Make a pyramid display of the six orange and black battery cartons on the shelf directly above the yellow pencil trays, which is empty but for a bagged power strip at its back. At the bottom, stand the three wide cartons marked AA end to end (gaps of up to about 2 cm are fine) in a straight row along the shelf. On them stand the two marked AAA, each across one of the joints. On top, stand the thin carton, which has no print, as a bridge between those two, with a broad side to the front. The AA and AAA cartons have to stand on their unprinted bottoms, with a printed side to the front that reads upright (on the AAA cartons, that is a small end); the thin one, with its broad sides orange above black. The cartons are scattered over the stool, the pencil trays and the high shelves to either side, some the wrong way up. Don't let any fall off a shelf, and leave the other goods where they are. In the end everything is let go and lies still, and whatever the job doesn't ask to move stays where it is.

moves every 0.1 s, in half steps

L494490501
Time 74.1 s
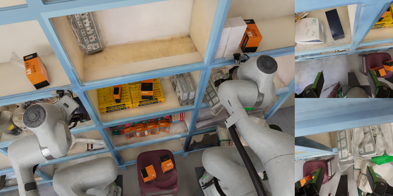C555 R583705406494589546600502508088e580659257 L402703362492588547599503511088e441692225

L486478500502496500500
L463442504504490498500
L441410506504484496500
L416372517504476496500
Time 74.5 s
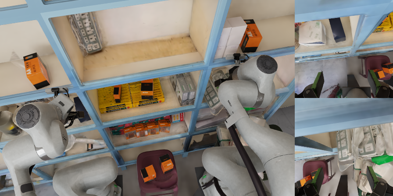C555 R583705406494589546600502508088e580659257 L400698362492586550599501513088e442691226

L397350527502472496500
L388340548498468498500
L388336566496466500500
L394346585492466501500
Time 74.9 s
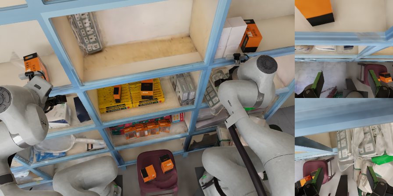C555 R583705406494589546600502508088e580659257 L388676365488584553597498525088e442675233

L399356598490466503500
L408382605490470503500
L416402606490472503500
L428438593492478503500
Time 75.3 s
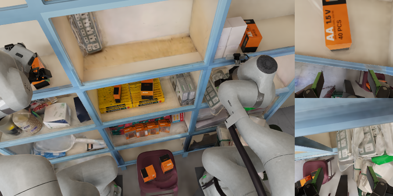C555 R583705406494589546600502508088e580659257 L375656380483586549592497538088e437652251

L437462582494482503500
L452480557495486506500
L464488538497488506500
L476488520497490506500
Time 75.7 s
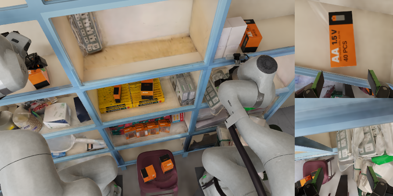C555 R583705406494589546600502508088e580659257 L370655389481587546591498542088e434644261

L483488506499492506500
L486486500499494506500
L488488499499494506500
L488490499499494506500
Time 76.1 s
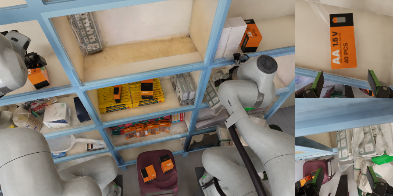C555 R583705406494589546600502508088e580659257 L369654390481587546591498542088e434644262

L488492499499494506500
L490492501500494504500
L494494503
L496496504
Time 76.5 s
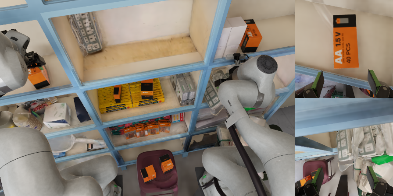C555 R583705406494589546600502508088e580659257 L368653389478587545589499545088e434644262

L498500504
L498502504
hold
hold
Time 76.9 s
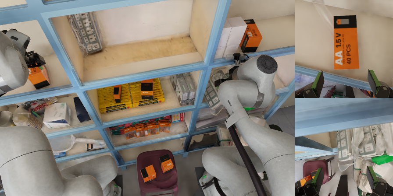C555 R583705406494589546600502508088e580659257 L368653390478587545589500545088e434643263

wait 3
L500510504
L499522510
L494544521500502500500
L491568531
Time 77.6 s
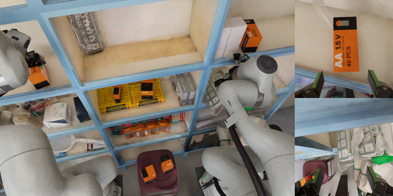C555 R583705406494589546600502508088e580659257 L367655392478586545589500545088e434643264

L488580533
L487582531
L490564521
L493546511
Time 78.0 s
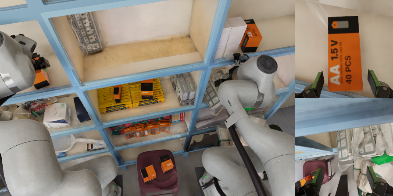C555 R583705406494589546600502508088e580659257 L365665398478587544590500545088e433642266

L496526502
L498514496
L501510494
L501510494
L501510492
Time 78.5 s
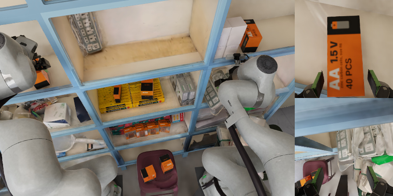C555 R583705406494589546600502508088e580659257 L365666398478587544589500545088e433641266

L501510492
L503506492
L505502494
L507500495
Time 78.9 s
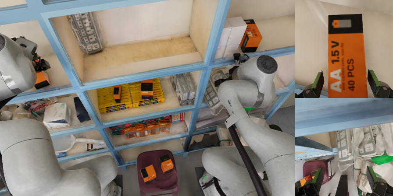C555 R583705406494589546600502508088e580659257 L364668398478587544589500545088e433641266

L507498495
L507498495
L506498497
L504498498
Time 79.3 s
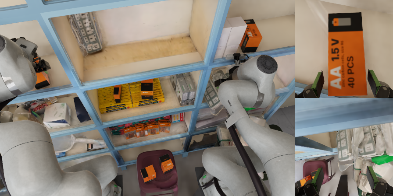C555 R583705406494589546600502508088e580659257 L364667397478587545589500545088e433642265

hold
hold
L502500504
hold
hold
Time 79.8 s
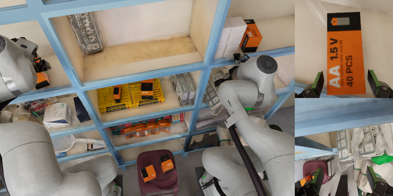C555 R583705406494589546600502508088e580659257 L365667397478587545590500544088e433642265

hold
hold
hold
L498500502500500500460
L498500502500500500460
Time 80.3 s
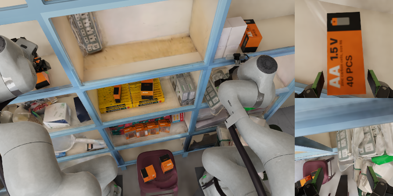C555 R583705406494589546600502508088e580659257 L365667397478587545590500544087e433642265

L500500502500500500460
L500500502500500500460
L500500502500500500460
L500500502500500500460
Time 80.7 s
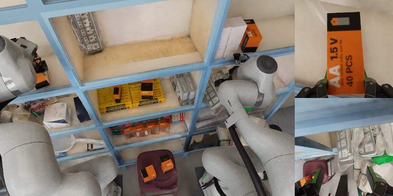C555 R583705406494589546600502508088e580659257 L365667397478586545590500544059e433642265

L500502502500500500460
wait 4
R508490501
R516480500502500500500
R542448502506500503500 L500490502
R568418503510500503500 L500480502
R598384508512500501500 L500460500
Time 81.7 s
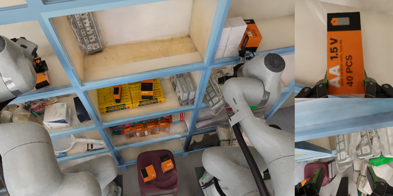C555 R586701407493587549600504507088e580659257 L365667397478586545590500544059e433642265

R615364512512500501500 L500440498502502502490
R622352527510502499500 L503424490504506504490
R622350545506502499500 L504410484508510505490
R611358570502502496500 L510406461513516507490
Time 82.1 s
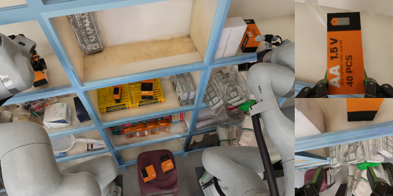C555 R604677410491581558600506506088e582656260 L365662397478586546591501541059e433643264

R601364591500502496500 L519406438517522510490
R575382609 L535416403519530510490
R556394617496500496500 L549426377521536510490
R528416614494498495500 L566440352519542510490
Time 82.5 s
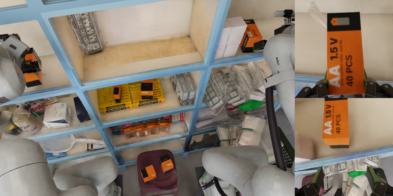C555 R616660423495580560600504503088e586645274 L367654386480582554596505528059e433649255

R511432606494498495500 L580456340519546510490
R492452592 L599468330517550512490
R483464583496500500500 L611476329515554514490
R476476570 L630480339514558516490
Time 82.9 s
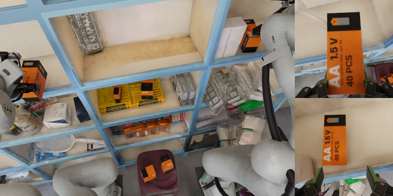C555 R616654437498581558600500503088e587638288 L378651363490580559599510504059e433665238

R471484563 L643482350514560516490
R468490559498502502500 L665480389514562516490
R466494557 L685478421514564516490
R471494549 L702474475513564513490
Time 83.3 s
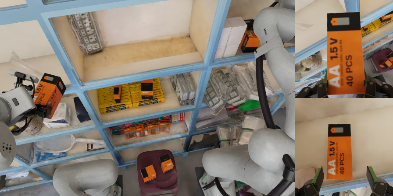C555 R613654443499582557600499503088e586636295 L394651347500578563596517478059e429682227

R475492542 L705474516511562513490
R483490528 L697474555509558513490
R488488519 L688472583507556513490e461448524
R489486513 L676468605507556513490
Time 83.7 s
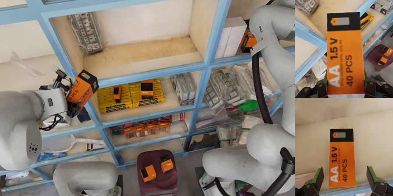C555 R612655447500583556600499503088e585635298 L421650351512577563584526452059e421684226

R489486511 L666466622505556511490
R489488511 L659464634505556511490
R491490509 L654464639505556509490
R493496507 L650464643505558509490
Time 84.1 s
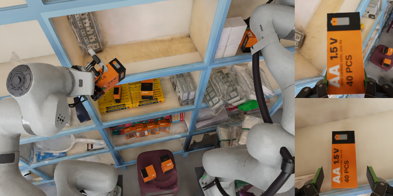C555 R610653448498582557600501502088e585635299 L444650372522577559563535430059e414668236

R497498506 L648462643505560507490
L636466639504560504490
L628470636504558504490
L605482624502552502490
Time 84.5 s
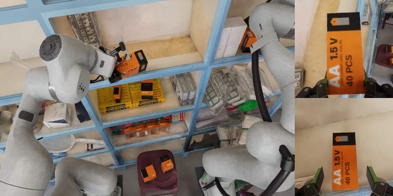C555 R610653449498582557600501502088e585635299 L460652390531579553540540418059e409652251

L589490612500544500490
L565494587498534496490
L551496568499526494490
L536486542499518492490
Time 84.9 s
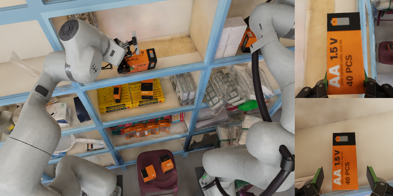C555 R610653449498582557600501502088e585635299 L470660406537582544520539410059e409642267

L527476525501512490490
L523464513503508488490
L519456506503506488490
L518452502503504486490
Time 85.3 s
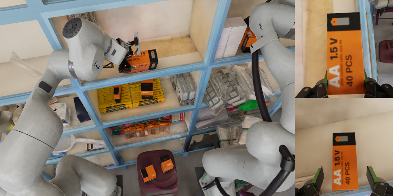C555 R610653449498582557600501502088e585635299 L471662408537582543517539410059e409640270

L518454502503502486490
L518454502501502486490
L518456502501502486490
L514462503501502490490
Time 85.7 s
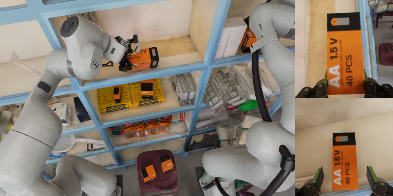C555 R610653449498582557600501502088e585635299 L472658408541580543518539410059e409640270

L508476503501502494490
L506490503
hold
L500506500
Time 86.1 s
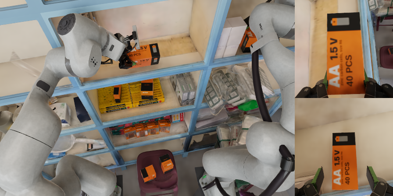C555 R610653449498582557600501502088e585635299 L473655409543579544518540410059e409640271

L500506498
L498502498
L498500496
L498498496
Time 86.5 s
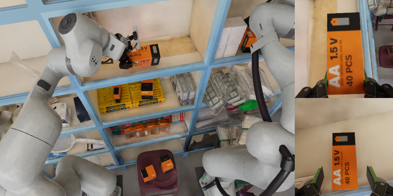C555 R610653449498582557600501502088e585635299 L473656409543580543518539410059e409640272

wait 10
R500506502 L498502498
R499512506 L498504500
R499516508 L498506500
R499518510500500498500 L498508500
R499520514 L498510500
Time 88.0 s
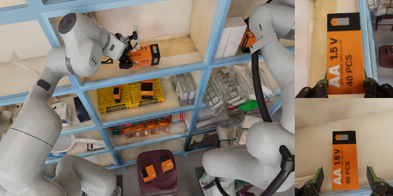C555 R610654449498583556600501502088e585635299 L473656409543580543518539410059e409640272

R500518516 L498512500
R500518520 L496514500
R502518522 L496516500
R502516522 L496516502502500498490
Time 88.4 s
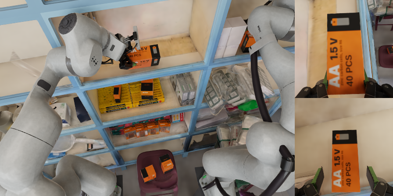C555 R610656449497583556600501502088e585635299 L473656408543580542518539409059e409640272

R501516524 L496516502
R501518526 L498514502
R503516528 L498512502
R503518528 L498512504
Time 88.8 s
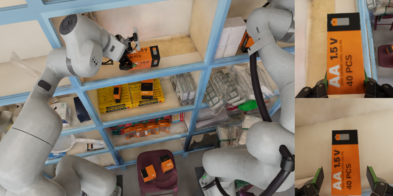C555 R610658450498583556600501502088e585635300 L473658408543580541517538409059e409640272

R503518530 L498512504
R503518530 L498510504
R503518530 L498512504504498496490
R503518530 L498512504505498494490
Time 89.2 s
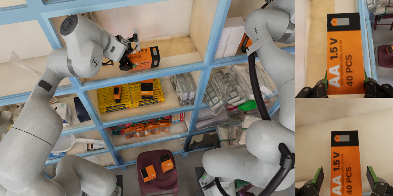C555 R610661451498583556600501502088e585635301 L473659409543580541517538409059e409640272

R503516528 L498510504505498494490
R503518528 L496512504504500496490
R503518530 L496512502
R501518530 L496510502
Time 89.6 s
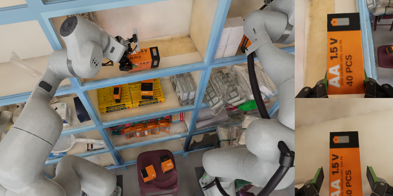C555 R610663453498583556600501502088e585635301 L473660409543580541517537409059e409640272

R501518530 L498512502504498496490
R501518530 L498514502504498496490
R501516530 L500514502504498496490
R501512526 L498518502504500496490
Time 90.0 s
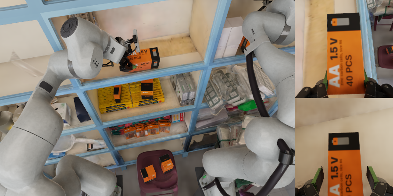C555 R610665454499583556600501502088e585634303 L473661409544580541517537409059e409640272

R499508524 L498520504506500497490
R500506522 L498518502506500497490
R500504520 L498516500504498496490
R500504520 L498512498
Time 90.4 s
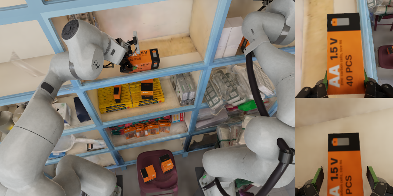C555 R610665455499583556600501502088e585634303 L473663410544580541517537409059e409640272

R500504520 L498510498
R500504518 L498510498
R501504512 L498512498
R501502506 L498512496
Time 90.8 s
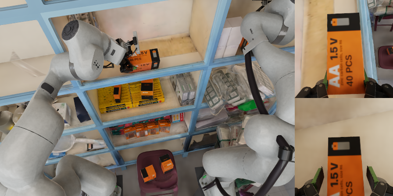C555 R610666457499582557600501502088e585634304 L473663410544580541518537409059e409640272

L498510496
R500496500 L496510496
R500496498 L498510496
R500496498 L498510496
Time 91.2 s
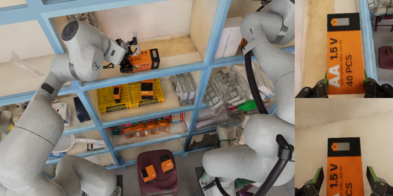C555 R610666457499582557600500502088e585634305 L473664410544579542518538409059e409640271

R500496498 L498510496
R500496498 L498508496
R500496498 L498508498
L500506498
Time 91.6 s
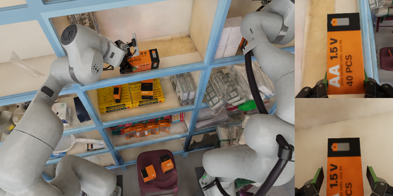C555 R610666457499582557600500502088e585634305 L472664410545578544519539410059e408641270

R500500500 L500500500500500500490
hold
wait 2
R500500500500500500460 L500500500500500500529
R500500500500500500460 L500500500500500500529
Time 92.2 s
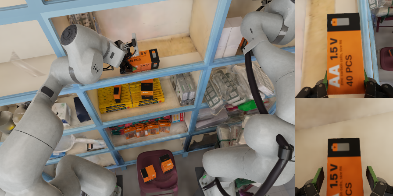C555 R610665457499582557600500502087e585634305 L472664410545578544519539410059e408641269

R500500500500500500460 L500500500500500500529
R500500500500500500460 L500502498500500500522
R500502500500500500460 L502504498498500500510
R500502500500500500460 L502506498
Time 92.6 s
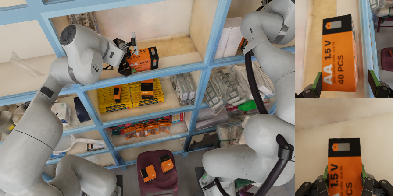C555 R610665457498582557600500502059e585634305 L472663410545577545520540411088e408641269

R500502500500500500460 L502506496
L502506496
L502506496
L502506498
L502506498
L502506498
L500500504502500502500
L497494512506500503500
L490478521514500503500
L481462530519500506500
L470444513517500506500
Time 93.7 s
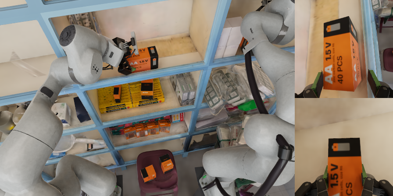C555 R610665457498582557600500502059e585634305 L472662411545576546520542412088e408641269

L459430492513500507500
L461432450507498511500
L467438414498498518500
R500490500 L494480385489494525500
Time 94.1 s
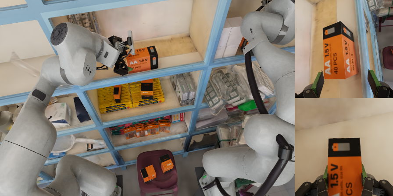C555 R610665457498582557600500502059e585634305 L470655403545577546516544411088e406644264

R500480500 L518516369483490530500
R502462496 L537562379478486534500
R503442490 L541598396478484538500
R508430481502498500490 L535628421476484538500
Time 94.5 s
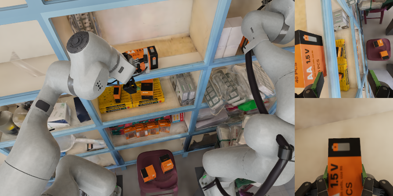C555 R610664456498583556600501502059e585634304 L480664381534587535512533406088e407648257

R511422473506496501490 L529644439476484538500
R514422463510496501490 L522654460476484538500
R513424453510494501490 L519660476476484538500
R516430429512492501490 L517664494476484538500
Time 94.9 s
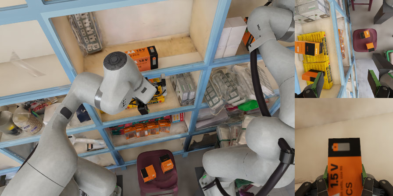C555 R613658453497582558600500505059e586635301 L486689370518596523512521403088e411648257

R518434411514490501490 L519666508474484535500
R516442391516488502490 L522668518474486535500
R513450375516484502490 L527668527474486533500
R505456360516482500490 L531670527476486532500
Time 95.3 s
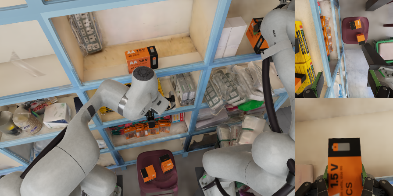C555 R616653442493579560599500510059e588637292 L489712366503599510514509402088e416643262

R498456351516480498490 L531670527478488532500
R479454341515474496490 L532672522480488532500
R464452331515468492490 L532672518480488532500
R431448334515462490490 L533674512481488530500
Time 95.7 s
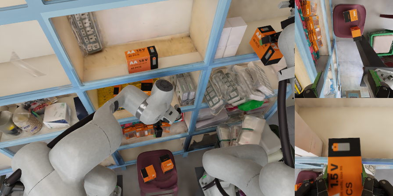C555 R615650422485577562597500524059e590646275 L492739365487599498520501402088e427636279

R402448341516460486490 L535674508481490526500
R368448363516458486490 L536676502483490524500
R343452385516456486490 L538678498484488522500
R329454405515454488490 L541678492486488523500
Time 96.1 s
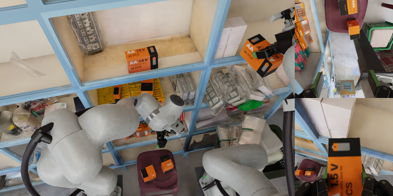C555 R595644399474575561587492548059e593658260 L493768360470595490526498403088e438635306

R324458419515454490490 L545680489486488521500
R324458431515456490490 L548682485486486519500
R324460439515456490490 L549688479488486519500
R322460453515458490490 L543690478490486519500
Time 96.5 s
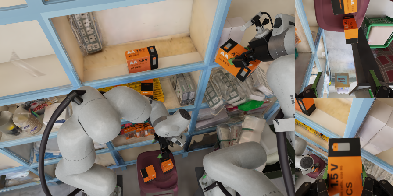C555 R567640389463574556571484568059e598663257 L494793354459589483532496405088e448644335

R321462465515458492490 L535692478494488519500
R321462479517458492490 L524686480496488518500
R322460493519458492490 L516678484498490516500
R320460505519460492490 L507658489501492512500
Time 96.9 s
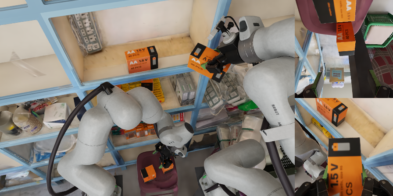C555 R540638384453572551552476582059e603662260 L494818347450584478537497407088e462662351

R316460512517460494490 L503640494503494510500
R313458514517460494490 L500614500503496506500
R313454514517460494490 L500594504
R311450514517460494490 L505570511
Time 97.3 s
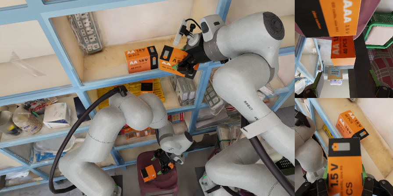C555 R512637384445571544531469590059e603654270 L491833343446581476538499408088e470675356

R310448512517460494490 L508552515
R308448512517460496490 L512534519
R306450509517462496490 L516526520
R304456509516462498490 L516522520
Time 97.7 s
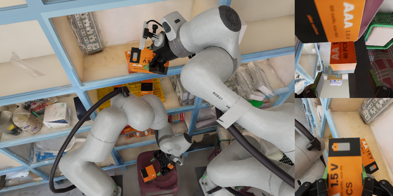C555 R488636384440571537513463592059e600645281 L490836343446581476538499408088e471677357

R304462507516462498490 L516520520
R312476510512464497490 L514520518
R320486511510466497490 L514520518
R343502517508472499490 L513520513
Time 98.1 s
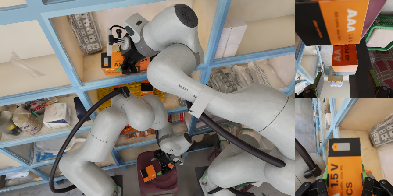C555 R458639384437572528491457590059e588636297 L492837344447582478538500408088e471678357

R365512522506476501490 L509516509
R394524533502484502490 L504512502
R417530539500490502490 L500506500
R442530550498496502490 L500500500
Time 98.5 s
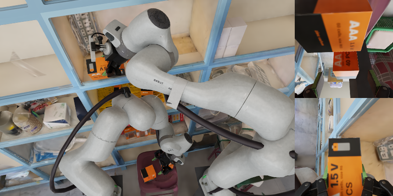C555 R444649389437574522482458589059e579633307 L493840345447582478538500408088e472680358

R455528560498498502490 L498496500
R469516561496500502490 L498494502
R479504566498502502490 L498494500
R486488555 L500494500
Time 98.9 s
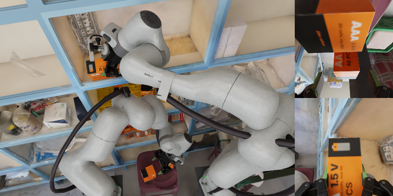C555 R440656397438576520481462590059e574633313 L492840345447582478539500408088e472680359

R489484543500502502490 L500494498
R491482529 L500494498
R492476519 L500494496
R493468511 L500494498
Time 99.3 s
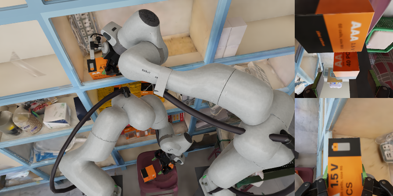C555 R440659400439577519482463591059e572633315 L493840345447582478539500408088e471680359

R493462507 L498494498
R495462508 L498494500
R495468506 L496494500
R496480504 L496494502
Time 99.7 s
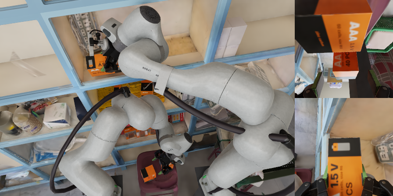C555 R439655401437575520482461591059e572633315 L493840345448582477539500408088e471680359

R496494502 L496494500
R496502500 L496494500
R496506500 L496494500
R498504500 L496496500
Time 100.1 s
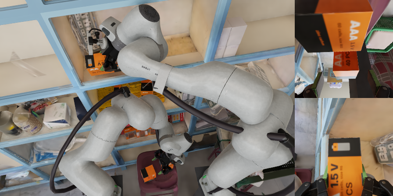C555 R439654401438576520482461591059e571633316 L493839345447582478539500408088e471680359

L498496500
hold
hold
hold
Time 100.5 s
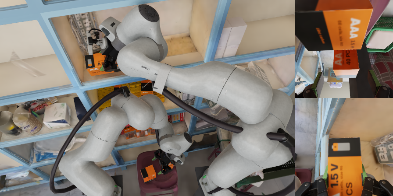C555 R438654401438576520482461591059e571633316 L492839345447582478539500408088e471679358

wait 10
R504502498 L496506498
R506504499 L494512497
R508506501 L492514495
R510508501 L490518495500502502500
R510510501 L488524495
R510512499 L488526497
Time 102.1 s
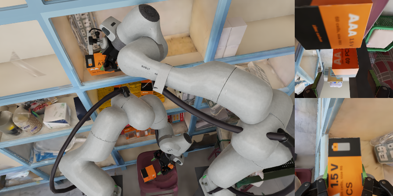C555 R439655402438576520482462591059e571633316 L491839344447582477538500408088e471680358

R512512499 L488530497
R512512499 L488536499
R514512500 L492536497
R514510500502500500490 L492538497
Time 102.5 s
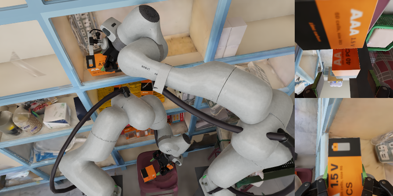C555 R439656402438576520483462591059e571633316 L490840344446581477538499408088e471680359

R516510500 L492538497
R514510500 L492536497
R514510500 L492538497
R514510500 L490538497
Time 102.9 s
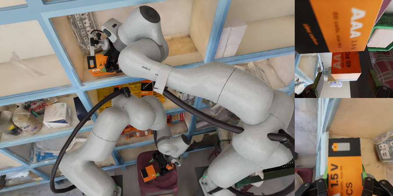C555 R440656402438576520483462591059e571633315 L488842343446581477538499408088e472682359

R514510501 L492536497
R514510501504498500490 L490536497
R516510502 L490538497
R514510501 L492536497
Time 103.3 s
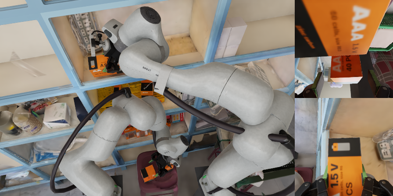C555 R441657402439577520483463591059e572633315 L487844343446581477538498407088e472683360

R516510504 L490536497
R516510504 L490538497
R514510503 L492536497
R512512501 L490536497
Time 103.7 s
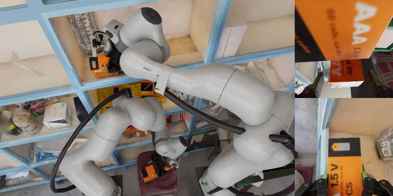C555 R442658402439577520483463591059e572633315 L486846342446581477537498407088e473685360

R512514501 L490538495
R510514501 L490536497
R512516503 L494532497
R512518503 L496528500
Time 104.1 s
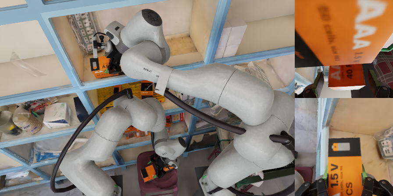C555 R442660403439577520483463591059e572633314 L484848341446581476537498407088e473686360

R512516503 L498524500506500501500
R510514501 L500524502506500501500
R510510499 L500522502506498501500
R508508499 L500520500
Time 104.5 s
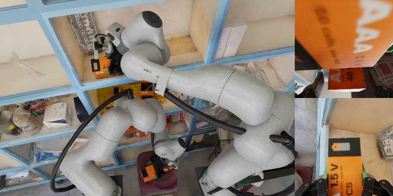C555 R442662403439577520483463591059e572633314 L484849341446581478537499407088e474687360

R508508499 L500516500
R508510499 L504510502
R508510499 L505506507
R508510499 L505502507
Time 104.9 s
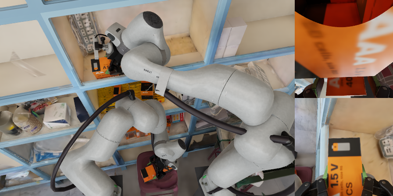C555 R442662403439577520483462591059e573633314 L484851341446582478538500407088e475688360

R508510499 L502500504
R508510499
R508510499
R506510499
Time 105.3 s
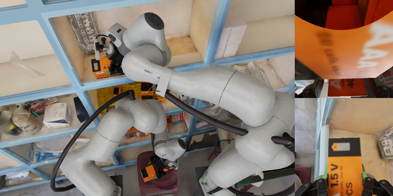C555 R443662403438576521483461590059e573633313 L485851342447582478538500408088e475689360

R506510499
R504510498
R500500500500500500490 L500500500
hold
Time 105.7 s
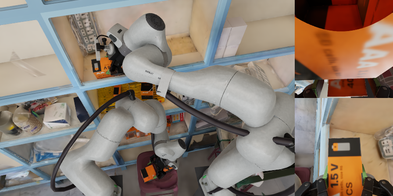C555 R443662403438575521482460590059e574633313 L485852342447582478538500408088e475689360

hold
hold
R500500500500500500530 L500500500500500500460
R500500500500500500530 L500500500500500500460
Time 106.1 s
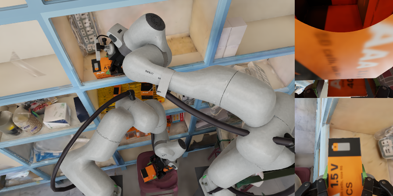C555 R443662403437575521482460590063e574633313 L485852342447582478538500408079e475689360

R500500500500500500530 L500500500500500500460
R500502498500500500521 L500500500500500500460
R496502496500500500508 L500500500500500500460
R495504493 L500500500500500500460
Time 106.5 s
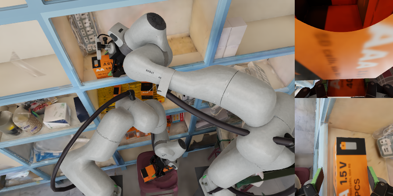C555 R444662404437575522483460590088e574633313 L485852342447582478538500407062e475689360

R495502491 L500500500500500500460
R495502491
R495502493
R497504494
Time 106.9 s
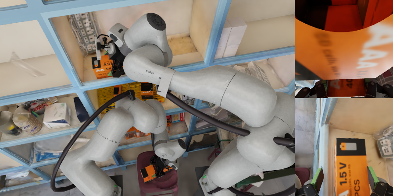C555 R443661403437575522483460590088e574633313 L485852342447582478538500407062e475689360

R496504496
R498504498
R499498508502500500500
R500492518508500501500
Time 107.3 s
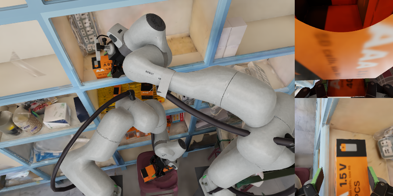C555 R443662403437575522483459590088e574633313 L485852342447582478538500407062e475689360

R505476529514500501500
R510460539520500502500
R529444527518500502500
R549432515516502500500
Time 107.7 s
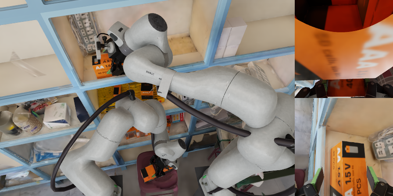C555 R443659405435572524483455588088e574633312 L485852342447582478538500407062e475689360

R574434506512504499500
R593444498508508499500
R615470494504514500500
R631492494500518504500
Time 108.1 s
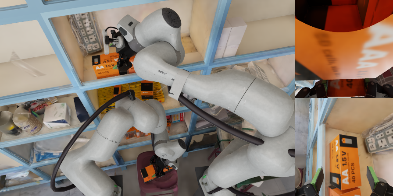C555 R451650403434569528486451586088e580633307 L485852342447582478538500407062e475689360

R656506493495530510500 L500490500
R674510491491540513500 L500478500
R691502486490552519500 L500450502
R699496483489560523500 L500422502502500498490
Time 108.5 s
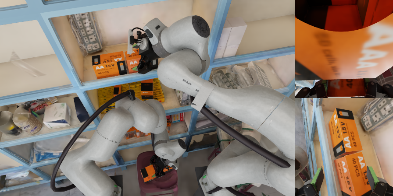C555 R473651402436568536502454589088e592638293 L485852342447582478538500407062e475689360

R705492484491566525500 L501380508505502494490
R707492484491568527500 L499340514507504493490
R707494484491570525500 L494300521509506489490
R707496482491572525500 L491278525511506487490
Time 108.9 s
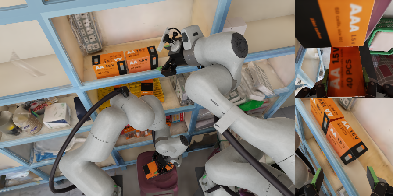C555 R505650400442561554540463584088e599653269 L489837345451585483536502407062e469675356

R707496482491574523500 L493268529514508483490
R709496482491574523500 L495268530514508479490
R711496486493576523500 L501276532516510478490
R710496488493576523500 L506282535519510476490
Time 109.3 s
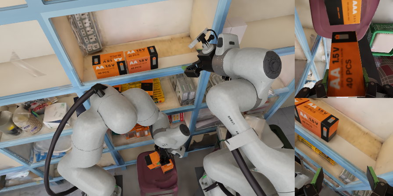C555 R534650398456557569571475566088e593668252 L495808351460591491532504405062e456651341

R710498490493574523500 L510290537519510474490
R710500492493574523500 L516296538521510470490
R702500492493572523500 L518300540522512468490
R694500491492570521500 L520300540524512466490
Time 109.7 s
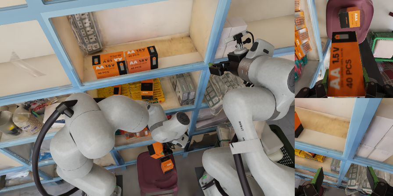C555 R559651397472555578590486542088e582678244 L501785357472596499529507405062e444637320

R674500489492562519500 L520300540524512464490
R658498489494556517500 L522300539524512462490
R632498488495548513500 L524300535522512460490
R612496488495542512500 L527298531521514458490
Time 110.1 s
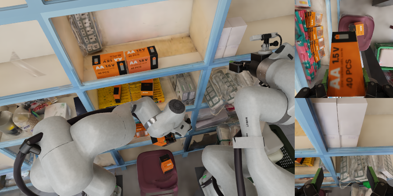C555 R582652397488556582599497517088e570679243 L506759365489599510525512404062e432633295

R581494491495532508500 L529298525519514456490
R563492493496524504500 L532296520517514454490
R545492495496516502500 L536294518517516452490
R535492496496512500500 L538290516517516452490
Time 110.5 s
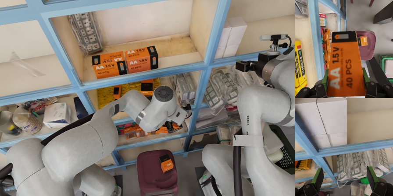C555 R589652396494556583600501507088e565679243 L511730371511597521522518404062e419636279

R530492497496510500500 L541288514515518449490
R528490497496510498500 L541286512515518449490
R528490497496510498500 L539286510515518449490
R528490497496510498500 L539284510516520447490
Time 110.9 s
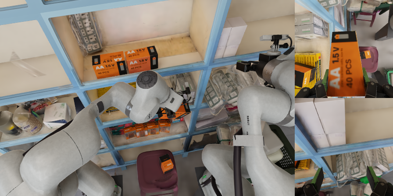C555 R590653396496556582600501505088e565679244 L515704376532591527520522404062e411639274

R523488496498508500500 L537282510516520447490
R516488498 L537280514518520446490
R510490499 L528334505512516459490
R506494503 L522386498509512471490
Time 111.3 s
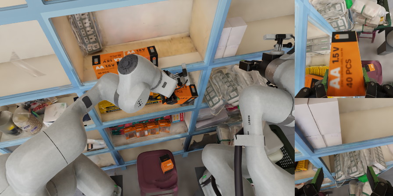C555 R593651395498557582600501502088e565679244 L518680380549582531518525405062e406640273

R502498504 L517432490504508478490
L516454486504508482490
L515456488504506484490
L513456487504506484490
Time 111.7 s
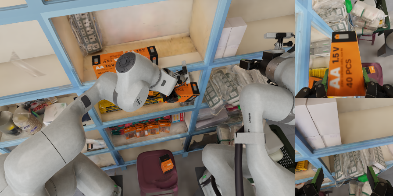C555 R593651396498557582600501502088e565677244 L519678380551580530517525405062e405640273

R496500498 L509460491503504486490
R496500498 L505466492503504488490
R496500498 L500480496501502494490
R496500498 L500492498
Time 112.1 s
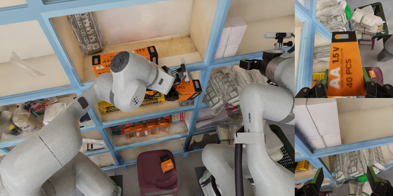C555 R593651396498557582600501502088e565677244 L520672378556577530517526405062e403641272

R496500498
R496500498 L502506500
R496500498 L502506500
R496500498 L502506500
R496500498 L502506500
R496500498 L502506500
R496500498 L502506500
L502506500
L502504502
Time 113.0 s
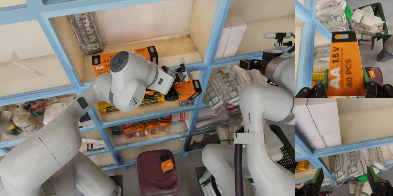C555 R593651396498557582600501502088e565678244 L520672378556577530517525405062e403641272

L502504502
L502502502
L510450519505502487490
R498504500 L516396534511506475490
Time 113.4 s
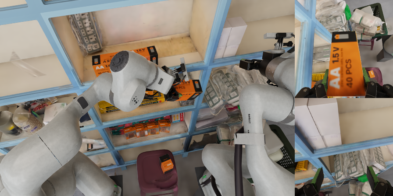C555 R593651395498557582600500502088e565678244 L520673378557577530516525404062e403641272

R498504500 L517356566518508464490
L512342590520508460490
R490510497496500500500 L506374615520506466490
R483518494494500497500 L504412629517504472490
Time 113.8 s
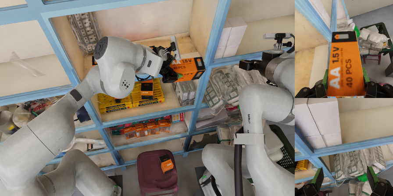C555 R593652395498557582600500502088e565678244 L520652388571562533518530406062e401640276

R457540485486500497500 L504456629514504481490
R436562477481500494500 L505484623511502487490
R409588468473500491500 L501502607509502493490
R393604462467498490500 L496508590506502497490
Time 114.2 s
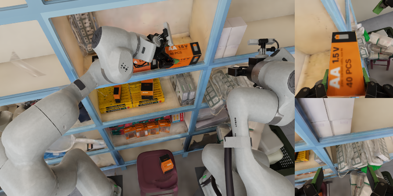C555 R582662392500568574600497503088e563681243 L518651407576555535519533407062e405636287

R381616461465498490500 L492510572
R373620464465498492500 L490508559
R369622468466496494500 L492502541
R366624472466496494500 L497496530
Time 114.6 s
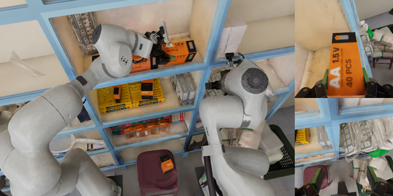C555 R564681386506581559599490503088e562685242 L515655415575556535518533407062e407635292

R368626472468496495500 L502488518
R370628470470496497500 L505484511
R375632468472496497500 L507482509
R377636467472494497500e534472506 L507482507
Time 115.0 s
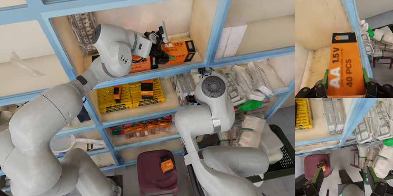C555 R548698381510587548599486504088e563686241 L515655416576556535518533407062e407635293

R381640463474494499500e539468508 L507482507
R382644459476492501500 L507482509
R384650459478492502500 L505484507
R387652462480492502500 L503490506
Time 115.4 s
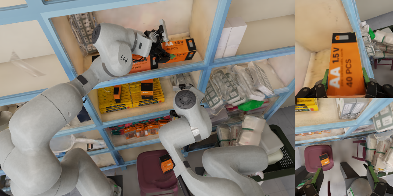C555 R531722374514592538598482507088e568685241 L516653417576554536519534408062e407635293

R395658465480492502500 L502496504
R399662467480490502500
R405668468477490504500
R407674468477488506500
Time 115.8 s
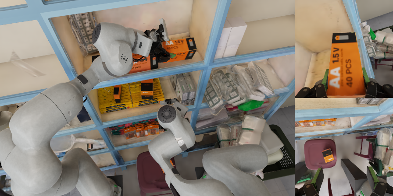C555 R519745369516593533597480511088e568679244 L516653417576554536519535408062e407635293

R417680467475488507500
R425684466473486509500
R440686463473486511500
R450688462470486513500
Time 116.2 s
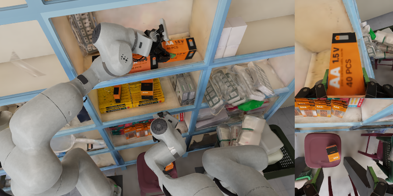C555 R512768366514595529596480517088e561668251 L516653417576554536519535408062e407635293

R464690458470482517500
R475688455470480519500
R481684452470480521500
R477680449469482523500e326512642
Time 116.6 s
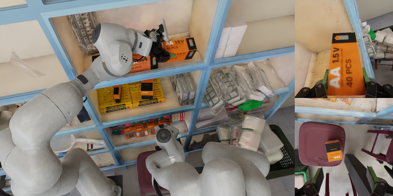C555 R514799361510597520595485528088e539657271 L516653417576554536519535408062e407635293

R470674459473484523500e335578579
R471676469480482522500e347636520
R475668487488484515500e367666480
R479658504497486510500
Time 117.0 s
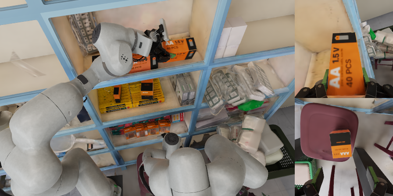C555 R514819354499600507594498533088e521665281 L516653417576554536519535408062e407635293

R478630518504488504500
R472606519505488507500
R464574512503490508500
R459546508501492510500
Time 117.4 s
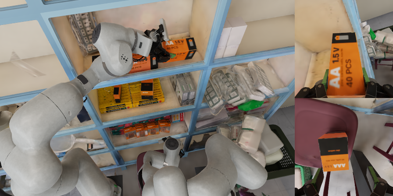C555 R517838356502600508593495536088e511688274 L516653417576554536519535408062e407635293

R455522505501494512500
R452506501499496514500
R454500497499496514500
R456498495497496514500
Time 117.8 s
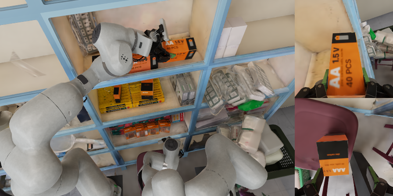C555 R517840357502600509593495537088e510691273 L516653417576554536519535408062e407635293

R456498495497496512500
R456498495497496512500
R462496496499496512500e500490504
R472494497499498508500e502490502
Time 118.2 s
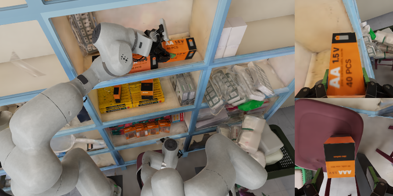C555 R513841357498600509592498538088e509691274 L516653417576554536519535408062e407635293

R486492497
R494492495
R499494494
R501494494
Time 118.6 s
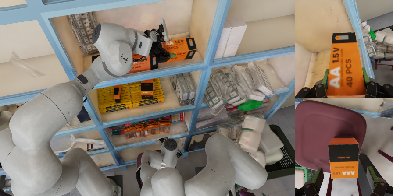C555 R511840356497600508592500538088e509691274 L516653417576554536519535408062e407635293

R504496496
R506496499
R508496499
R508496501
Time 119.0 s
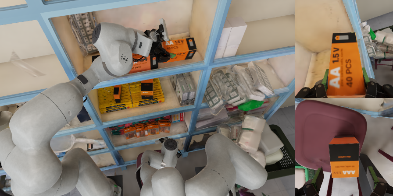C555 R511840356496600508592500538088e510690274 L516653417576554536519535408062e407635293

R504498498
hold
hold
hold
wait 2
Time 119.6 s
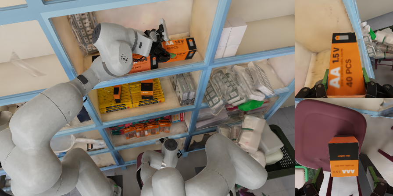C555 R511840356497600508592500538088e510690274 L516653417576554536519535408062e407635293

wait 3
R500506502 L498502498
R500510502 L496502498
R500516500 L494504497
R498522500 L492506497
R498526500500498500500 L492508497
R498532500 L490510497
R496536502 L488512497
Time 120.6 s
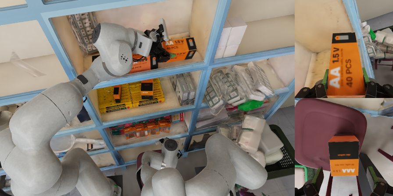C555 R511840355497600508592500539088e510690274 L516653417576554536519535408062e407635293

R495542506 L488512497
R497542510 L486512497
R497546512 L486512497
R499548514 L486512497
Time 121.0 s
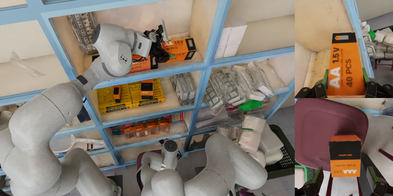C555 R511842354497600507592500539088e510692273 L515654417576554536519534408062e407635293

R499546514 L486512497
R499548514 L488512497
R499548514 L488512497
R499546514 L488510497
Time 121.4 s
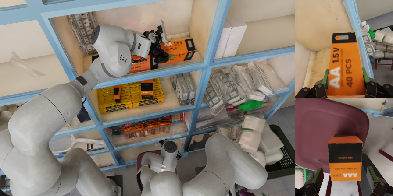C555 R511844355497600508592500539088e509695273 L515654417576554536519534408062e406635293

R499548514e488558497 L486510497
R499548514e488560497 L486510497
R499546514 L486510497
R501548512 L486512497
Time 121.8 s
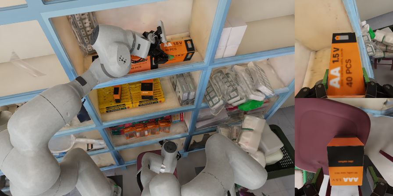C555 R511847355496600508592500539088e508699272 L514655417576554536519534408062e406635292

R501548510 L486512499
R501546510 L486512499
R501546510 L488514499
R501548512 L488516499
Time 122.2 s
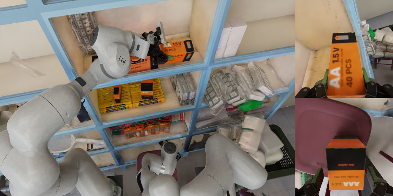C555 R510850355497600508592500540088e508701272 L514655417576554536519534408062e405635292

R501548512e494558495 L488518499
R501542510e496554496 L488520499
R503538510 L488522501
R503532510 L488520499
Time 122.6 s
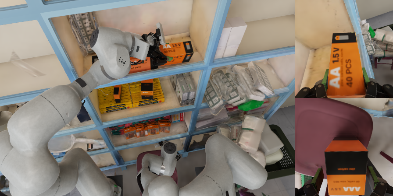C555 R510852356496600508592500540088e508704271 L513657417576554536519534408062e405635292

R503528508 L490518499
R501526506 L492514497
R501526506 L492512495
R503524506 L492512495
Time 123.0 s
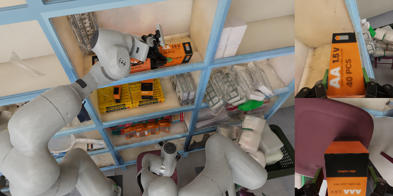C555 R510853356496600508592501540088e508705271 L513659417576554536519534408062e405635292

R505520507 L494512495
R504512504e505522490 L494510495
R500504502e505512492 L494508495
L494506495
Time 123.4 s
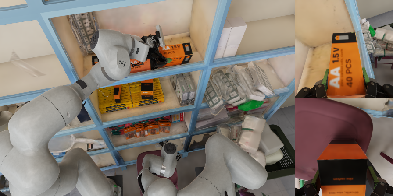C555 R511856357497600508592500539088e508710271 L513660417576554536519534408062e405635292

R496494496 L494504495
R496492496 L494504495
R498492496 L496504496
R498492498 L498502498
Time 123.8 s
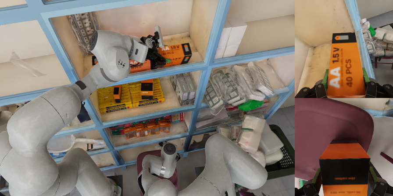C555 R510857357497600508592500539088e508710270 L512660417576554536519535408062e405635292

R500492500
R502492500
R504494500 L504502500
R504496498 L504502498
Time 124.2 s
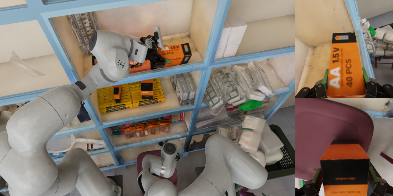C555 R510856357497600509592500539088e508710270 L511660417576553536519535408062e404636291

R502496496 L504502498
R500496496
R500498496
R498498496
R498498496
R498498496
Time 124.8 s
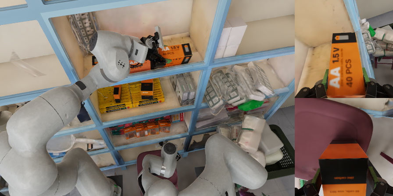C555 R511856357497600508592500539088e508710270 L512660417577553536519535408062e404636292

R498498496
R500498498
hold
hold
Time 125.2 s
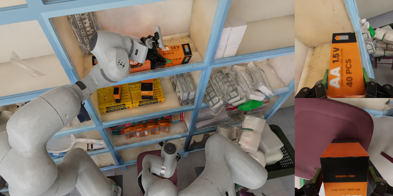C555 R510856356496600508592500539088e508709270 L512660417577553536519535408062e404636292

hold
hold
R500500502500500500460 L500502502498500500527
R500500502500500500460 L500502502498500500527
R500500502500500500460 L500502502498500500527
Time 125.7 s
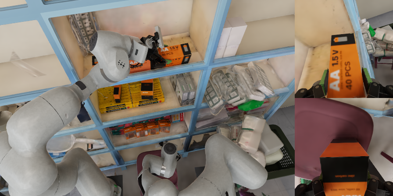C555 R511855356496600508592500539066e508709270 L512660417577553536519535408074e404636292

R500500502500500500460 L500502502498500500520
R500502502500500500460 L500504500498502500508
R500502502500500500460 L500504500
R500502502500500500460 L502504500
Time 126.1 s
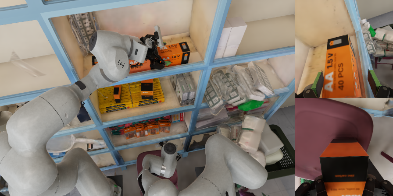C555 R511855356496600508592500539062e508709270 L512660417577553536519535408088e404636292

L502504498
L502504498
L502504498
L502504498
L502504498
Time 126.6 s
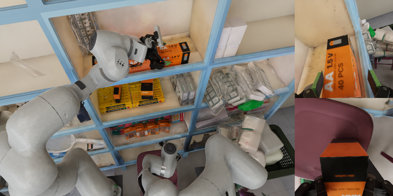C555 R511855356496600508592500539062e508709270 L511660417577553536519534408088e404636292

L500502504504500502500
L497498510508500503500
R500490502 L490490519516500504500
R500480502 L483482528522498504500
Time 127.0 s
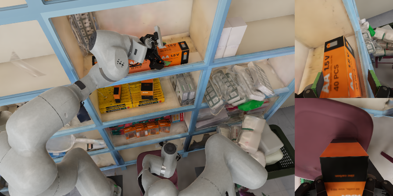C555 R511855356496600508592500539062e508709270 L511660417577553535517536408088e404636292

R500450504500496498490 L466470520522496504500
R499420506500494496490 L451460509518496502500
R503378512501486488490 L429452482514494501500
R504344515502478482490e545372479 L410448458512494503500
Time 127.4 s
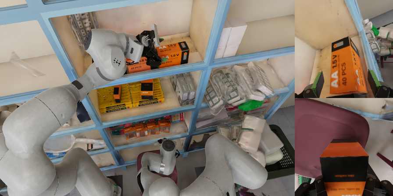C555 R510848360499600509590497544062e509703270 L508654418578550539517543411088e402637289

R506316517507468473490e566354469 L390462418509492507500
R510302517510462467490 L378482384507492507500
R512300515514456461490 L370514361505490507500
R514302516516452460490 L367540349505490507500
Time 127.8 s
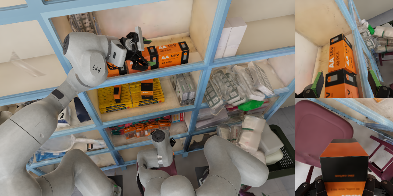C555 R510820366515598514576479562062e518686266 L493649405578549539516545412088e393644275

R514304516519450458490 L365570353503490506500
R512306517521448458490 L366588361503490506500
R510308515523448458490 L372602380503490506500
R508306517527448459490 L376608396504490504500
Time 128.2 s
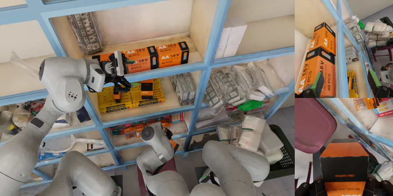C555 R513793368531592525550463578062e535674258 L477659385578550538515544412088e384661255

R506302521531448459490 L390604418504490504500
R503294528535448457490 L403596431504490504500
R501286532539446458490 L419582447506490505500
R498278534541446458490 L432570460505490507500
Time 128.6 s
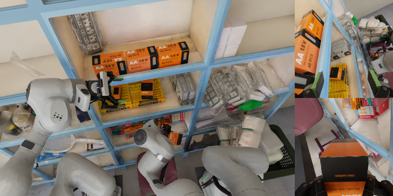C555 R515771368539584537524452584062e551674250 L466669375579549537515543411088e382676243

R497272532543446458490 L446552474505490507500
R495266526543446458490e607588439 L457540485505490507500
R494262519543446458490e604582451 L468528497505488507500e532538463
R491260511540446460490 L474522501505488509500e533524469
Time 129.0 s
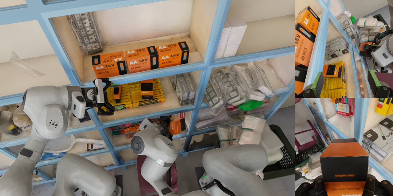C555 R517741371543568559486440579062e567682242 L461674371579549536515543411088e383684238

R489262505539448460490 L475518503505488509500
R492258501539448460490 L479514504505488509500
R492256499539448460490 L481512504505488507500
R492252495540448460490e590552490 L483512504505490507500
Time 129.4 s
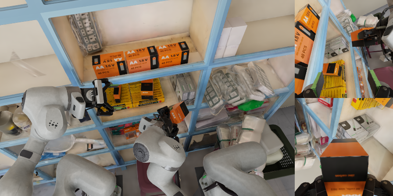C555 R518713373538554575454440566062e580686240 L460675372578549537515543411088e385684236

R495250493540448460490e591540496 L485512504505490507500e539510474
R491252493540446462490 L488510503506492505500e537508478
R490256499540444464490 L496508498505496507500
R492256503542444462490 L505506492505500509500
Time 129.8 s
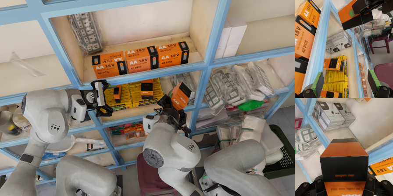C555 R519688375528541587431446548062e590687241 L458677372575551542517546413088e390685234

R496258518544444463490e571508516 L520510480508506519500
R501262528546446461490e564494521 L531518469513510532500
R495274548544446461490 L542530462517514546500e521504488
R485290561542444460490 L547538459520516556500e521504490
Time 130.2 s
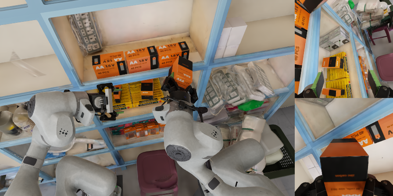C555 R521656384507520598410460515062e598683245 L463680368567560544506554416088e393687231

R461316584537448460490 L552548463521516565500
R443338602533452459490 L554554470523518569500
R421372616526462461490 L557562478523520569500
R404394624522468462490 L562566483521522569500
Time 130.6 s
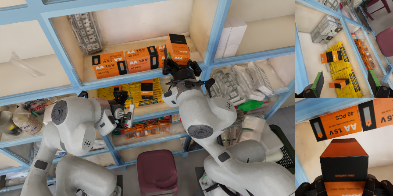C555 R517642400488511599402480490062e594670251 L470689364545575549481562424088e398687229

R396422611516476465490 L569574491521526567500
R391438595513480471490 L576578502521528567500
R399452562512486479490 L584580525521532567500
R404456532512490483490 L590582542521534565500
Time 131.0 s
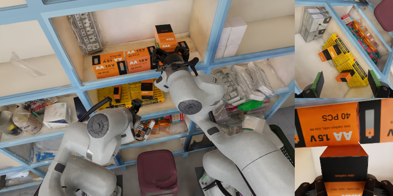C555 R508644416483514598401495484062e580654261 L475700364524579557457561433088e401686229

R423452506513492491490e461476526 L594578564521538565500
R435456489513492495490 L596574581519542562500
R448456482512492499490 L588568598520544560500
R456454479512492503490 L579564611520546558500
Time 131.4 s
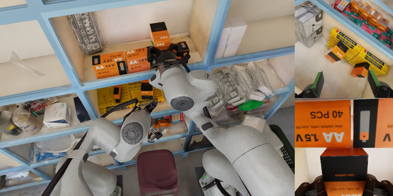C555 R502644419484514598401501483062e575651265 L484711377505572569427550454088e413669235

R460454480512494505490 L566560620520546556500
R462454480512494505490 L559556621520546556500
R462454480512494505490 L546556620520546554500
R462454480512492505490 L536554616519546552500
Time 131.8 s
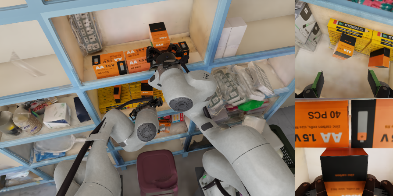C555 R501645419484513598401501483062e575651265 L485718393498563578409531473088e431658243

R468454482510494505490 L523556607517544548500
R481456488508496505490 L511558600517542544500
R494466495506498505490 L509558583513534532500
R502480500 L508554571510528523500
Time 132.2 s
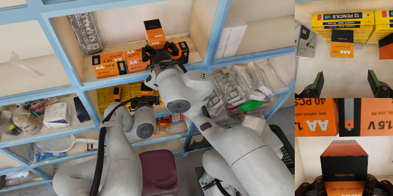C555 R497640416481509598402500481062e574651265 L481727410496552585401507491088e458657255

R506494503 L518544556504522515500
R506502503 L529528545503520508500
R504502502 L543508533504516502500
L552492524504516498500e531508531
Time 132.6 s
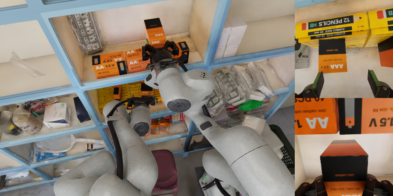C555 R497639417481509598402500481062e574651265 L476737418496552586400497496088e474660268

L557482514504514496500
L557474510505512492500
L558472506505510490500
L558472504505510490500
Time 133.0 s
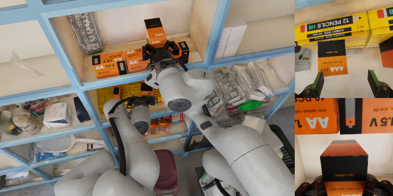C555 R497638417481509598402499481062e574651265 L476738419496552585400496498088e476660270

L558472504505508490500
L558472504505508490500
L548474503505506490500
L532482501505504494500
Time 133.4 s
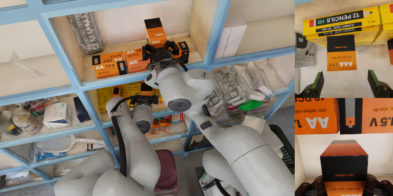C555 R497638417481509598402499481062e574651265 L482735420501550586400499501088e476660270

L514490498
L505498494
L499502494
L499502494
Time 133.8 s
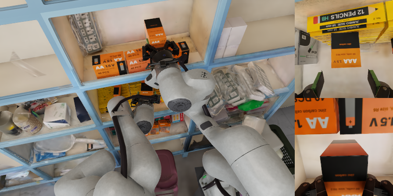C555 R497638417481509598402499481062e574651265 L483734420502549587400500502088e476661269

L496504496
L494504495
L492504497
L492504497
L494502497
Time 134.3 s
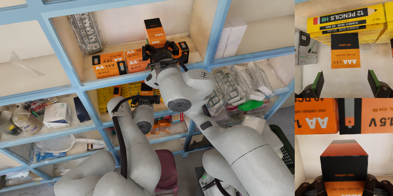C555 R497639417480509598402499480062e574651265 L483734419501549587400500502088e476661269

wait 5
R502502498 L499500506
R504502498 L501504512
R504502498 L501504512
R504502498 L500506518
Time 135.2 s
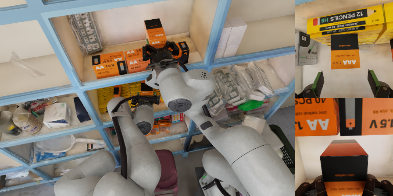C555 R497639417480509598402499480062e574651265 L483734419501550587400499502088e476661269

R504502498 L499510524
R504502496 L501508524
R504502496 L505506529
R504502496 L509504531
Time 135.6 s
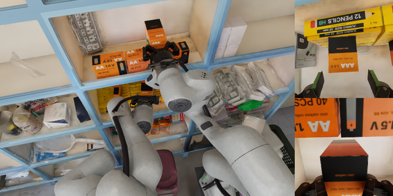C555 R498640417481509598402500481062e574651265 L482736420500550586400499501088e477662270

R504500496 L511502529
R504500496 L511502531
R507500495 L511502531
R507500495 L511500531
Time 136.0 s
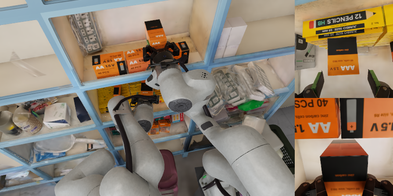C555 R498640417480510598402500480062e574651265 L482737422500550586400499501088e479662273

R507500495500500500490 L511502531
R507500495 L511502533
R507500495 L511502531
R507502495 L512502534
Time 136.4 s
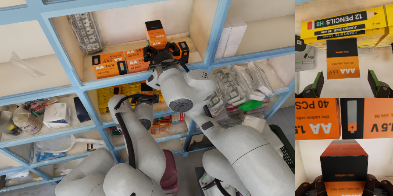C555 R498641417480510597402499480062e575651265 L482739424500551586400498501088e481663276

R507502495 L512500534
R507502495 L513498532
R507500495 L512498534
R507500495 L512500536
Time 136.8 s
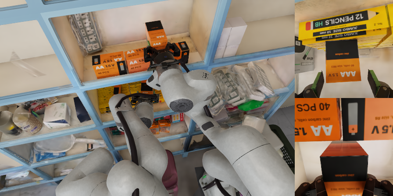C555 R498641417480510597402499480062e575651265 L482740425500551586400498501088e483664278

R507500495 L512500534
R507500495 L512500536
R509500495 L512498536
R509500495 L512496534
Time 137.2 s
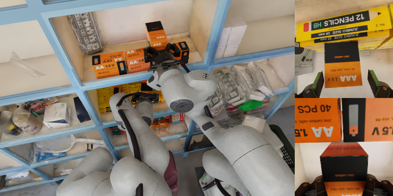C555 R499642417480511597402499480062e575651265 L482742427500551586400498501088e485665281

R509500495 L512496534503500494500
R509500495500502500490 L512498536503500494500
R507498495 L514496534503500494500
R507498495 L514498536505502494500
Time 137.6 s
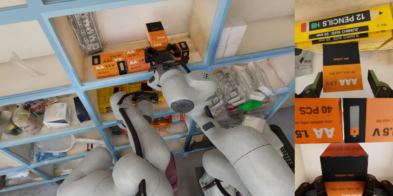C555 R499642417480511597402499480062e575651265 L481743429499551586400497501088e486665284

R507500495 L514498536505502494500
R508500497 L512498534505502494500
R508506497 L513494532505500494500
R506512497 L513490528505500494500
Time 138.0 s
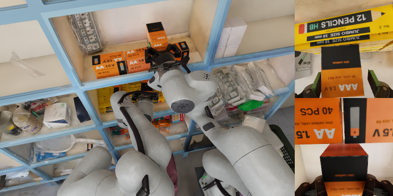C555 R499643417480511597402499480062e576651264 L481744431499552586400497501088e487666286

R506512497 L516486524505500494500
R504510496 L516486522505500494500
R502506496 L514488522505500494500
R500504496 L514488522505500494500
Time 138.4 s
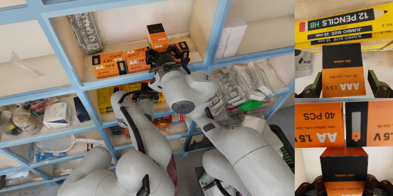C555 R500644417480512597402500480062e576652264 L482743432500551586400498501088e488666286

R500506498 L510490519
R500508498 L507494513e499494514
R502510498 L503496508e497492510
R502510498
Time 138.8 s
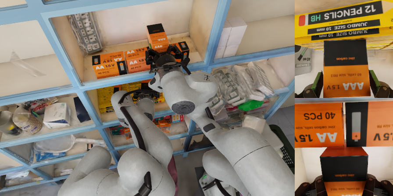C555 R500644417480511597402500480062e576652264 L483742434500549587400500500088e488667288

R502510498
R502510500
R502510500
R502510500 L500500496
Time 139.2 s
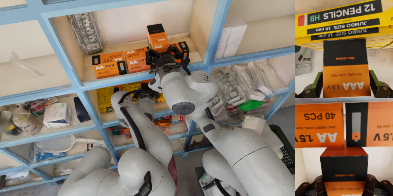C555 R500645416480511597402500480062e575653263 L483742434500549587400499501088e489667288

R502510500 L500502496
R502510502 L501502494
R500510502 L501502494
R500510502 L501502494
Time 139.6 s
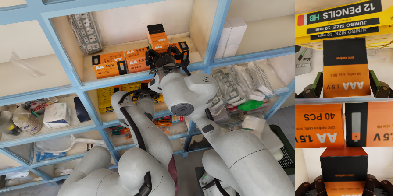C555 R500645416481510598402499481062e573653262 L483742435500549587400499501088e488667288

R500510502 L501502494
R500510502 L501502494
R500510502 L500502496
R500510502 L498502496
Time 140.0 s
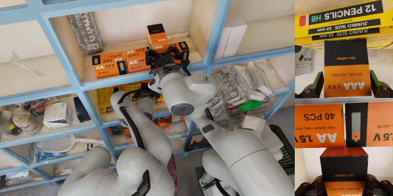C555 R500645416481510598402499481062e573653262 L484742434501550587400500501088e488666289

R500510502 L498500496
R500510502 L496500498
R500510502 L496500498
R500510502 L496498498
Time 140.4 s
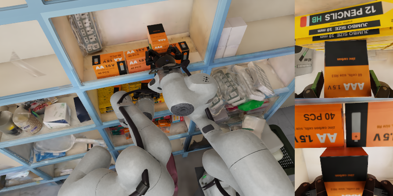C555 R500645416481510598402499481062e573653262 L483743434501550587400500501088e487665289

R500510502
R500510502
R500510502
R500510502
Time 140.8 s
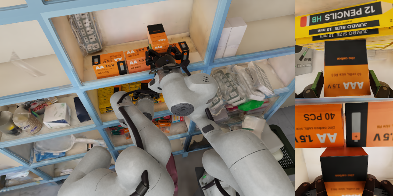C555 R500645416481510598402499481062e573653262 L483742434501550587400500501088e487665288

R500510502
R500510502
R500510502
R500510502498500498526 L498500502500500500460
R500510502498500498526 L500500502500500500460
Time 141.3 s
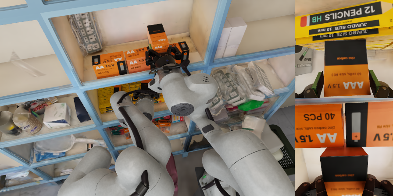C555 R500645416481510598402499481062e573653262 L483742434501550587400500501087e487665288

R500510502498500498526 L500500502500500500460
R500506502498500500519 L500502502500500500460
R496492500500498500505 L500502502500500500460
R492482497 L500502502500500500460
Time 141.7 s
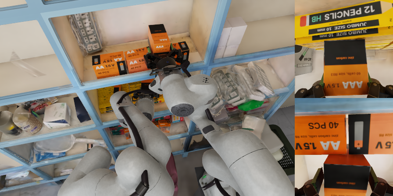C555 R501648417481512598402500481088e573653262 L483742434501550587400500501068e487665288

R492482497 L500502502500500500460
R494482497
R496486500
R500492502
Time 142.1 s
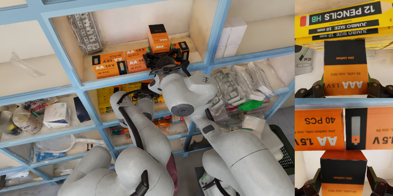C555 R500646416480511597402500480088e574653262 L483742434501550587400500501068e487665288

R502498504
R502502504
R503502492
R504500480
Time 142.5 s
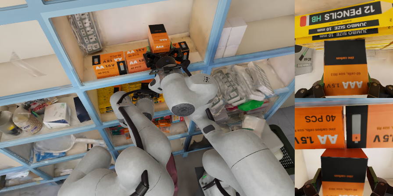C555 R500645416480510597402500480088e575653262 L483742434501550587400500501068e487665288

R509498455 L500492502
R513498433 L500482502
R521498414 L500462498
R531500403 L502444496
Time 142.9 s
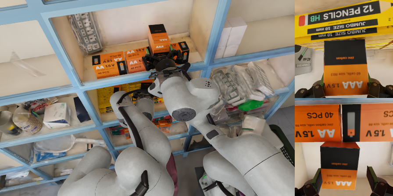C555 R500643409480511597402501479088e585656261 L482741434500550587400500500068e486664287

R553502403 L507432487500500500490
R571504405 L514430477
R607508419 L518436462496500500490
R634514428 L519440452
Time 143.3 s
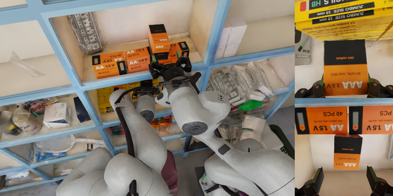C555 R506641398480511597402501480088e599663257 L483734432498549587400499498068e482661282

R645518445 L524436428496498500490
R644524453 L526428410496498500490
R623526463 L529420380498496502490
R602524469e581618495 L531414361498496502490
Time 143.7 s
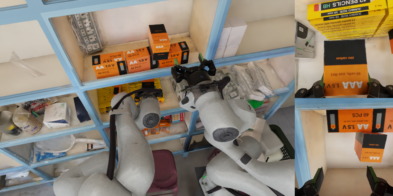C555 R527641393481511598402501481088e616679255 L485726421494551586400499494068e468656267

R569522475e559592498 L529410344498496502490
R547518479 L521400337502494500490
R524514484 L508386334508494499490
R513512489 L496378335512496499490e295592371
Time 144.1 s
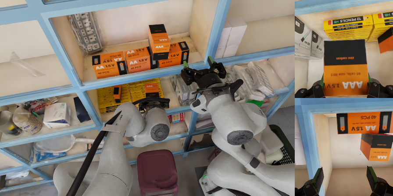C555 R535643391480512597402499480088e624689256 L492717395491558581400498491068e437656247

R509510491 L479366339514498498490e295610389
R507508493e512520503 L467360344515498496490
R509506491e515520506 L452348366515500492490
R507506491 L444334387517502492490
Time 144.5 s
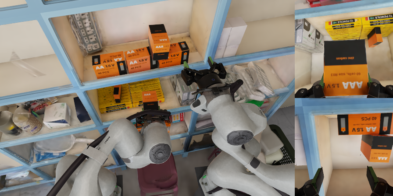C555 R535643391480512597402500480088e625689257 L489702372491557581401499490068e410668236

R507504491 L432314422517502492490
R507502493 L427302448517502494490
R494508495 L425296472517502494490e459554486
R482512498500504502500 L425294488517502496490e478526496
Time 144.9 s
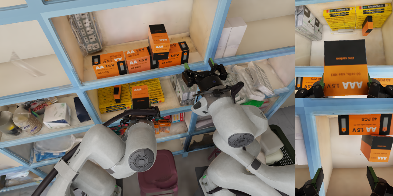C555 R536644390480511597402500480088e626691257 L479679364495555584400504491068e398679233

R444532498498506502500e483458504 L428294510516500500490
R412546497496508502500e466430502 L431292527518498502490
R376572497494510499500 L440296554516494504490
R351592502492510499500 L449298577515490508490
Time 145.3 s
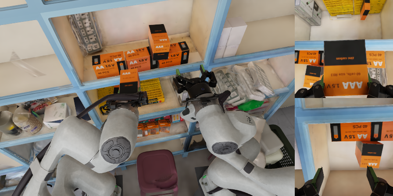C555 R526651387483511598402500483088e623688256 L470654366498550586400507494068e398677234

R340612507492510499500 L464318611511484509490
R342624513492510499500 L477336640507482511490
R347634522492508501500e353372498 L488372664505484511490
R348638526492504501500e341378505 L495402676503486510490
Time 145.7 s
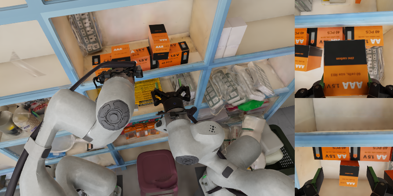C555 R508667385487511599401501487088e611677254 L466638379492549587401505488068e408665239

R351640538490502501500 L496438667501488510490
R350644548488500501500 L496460648501490510490
R350644564486500502500 L496474616503492508490
R349646576483498504500 L495480588505494507490
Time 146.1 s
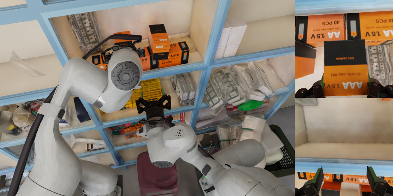C555 R489689390489510599401503489088e585664254 L466639402486554583401501483068e418650252

R350646588481498504500 L494476558510494505490
R349646596479498506500 L492468539512494503490
R349644596479498508500 L491458525514496503490e500488516
R349642594479498510500 L492454517514496501490e499492512
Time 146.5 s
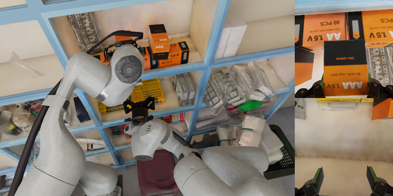C555 R474707401491512599401505490088e556659260 L466642406485555582402500482068e420647255

R348636582481498512500 L494454515514496501490
R352628571482500514500 L494456515512498501490
R360606545486502515500 L494456515512498501490
R368588526492506515500 L496456516512498501490
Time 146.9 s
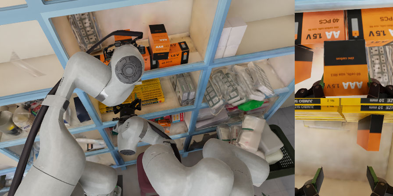C555 R457727412491516598401506490088e530661274 L466641406484554583402500481068e420647255

R386564510494510515500 L499462514510498501490
R399548503496512516500 L501472510506500501490
R421530502497510514500 L503486508
R439516506497508512500 L503496506
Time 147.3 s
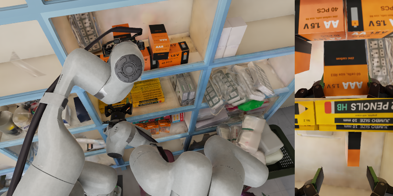C555 R444738413496515599400505495088e520667280 L465635408483550585402500480068e419647256

R457504505495504512500 L504502502
R467498505493504511500 L502504500
R474496503493504511500
R474496501491504511500
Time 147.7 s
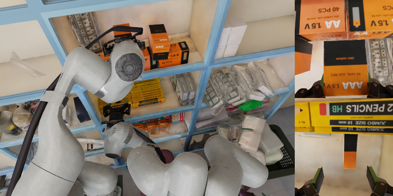C555 R442738414496514599400505495088e518669280 L466636409484550585402500481068e419646257

R476496501491504511500 L498500496
R476496501491502511500 L498500496
R478496502493502509500 L498500496
R486500500493502507500 L496500496
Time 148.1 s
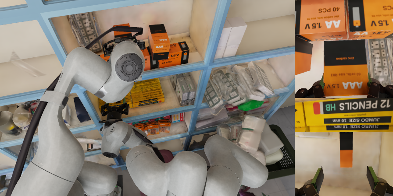C555 R440737414497516599400501497088e517669281 L466636408484550585402500481068e419646257

R492504499496500504500 L496500496
R498504498 L496500496
R502504498 L496500496
L496500496
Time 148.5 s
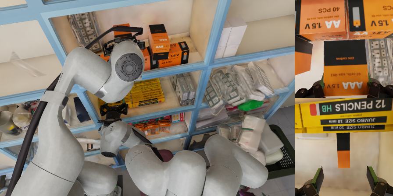C555 R439738414497517599400500497088e517669282 L466636408484550585402500481068e419646257

R504502498 L496500496
R504500498 L496500496
R504500498 L496500496
R504500498 L498500496
R504500498 L498500496
R504500498
R504500498
hold
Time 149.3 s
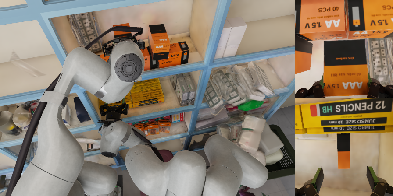C555 R439738414497517598400500497088e517669282 L466635408484550585402501481068e419646257

L498504500
L498504500
L498504500
L498504500
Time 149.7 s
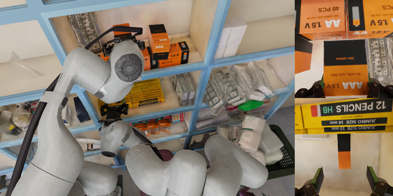C555 R439738414497518598400500497088e517669282 L466635408484550585402501481068e419646257

L498504500
hold
hold
hold
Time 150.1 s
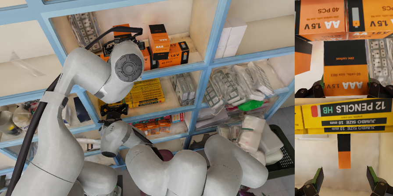C555 R439738413497518598400500497088e517669282 L466636408484550585402500481068e419646257

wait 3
R499498508 L500502500
R500498514
R499498514
R498500518 L500504500
R496500522
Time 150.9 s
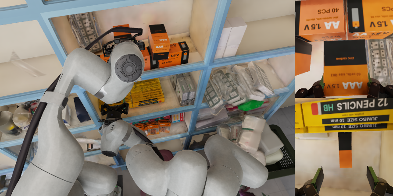C555 R440737414497518598400499497088e517669282 L465636408484550585402500481068e419647257

R496502520
R495502524500500500500 L502502500
R493500525 L502504500502500500490
R491500523
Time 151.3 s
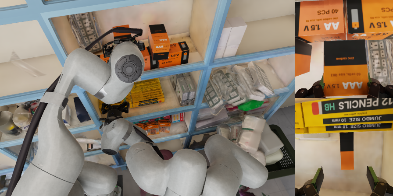C555 R441737416498518598400499498088e517668283 L465637408483551585402500481068e419647256

R489500525
R485500525 L504502500
R483500524 L504500500
R483500526 L504502502
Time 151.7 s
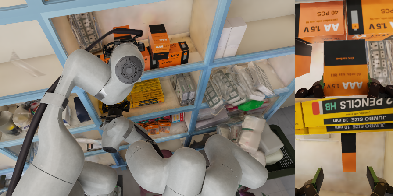C555 R441738418498519598400499498088e516668284 L465637408483550585402500481068e419647256

R481502530 L502502502
R481502528
R481502530504498496500 L500502502
R479502530506498497500 L500502502
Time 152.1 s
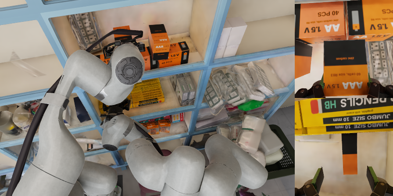C555 R442738421499520598400499499088e515669285 L466638408484550585402500481068e419647256

R479504528506496497500
R477506530506496499500 L500502500
R477508530506496497500 L500504500
R477506530506496497500 L500502500502498500490
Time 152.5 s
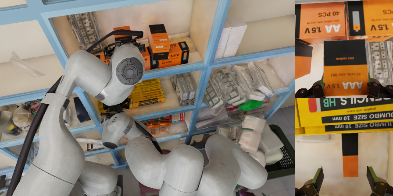C555 R442738423499521598400499499088e514669287 L466638408484550585402500481068e419647256

R477506530506496497500 L500504500
R476508532506496497500
R477508530508496497500 L496502502
R478508532508496497500 L496502502
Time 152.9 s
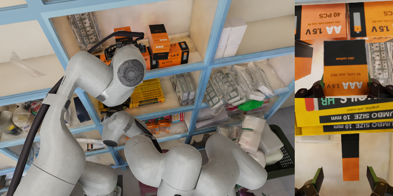C555 R442738425499521598400499499088e513670288 L466639408483549585402501481068e419647256

R478508532508496497500 L496502502
R477508530506496499500 L496502502
R477508524506496499500 L496506502
R478508520506496499500 L496512502
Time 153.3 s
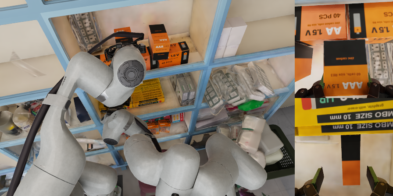C555 R442739427499520598400499499088e512671289 L466640408483549585402501481068e419647255

R478506516506496499500 L496512502
R478506514506496499500 L496510502
R478506514506496499500 L496508502
R480506514506498499500 L496504502
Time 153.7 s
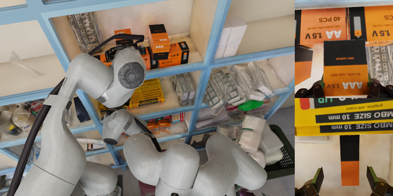C555 R441739428498520598400500498088e511671289 L466642408484550585402501481068e419648255

R482506514506498499500 L496504500
R487504511 L496504500
R493502505 L496504500
L496502502
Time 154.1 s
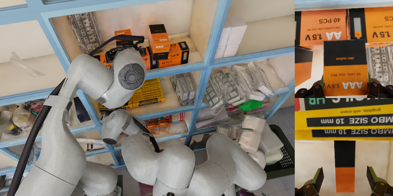C555 R439740430498518598400501497088e509674290 L466642408484549585402500481068e419648255

L496502502
R502496496 L496502502
R502496496 L496502502
R502496496 L496502502
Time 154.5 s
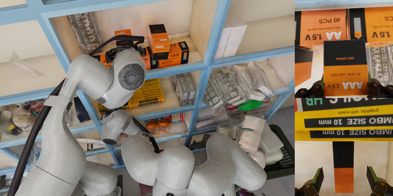C555 R438740430497517599400500497088e509675290 L466642408483549586402500481068e419648255

R504498496 L496502502
R504498496 L496502502
R504498496 L496502500
R504498496
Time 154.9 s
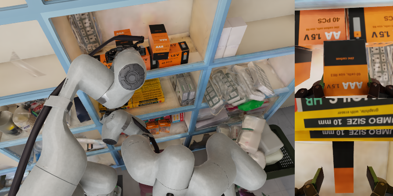C555 R438740430497517599400500497088e509675290 L466642408483549586402500480068e419648254

R504498496
R504498496
R504500496
R506500499
R506502499
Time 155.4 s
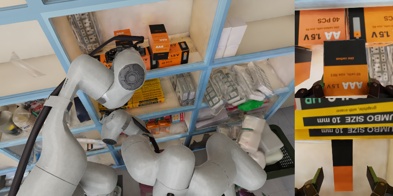C555 R438739429497517598400500497088e509674290 L466642408483549586402500480068e420648254

R506502499
R504502498
hold
hold
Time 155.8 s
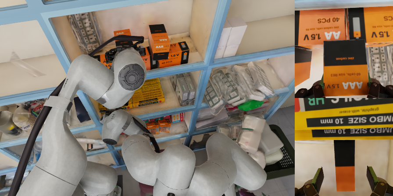C555 R439740429498518598400500498088e509674290 L466642408483549586402500480068e419648254

hold
hold
R500498502500500500460 L500502500500500500520
R500498502500500500460 L500502500500500500520
R500498502500500500460 L500502500500500500520
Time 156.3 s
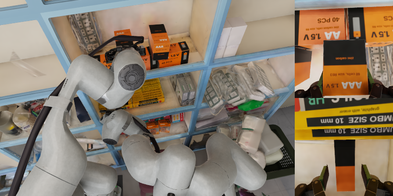C555 R439739429498518598400500498070e509674290 L466642408483549586402500480074e419648254

R498500500500500500460 L500502500500500500514
R498500500500500500460 L502506502
R498500500500500500460 L504510504
R498500500500500500471 L504510504
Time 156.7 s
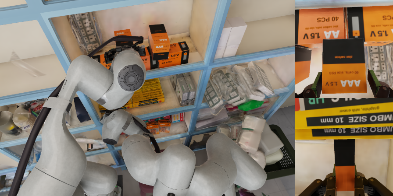C555 R439739429498518598400500498029e509674290 L465642408483548586402501480088e419649254

R498500500500500500472 L504508504
R498500500500500500472 L504504504
R498500500500500500472 L504502504
L506500503
L506500503
L504500502
L504500502
L505494492
L508488483
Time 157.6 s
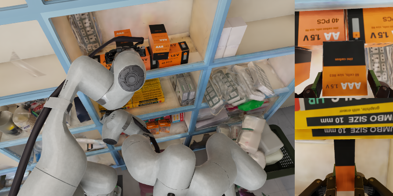C555 R439739429498518598400500498029e509674290 L466642408483548586402500480088e419649253

R498490500 L510476461
R498478500 L513462439
R504456496500502502490 L513454419
R511432493500504502490 L514452403
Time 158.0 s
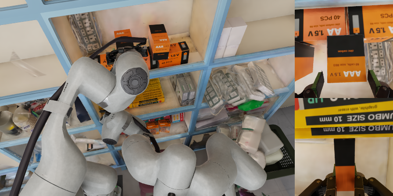C555 R438738429497518598400499497029e510673290 L467638403482547587402499480088e419650252

R534416482501514508490 L499456393
R559408472501522512490 L482462389494502497500
R592414452498538522490 L436476385494502497500
R614424434495548528490 L398486380494502497500
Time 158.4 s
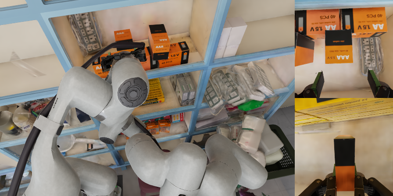C555 R445726425506517598401491507029e517665287 L464631389480545587403500477088e414656245

R625436419492556533490 L360500384492504497500
R628444411490560535490 L337518388492506495500
R624452411490562537490 L332532399492508495500
R620454412490564539490 L335538410494508495500
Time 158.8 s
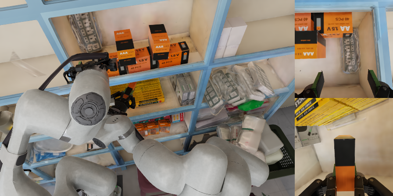C555 R461720413528523593409477533029e528658282 L443628377478546586403500475088e406668237

R614456416492564541490 L353538426494510497500
R608456415493564544490 L368534438496508502500e407600482
R600458414495564544490 L392530452496508504500e410580496
R594456412497564544490 L415526463496510504500
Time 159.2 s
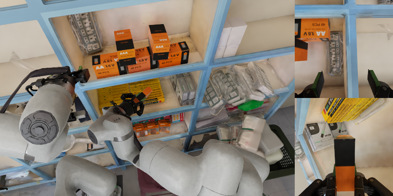C555 R478715400551536579430464562029e536652280 L421630368479547586403502476088e397682232

R588456409498566542490 L444524476496510504500
R582454408498566542490 L462520484496508504500
R576454408498566542490 L477520489496506504500e442524520
R572452407498564542490 L487518493496506504500e441518522
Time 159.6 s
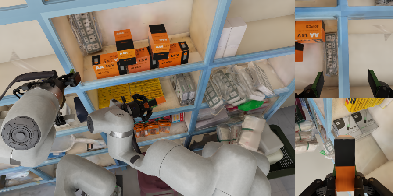C555 R495711385566552554467455583029e543649278 L414631365481548586403501478088e391686233

R568450407498564542490 L495516493496506504500
R564448406499566542490 L499516494496506500500
R552442409499566542490 L495514493
R544434412501566542490 L493512493e449514523
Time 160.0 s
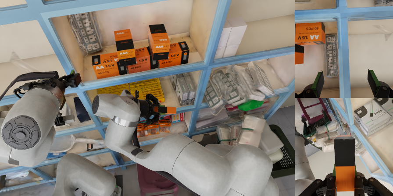C555 R506707372568567528505457590029e549647278 L414632365481549585402499479088e387687234

R523420418504566541490 L495510493e449514523
R507408420506566539490 L501506494
R480394419508568537490 L502502498
R459384417508568535490
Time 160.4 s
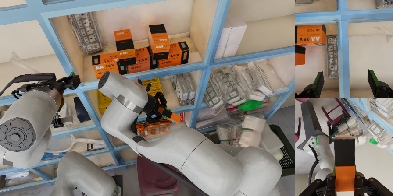C555 R508696361560580505543463583029e551647277 L414633364484549586402501481088e381688237

R446376420508568537490
R442372423506568537490 Le496498504
R449376434504566541490 Le493498505
R456382441502566540490
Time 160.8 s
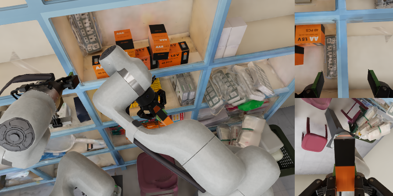C555 R502682351545588488570473566029e549646280 L412633365483549585402501480088e380688238

R464392456500566540490 L506498499
R471400467496566540490 L508498499
R476410481492564539490 L506498501
R477414491488564539490 L504498502e483498512
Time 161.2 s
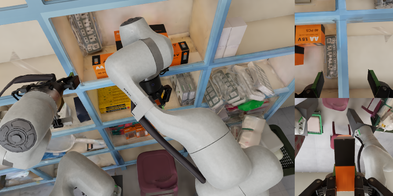C555 R499669347520594473591492540028e549645282 L413633364483549585402500480088e380688238

R478418500486564539490 Le483498512
R479420506484564537490
R479420510482564536490
R479422512480564536490
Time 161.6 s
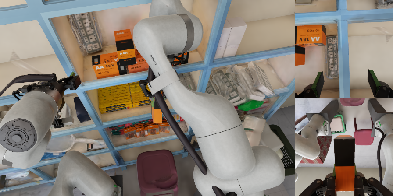C555 R498657349488592462599515504028e549644285 L414633364483549586402500481088e377688240

R478422514478564538490 L496498502
R480422516476562538490 L496498502
R482422520474562537490
R479420524474562537490
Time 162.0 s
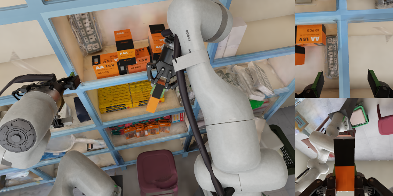C555 R497646354460581458591530471028e550643287 L413633364483549586402500481088e377688240

R478420532472562539490 Le493498505
R476418538472562539490 Le493498507
R473418545472562539490
R473416547470562539490 L504500502
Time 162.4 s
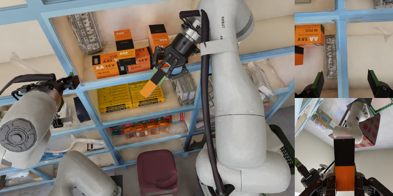C555 R496636361435565461572537441028e551642287 L413633364482549585402500480088e377688240

R474414552470562539490 L504500502
R476412552468562539490 L504500502
R478410554468562539490
R478408556468562539490
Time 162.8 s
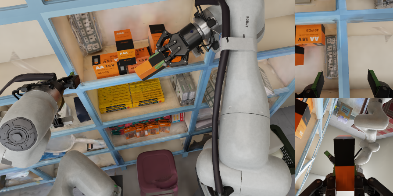C555 R495626372415546473545534417028e551643285 L413633365483549585402500480088e376688241

R480408558466562539490
R479408560465560541490
R478414570466560539490
R480420578466560537490
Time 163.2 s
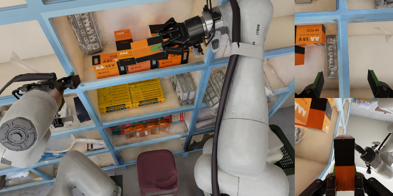C555 R493616384404528493513521403028e549645282 L413633365483549585402500480088e376688241

R476436592468556533490
R469448601471552527490
R465466601476542520490e450514515
R466474595480532514490e455506527 Le491504505
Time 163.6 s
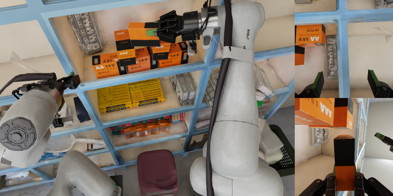C555 R490613398403520512490508401028e547647281 L413633365483549585402500480088e376688241

R471478581487522511490 Le491504505
R474476572491516509490
R478466552495510508490
R480456536497506510490
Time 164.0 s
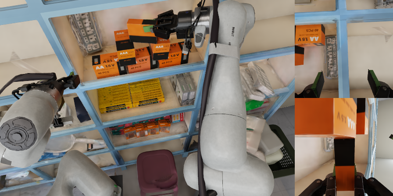C555 R488618410404521521479501402028e542647285 L413633365483549585402500480088e375688241

R484450520499504510490
R485450510499502508490
R487450505501502508490
R488450503501502508490
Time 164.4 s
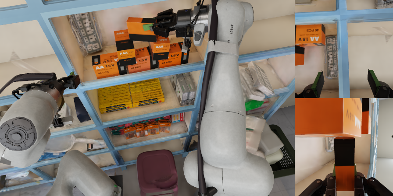C555 R488618412405521521479500402028e542646286 L413633365483549585402500480088e375688242

R486452502501502508490
R486452502501502508490
R488456501501502508490
R492470501
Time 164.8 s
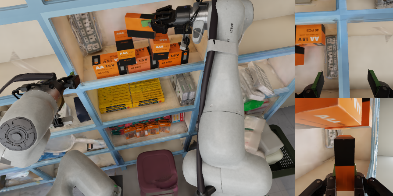C555 R486613412404519522478500403028e542646287 L413633365483549585402500480088e375688242

R496486502
R500496502
hold
hold
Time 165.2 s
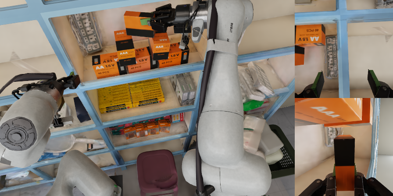C555 R486612412404518522478499403028e541646287 L413633365483549585402500480088e375688242

hold
R500502500
R500508502
R500514502
R500520502
R500526502
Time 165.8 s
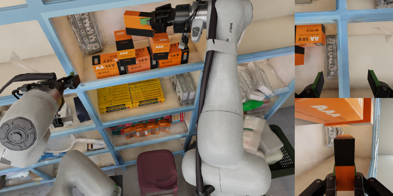C555 R485612413404517522477499403028e541646287 L413633365483549585402500480088e375688242

R500500500
R500500500
hold
hold
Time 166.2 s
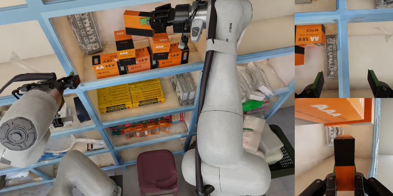C555 R485612413404517522477499403028e541646287 L413633365483549585402500480088e375688242

hold
R500508498
R500514498
R500520498
R502524498
R502530498
R502534498
R502532496
R503526494
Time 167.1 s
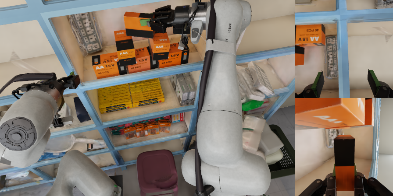C555 R485614413404517522477498403028e541646287 L413633365483549585402500480088e375688242

R503522494
R501520492
R501518492
R501518492
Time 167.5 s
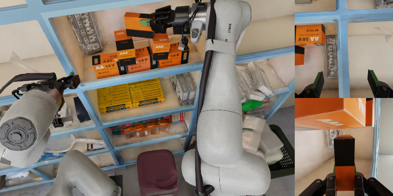C555 R485614414404517522477498403028e541646287 L413633365483549585402500480088e375688242

R501518492
R499514490
R499508490
R499502490
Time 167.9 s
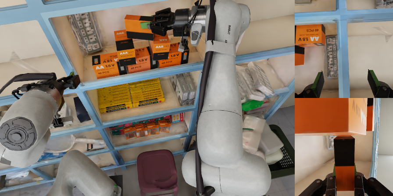C555 R485617413404517522478499403028e541646287 L413633365483549585402500480088e375688242

R501498492
R503496494
R504496498
R504498500
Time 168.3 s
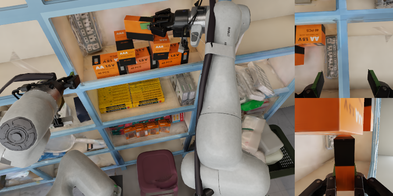C555 R485616412404517522477500403028e541647286 L413633365483549585402500480088e375688242

hold
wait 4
R498498502498498498490
R496498504
R496502504
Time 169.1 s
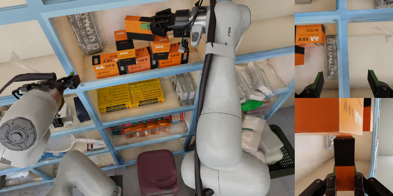C555 R485617412404517522477500403028e541647285 L413633365483549585402500480088e375688242

R498506504
R497510506
R497514506
R497516506
R497516506
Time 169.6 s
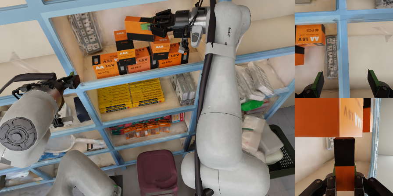C555 R486617412404518522478499403028e541647285 L413633365483549585402500480088e375688242

R496516504
R496514504
R496516504
R496518504
R496518504
R496518504
R496518504
R496518504
R496518504
R498518504
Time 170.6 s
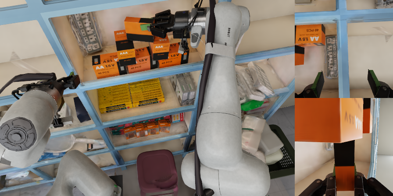C555 R485618412404517521478499402028e541647285 L413633365483549585402500480088e375688242

R499518506
R501516506
R503516506
R500500500500500500490
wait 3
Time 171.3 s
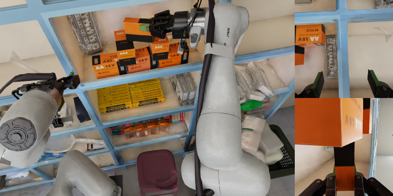C555 R484618412404517521479500402028e541647285 L413633365483549585402500480088e375688242

R500500500500500500528
R500500500500500500528
R502500500500500500528
R500498500500500500519
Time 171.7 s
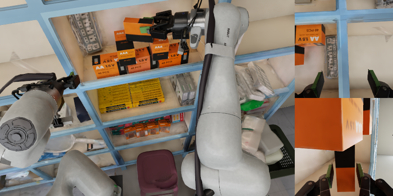C555 R485619412404517521479499402053e541647285 L413633365483549585402500480088e375688242

R498494500500500500506
R498492498
R498492498
R500492500
R500492500
R500494500
R500494500
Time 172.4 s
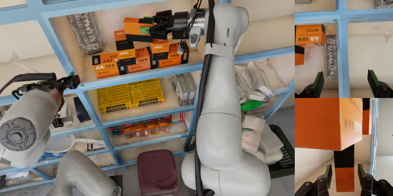C555 R484618412404517521479500402056e541647285 L413633365483549585402500480088e375688242

R502496500
R504502500
R506508501
R510518499
R514528498
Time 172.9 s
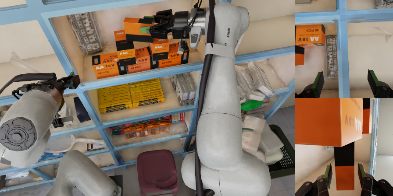C555 R485618412404517521479500402056e541647285 L413633365483549585402500480088e375688242

R519538496
R521544494
R519546490
R520546486
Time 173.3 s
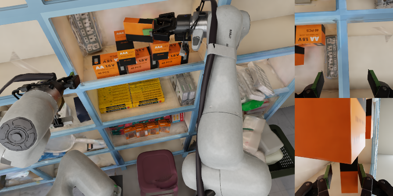C555 R487622413404516522478499402056e541647285 L413633365483549585402500480088e375688242

R518546482
R518546480
R518544486502502496500
R517540490
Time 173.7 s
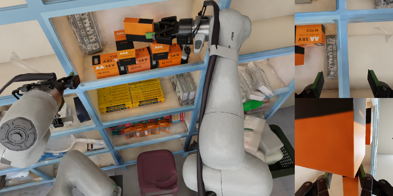C555 R489625413404516521478499402056e542647284 L413633365483549585402500480088e375688242

R516532498502508496500
R515524506500510496500
R515520514500514496500
R514516520500516496500
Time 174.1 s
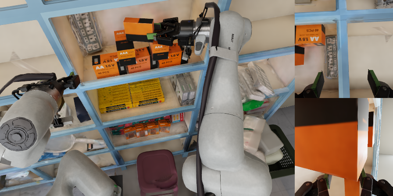C555 R491627414404516524476499403056e541648283 L413633365483549585402500480088e375688242

R515518526500518496500
R515520530500520496500e483514490
R515520532498520496500e481516492
R513522532498520496500
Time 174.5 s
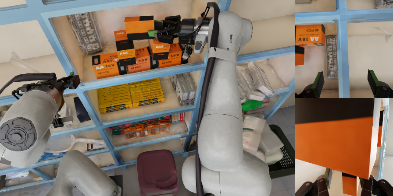C555 R493627419406516531469501405056e541648283 L413633365483549585402500480088e375688242

R509520525496516498500
R508520521496514498500
R507520513496512498500
R505518509496510498500
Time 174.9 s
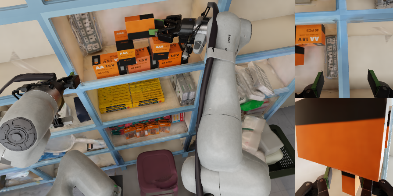C555 R493627421407516534465501406056e541648283 L413633365483549585402500480088e375688242

R505518507496508498500
R503518506496508498500
R504518504496508498500
R504516504496508498500
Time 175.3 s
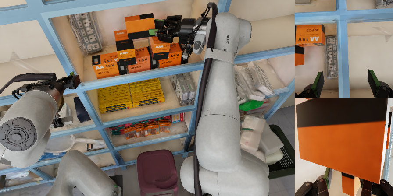C555 R494628422408517536464500407056e540649283 L413633365483549585402500480088e375688242

R502512502
R502506500
hold
hold
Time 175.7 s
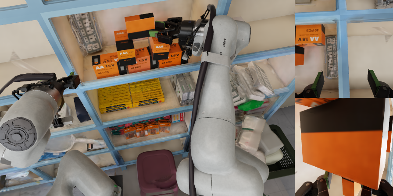C555 R494630422410518539461500408056e537651282 L413633365483549585402500480088e375688242

R498496498
R498494498
R498494498
R498494498
R498496498
R498496498
R498496498
R498496498
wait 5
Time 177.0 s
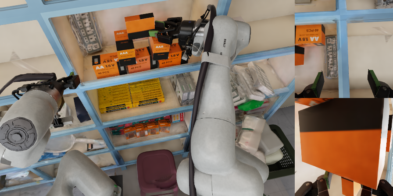C555 R494629422409517538461500408056e537651282 L413633365483549585402500480088e375688242

hold
hold
hold
hold
hold
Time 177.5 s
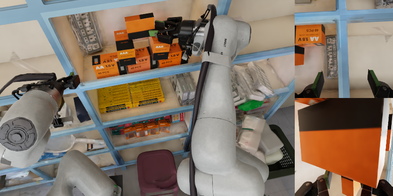C555 R494629422409517538461499408056e538651282 L413633365483549585402500480088e375688242

hold
hold
hold
hold
hold
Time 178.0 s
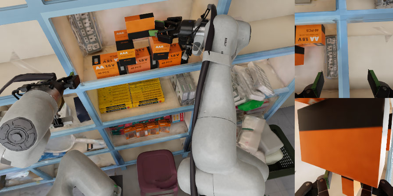C555 R494629422409517538462499408056e538650282 L413633365483549585402500480088e375688242

R500502500500500498518
R500502500500500498518
R502502500500500498517
hold
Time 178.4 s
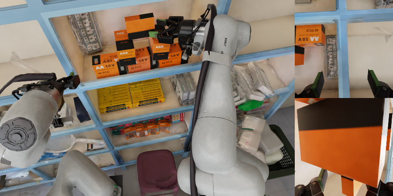C555 R494629422409517538462499408074e538650282 L413633365483549585402500480088e375688242

R502504500
R502504500
R502504500
R502504500
R502504500
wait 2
R509496495
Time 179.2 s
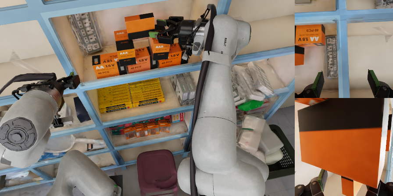C555 R494629422409518538462499408074e538650282 L413633365483549585402500480088e375688242

R515492490
R529480471
R543472454
R554466427
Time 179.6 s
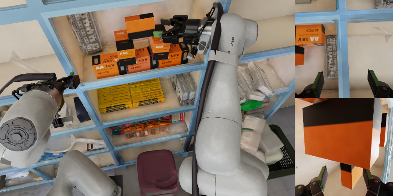C555 R499626419409518536463500407074e539650281 L413633365483549585402500480088e375688242

R558462406
R551472381
R543484362
R527502360498506502500e498586391
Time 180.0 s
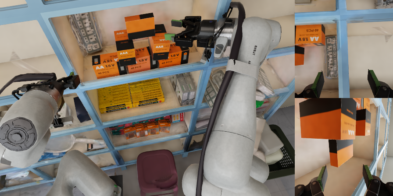C555 R508620404408518535464501407074e541654274 L413633365483549585402500480088e375688242

R517514365498506502500e498594391
R506520386500506504500
R502522404498506504500
R499522432498506504500
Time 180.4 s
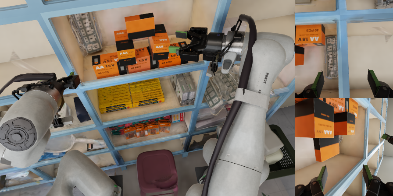C555 R510620388408518536464501407074e542663263 L413633365483549585402500480088e375688242

R499522454498506502500
R497518472
R498514482
R497512488
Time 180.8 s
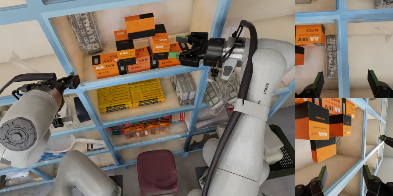C555 R510621385409518537463502407074e541667260 L413633365483549585402500480088e375688242

R497510490
R497510490
R497510488
R497508490
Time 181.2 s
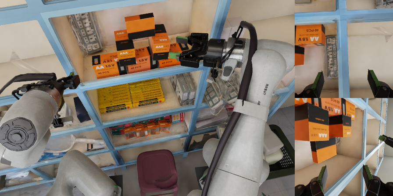C555 R510622384409518537463500407074e541667259 L413633365483549585402500480088e375688242

R497506490
R499502494
hold
R502496504
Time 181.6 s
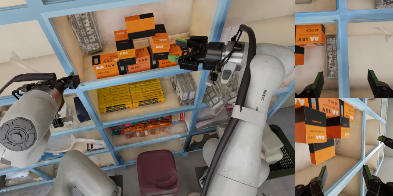C555 R510623382409518537462500407074e540670258 L413633365483549585402500480088e375688242

R503496508
R501496508
R501496506
R499496506
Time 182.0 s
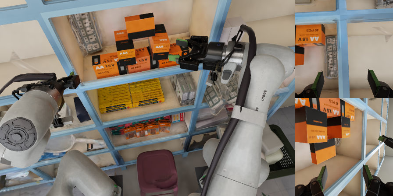C555 R510623383409518538461500408074e540670258 L413633365483549585402500480088e375688242

R500496504
R500496504
R500496504
R500496504
R500496504
R500496504
R500496504
R498496504
R498496502
R498494500
R496494500
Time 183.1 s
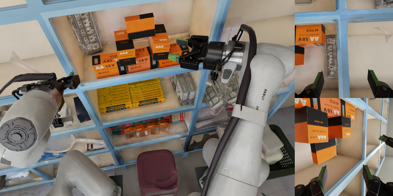C555 R510623383409517538461499408074e540669258 L413633365483549585402500480088e375688242

R496496500
hold
hold
hold
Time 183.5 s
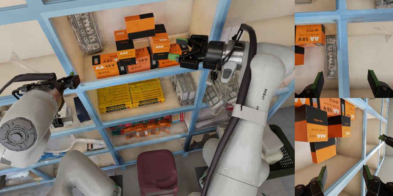C555 R510622383409517538462500408074e540669258 L413633365483549585402500480088e375688242

hold
hold
hold
hold
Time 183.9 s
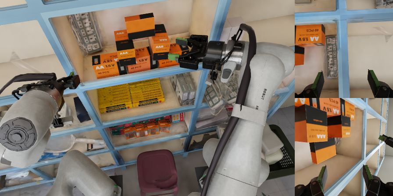C555 R510622383409517538462500408074e540669258 L413633365483549585402500480088e375688242

hold
hold
hold
hold
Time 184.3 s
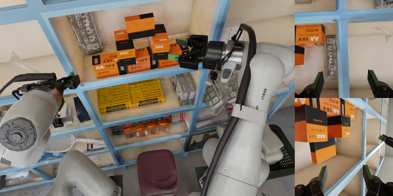C555 R510622383409517538462500408074e540669258 L413633365483549585402500480088e375688242

hold
hold
hold
hold
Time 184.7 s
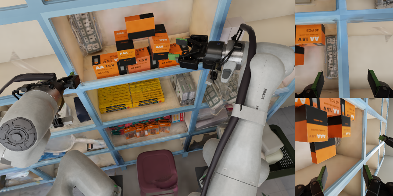C555 R510622383409517538462500408074e540669258 L413633365483549585402500480088e375688242

done
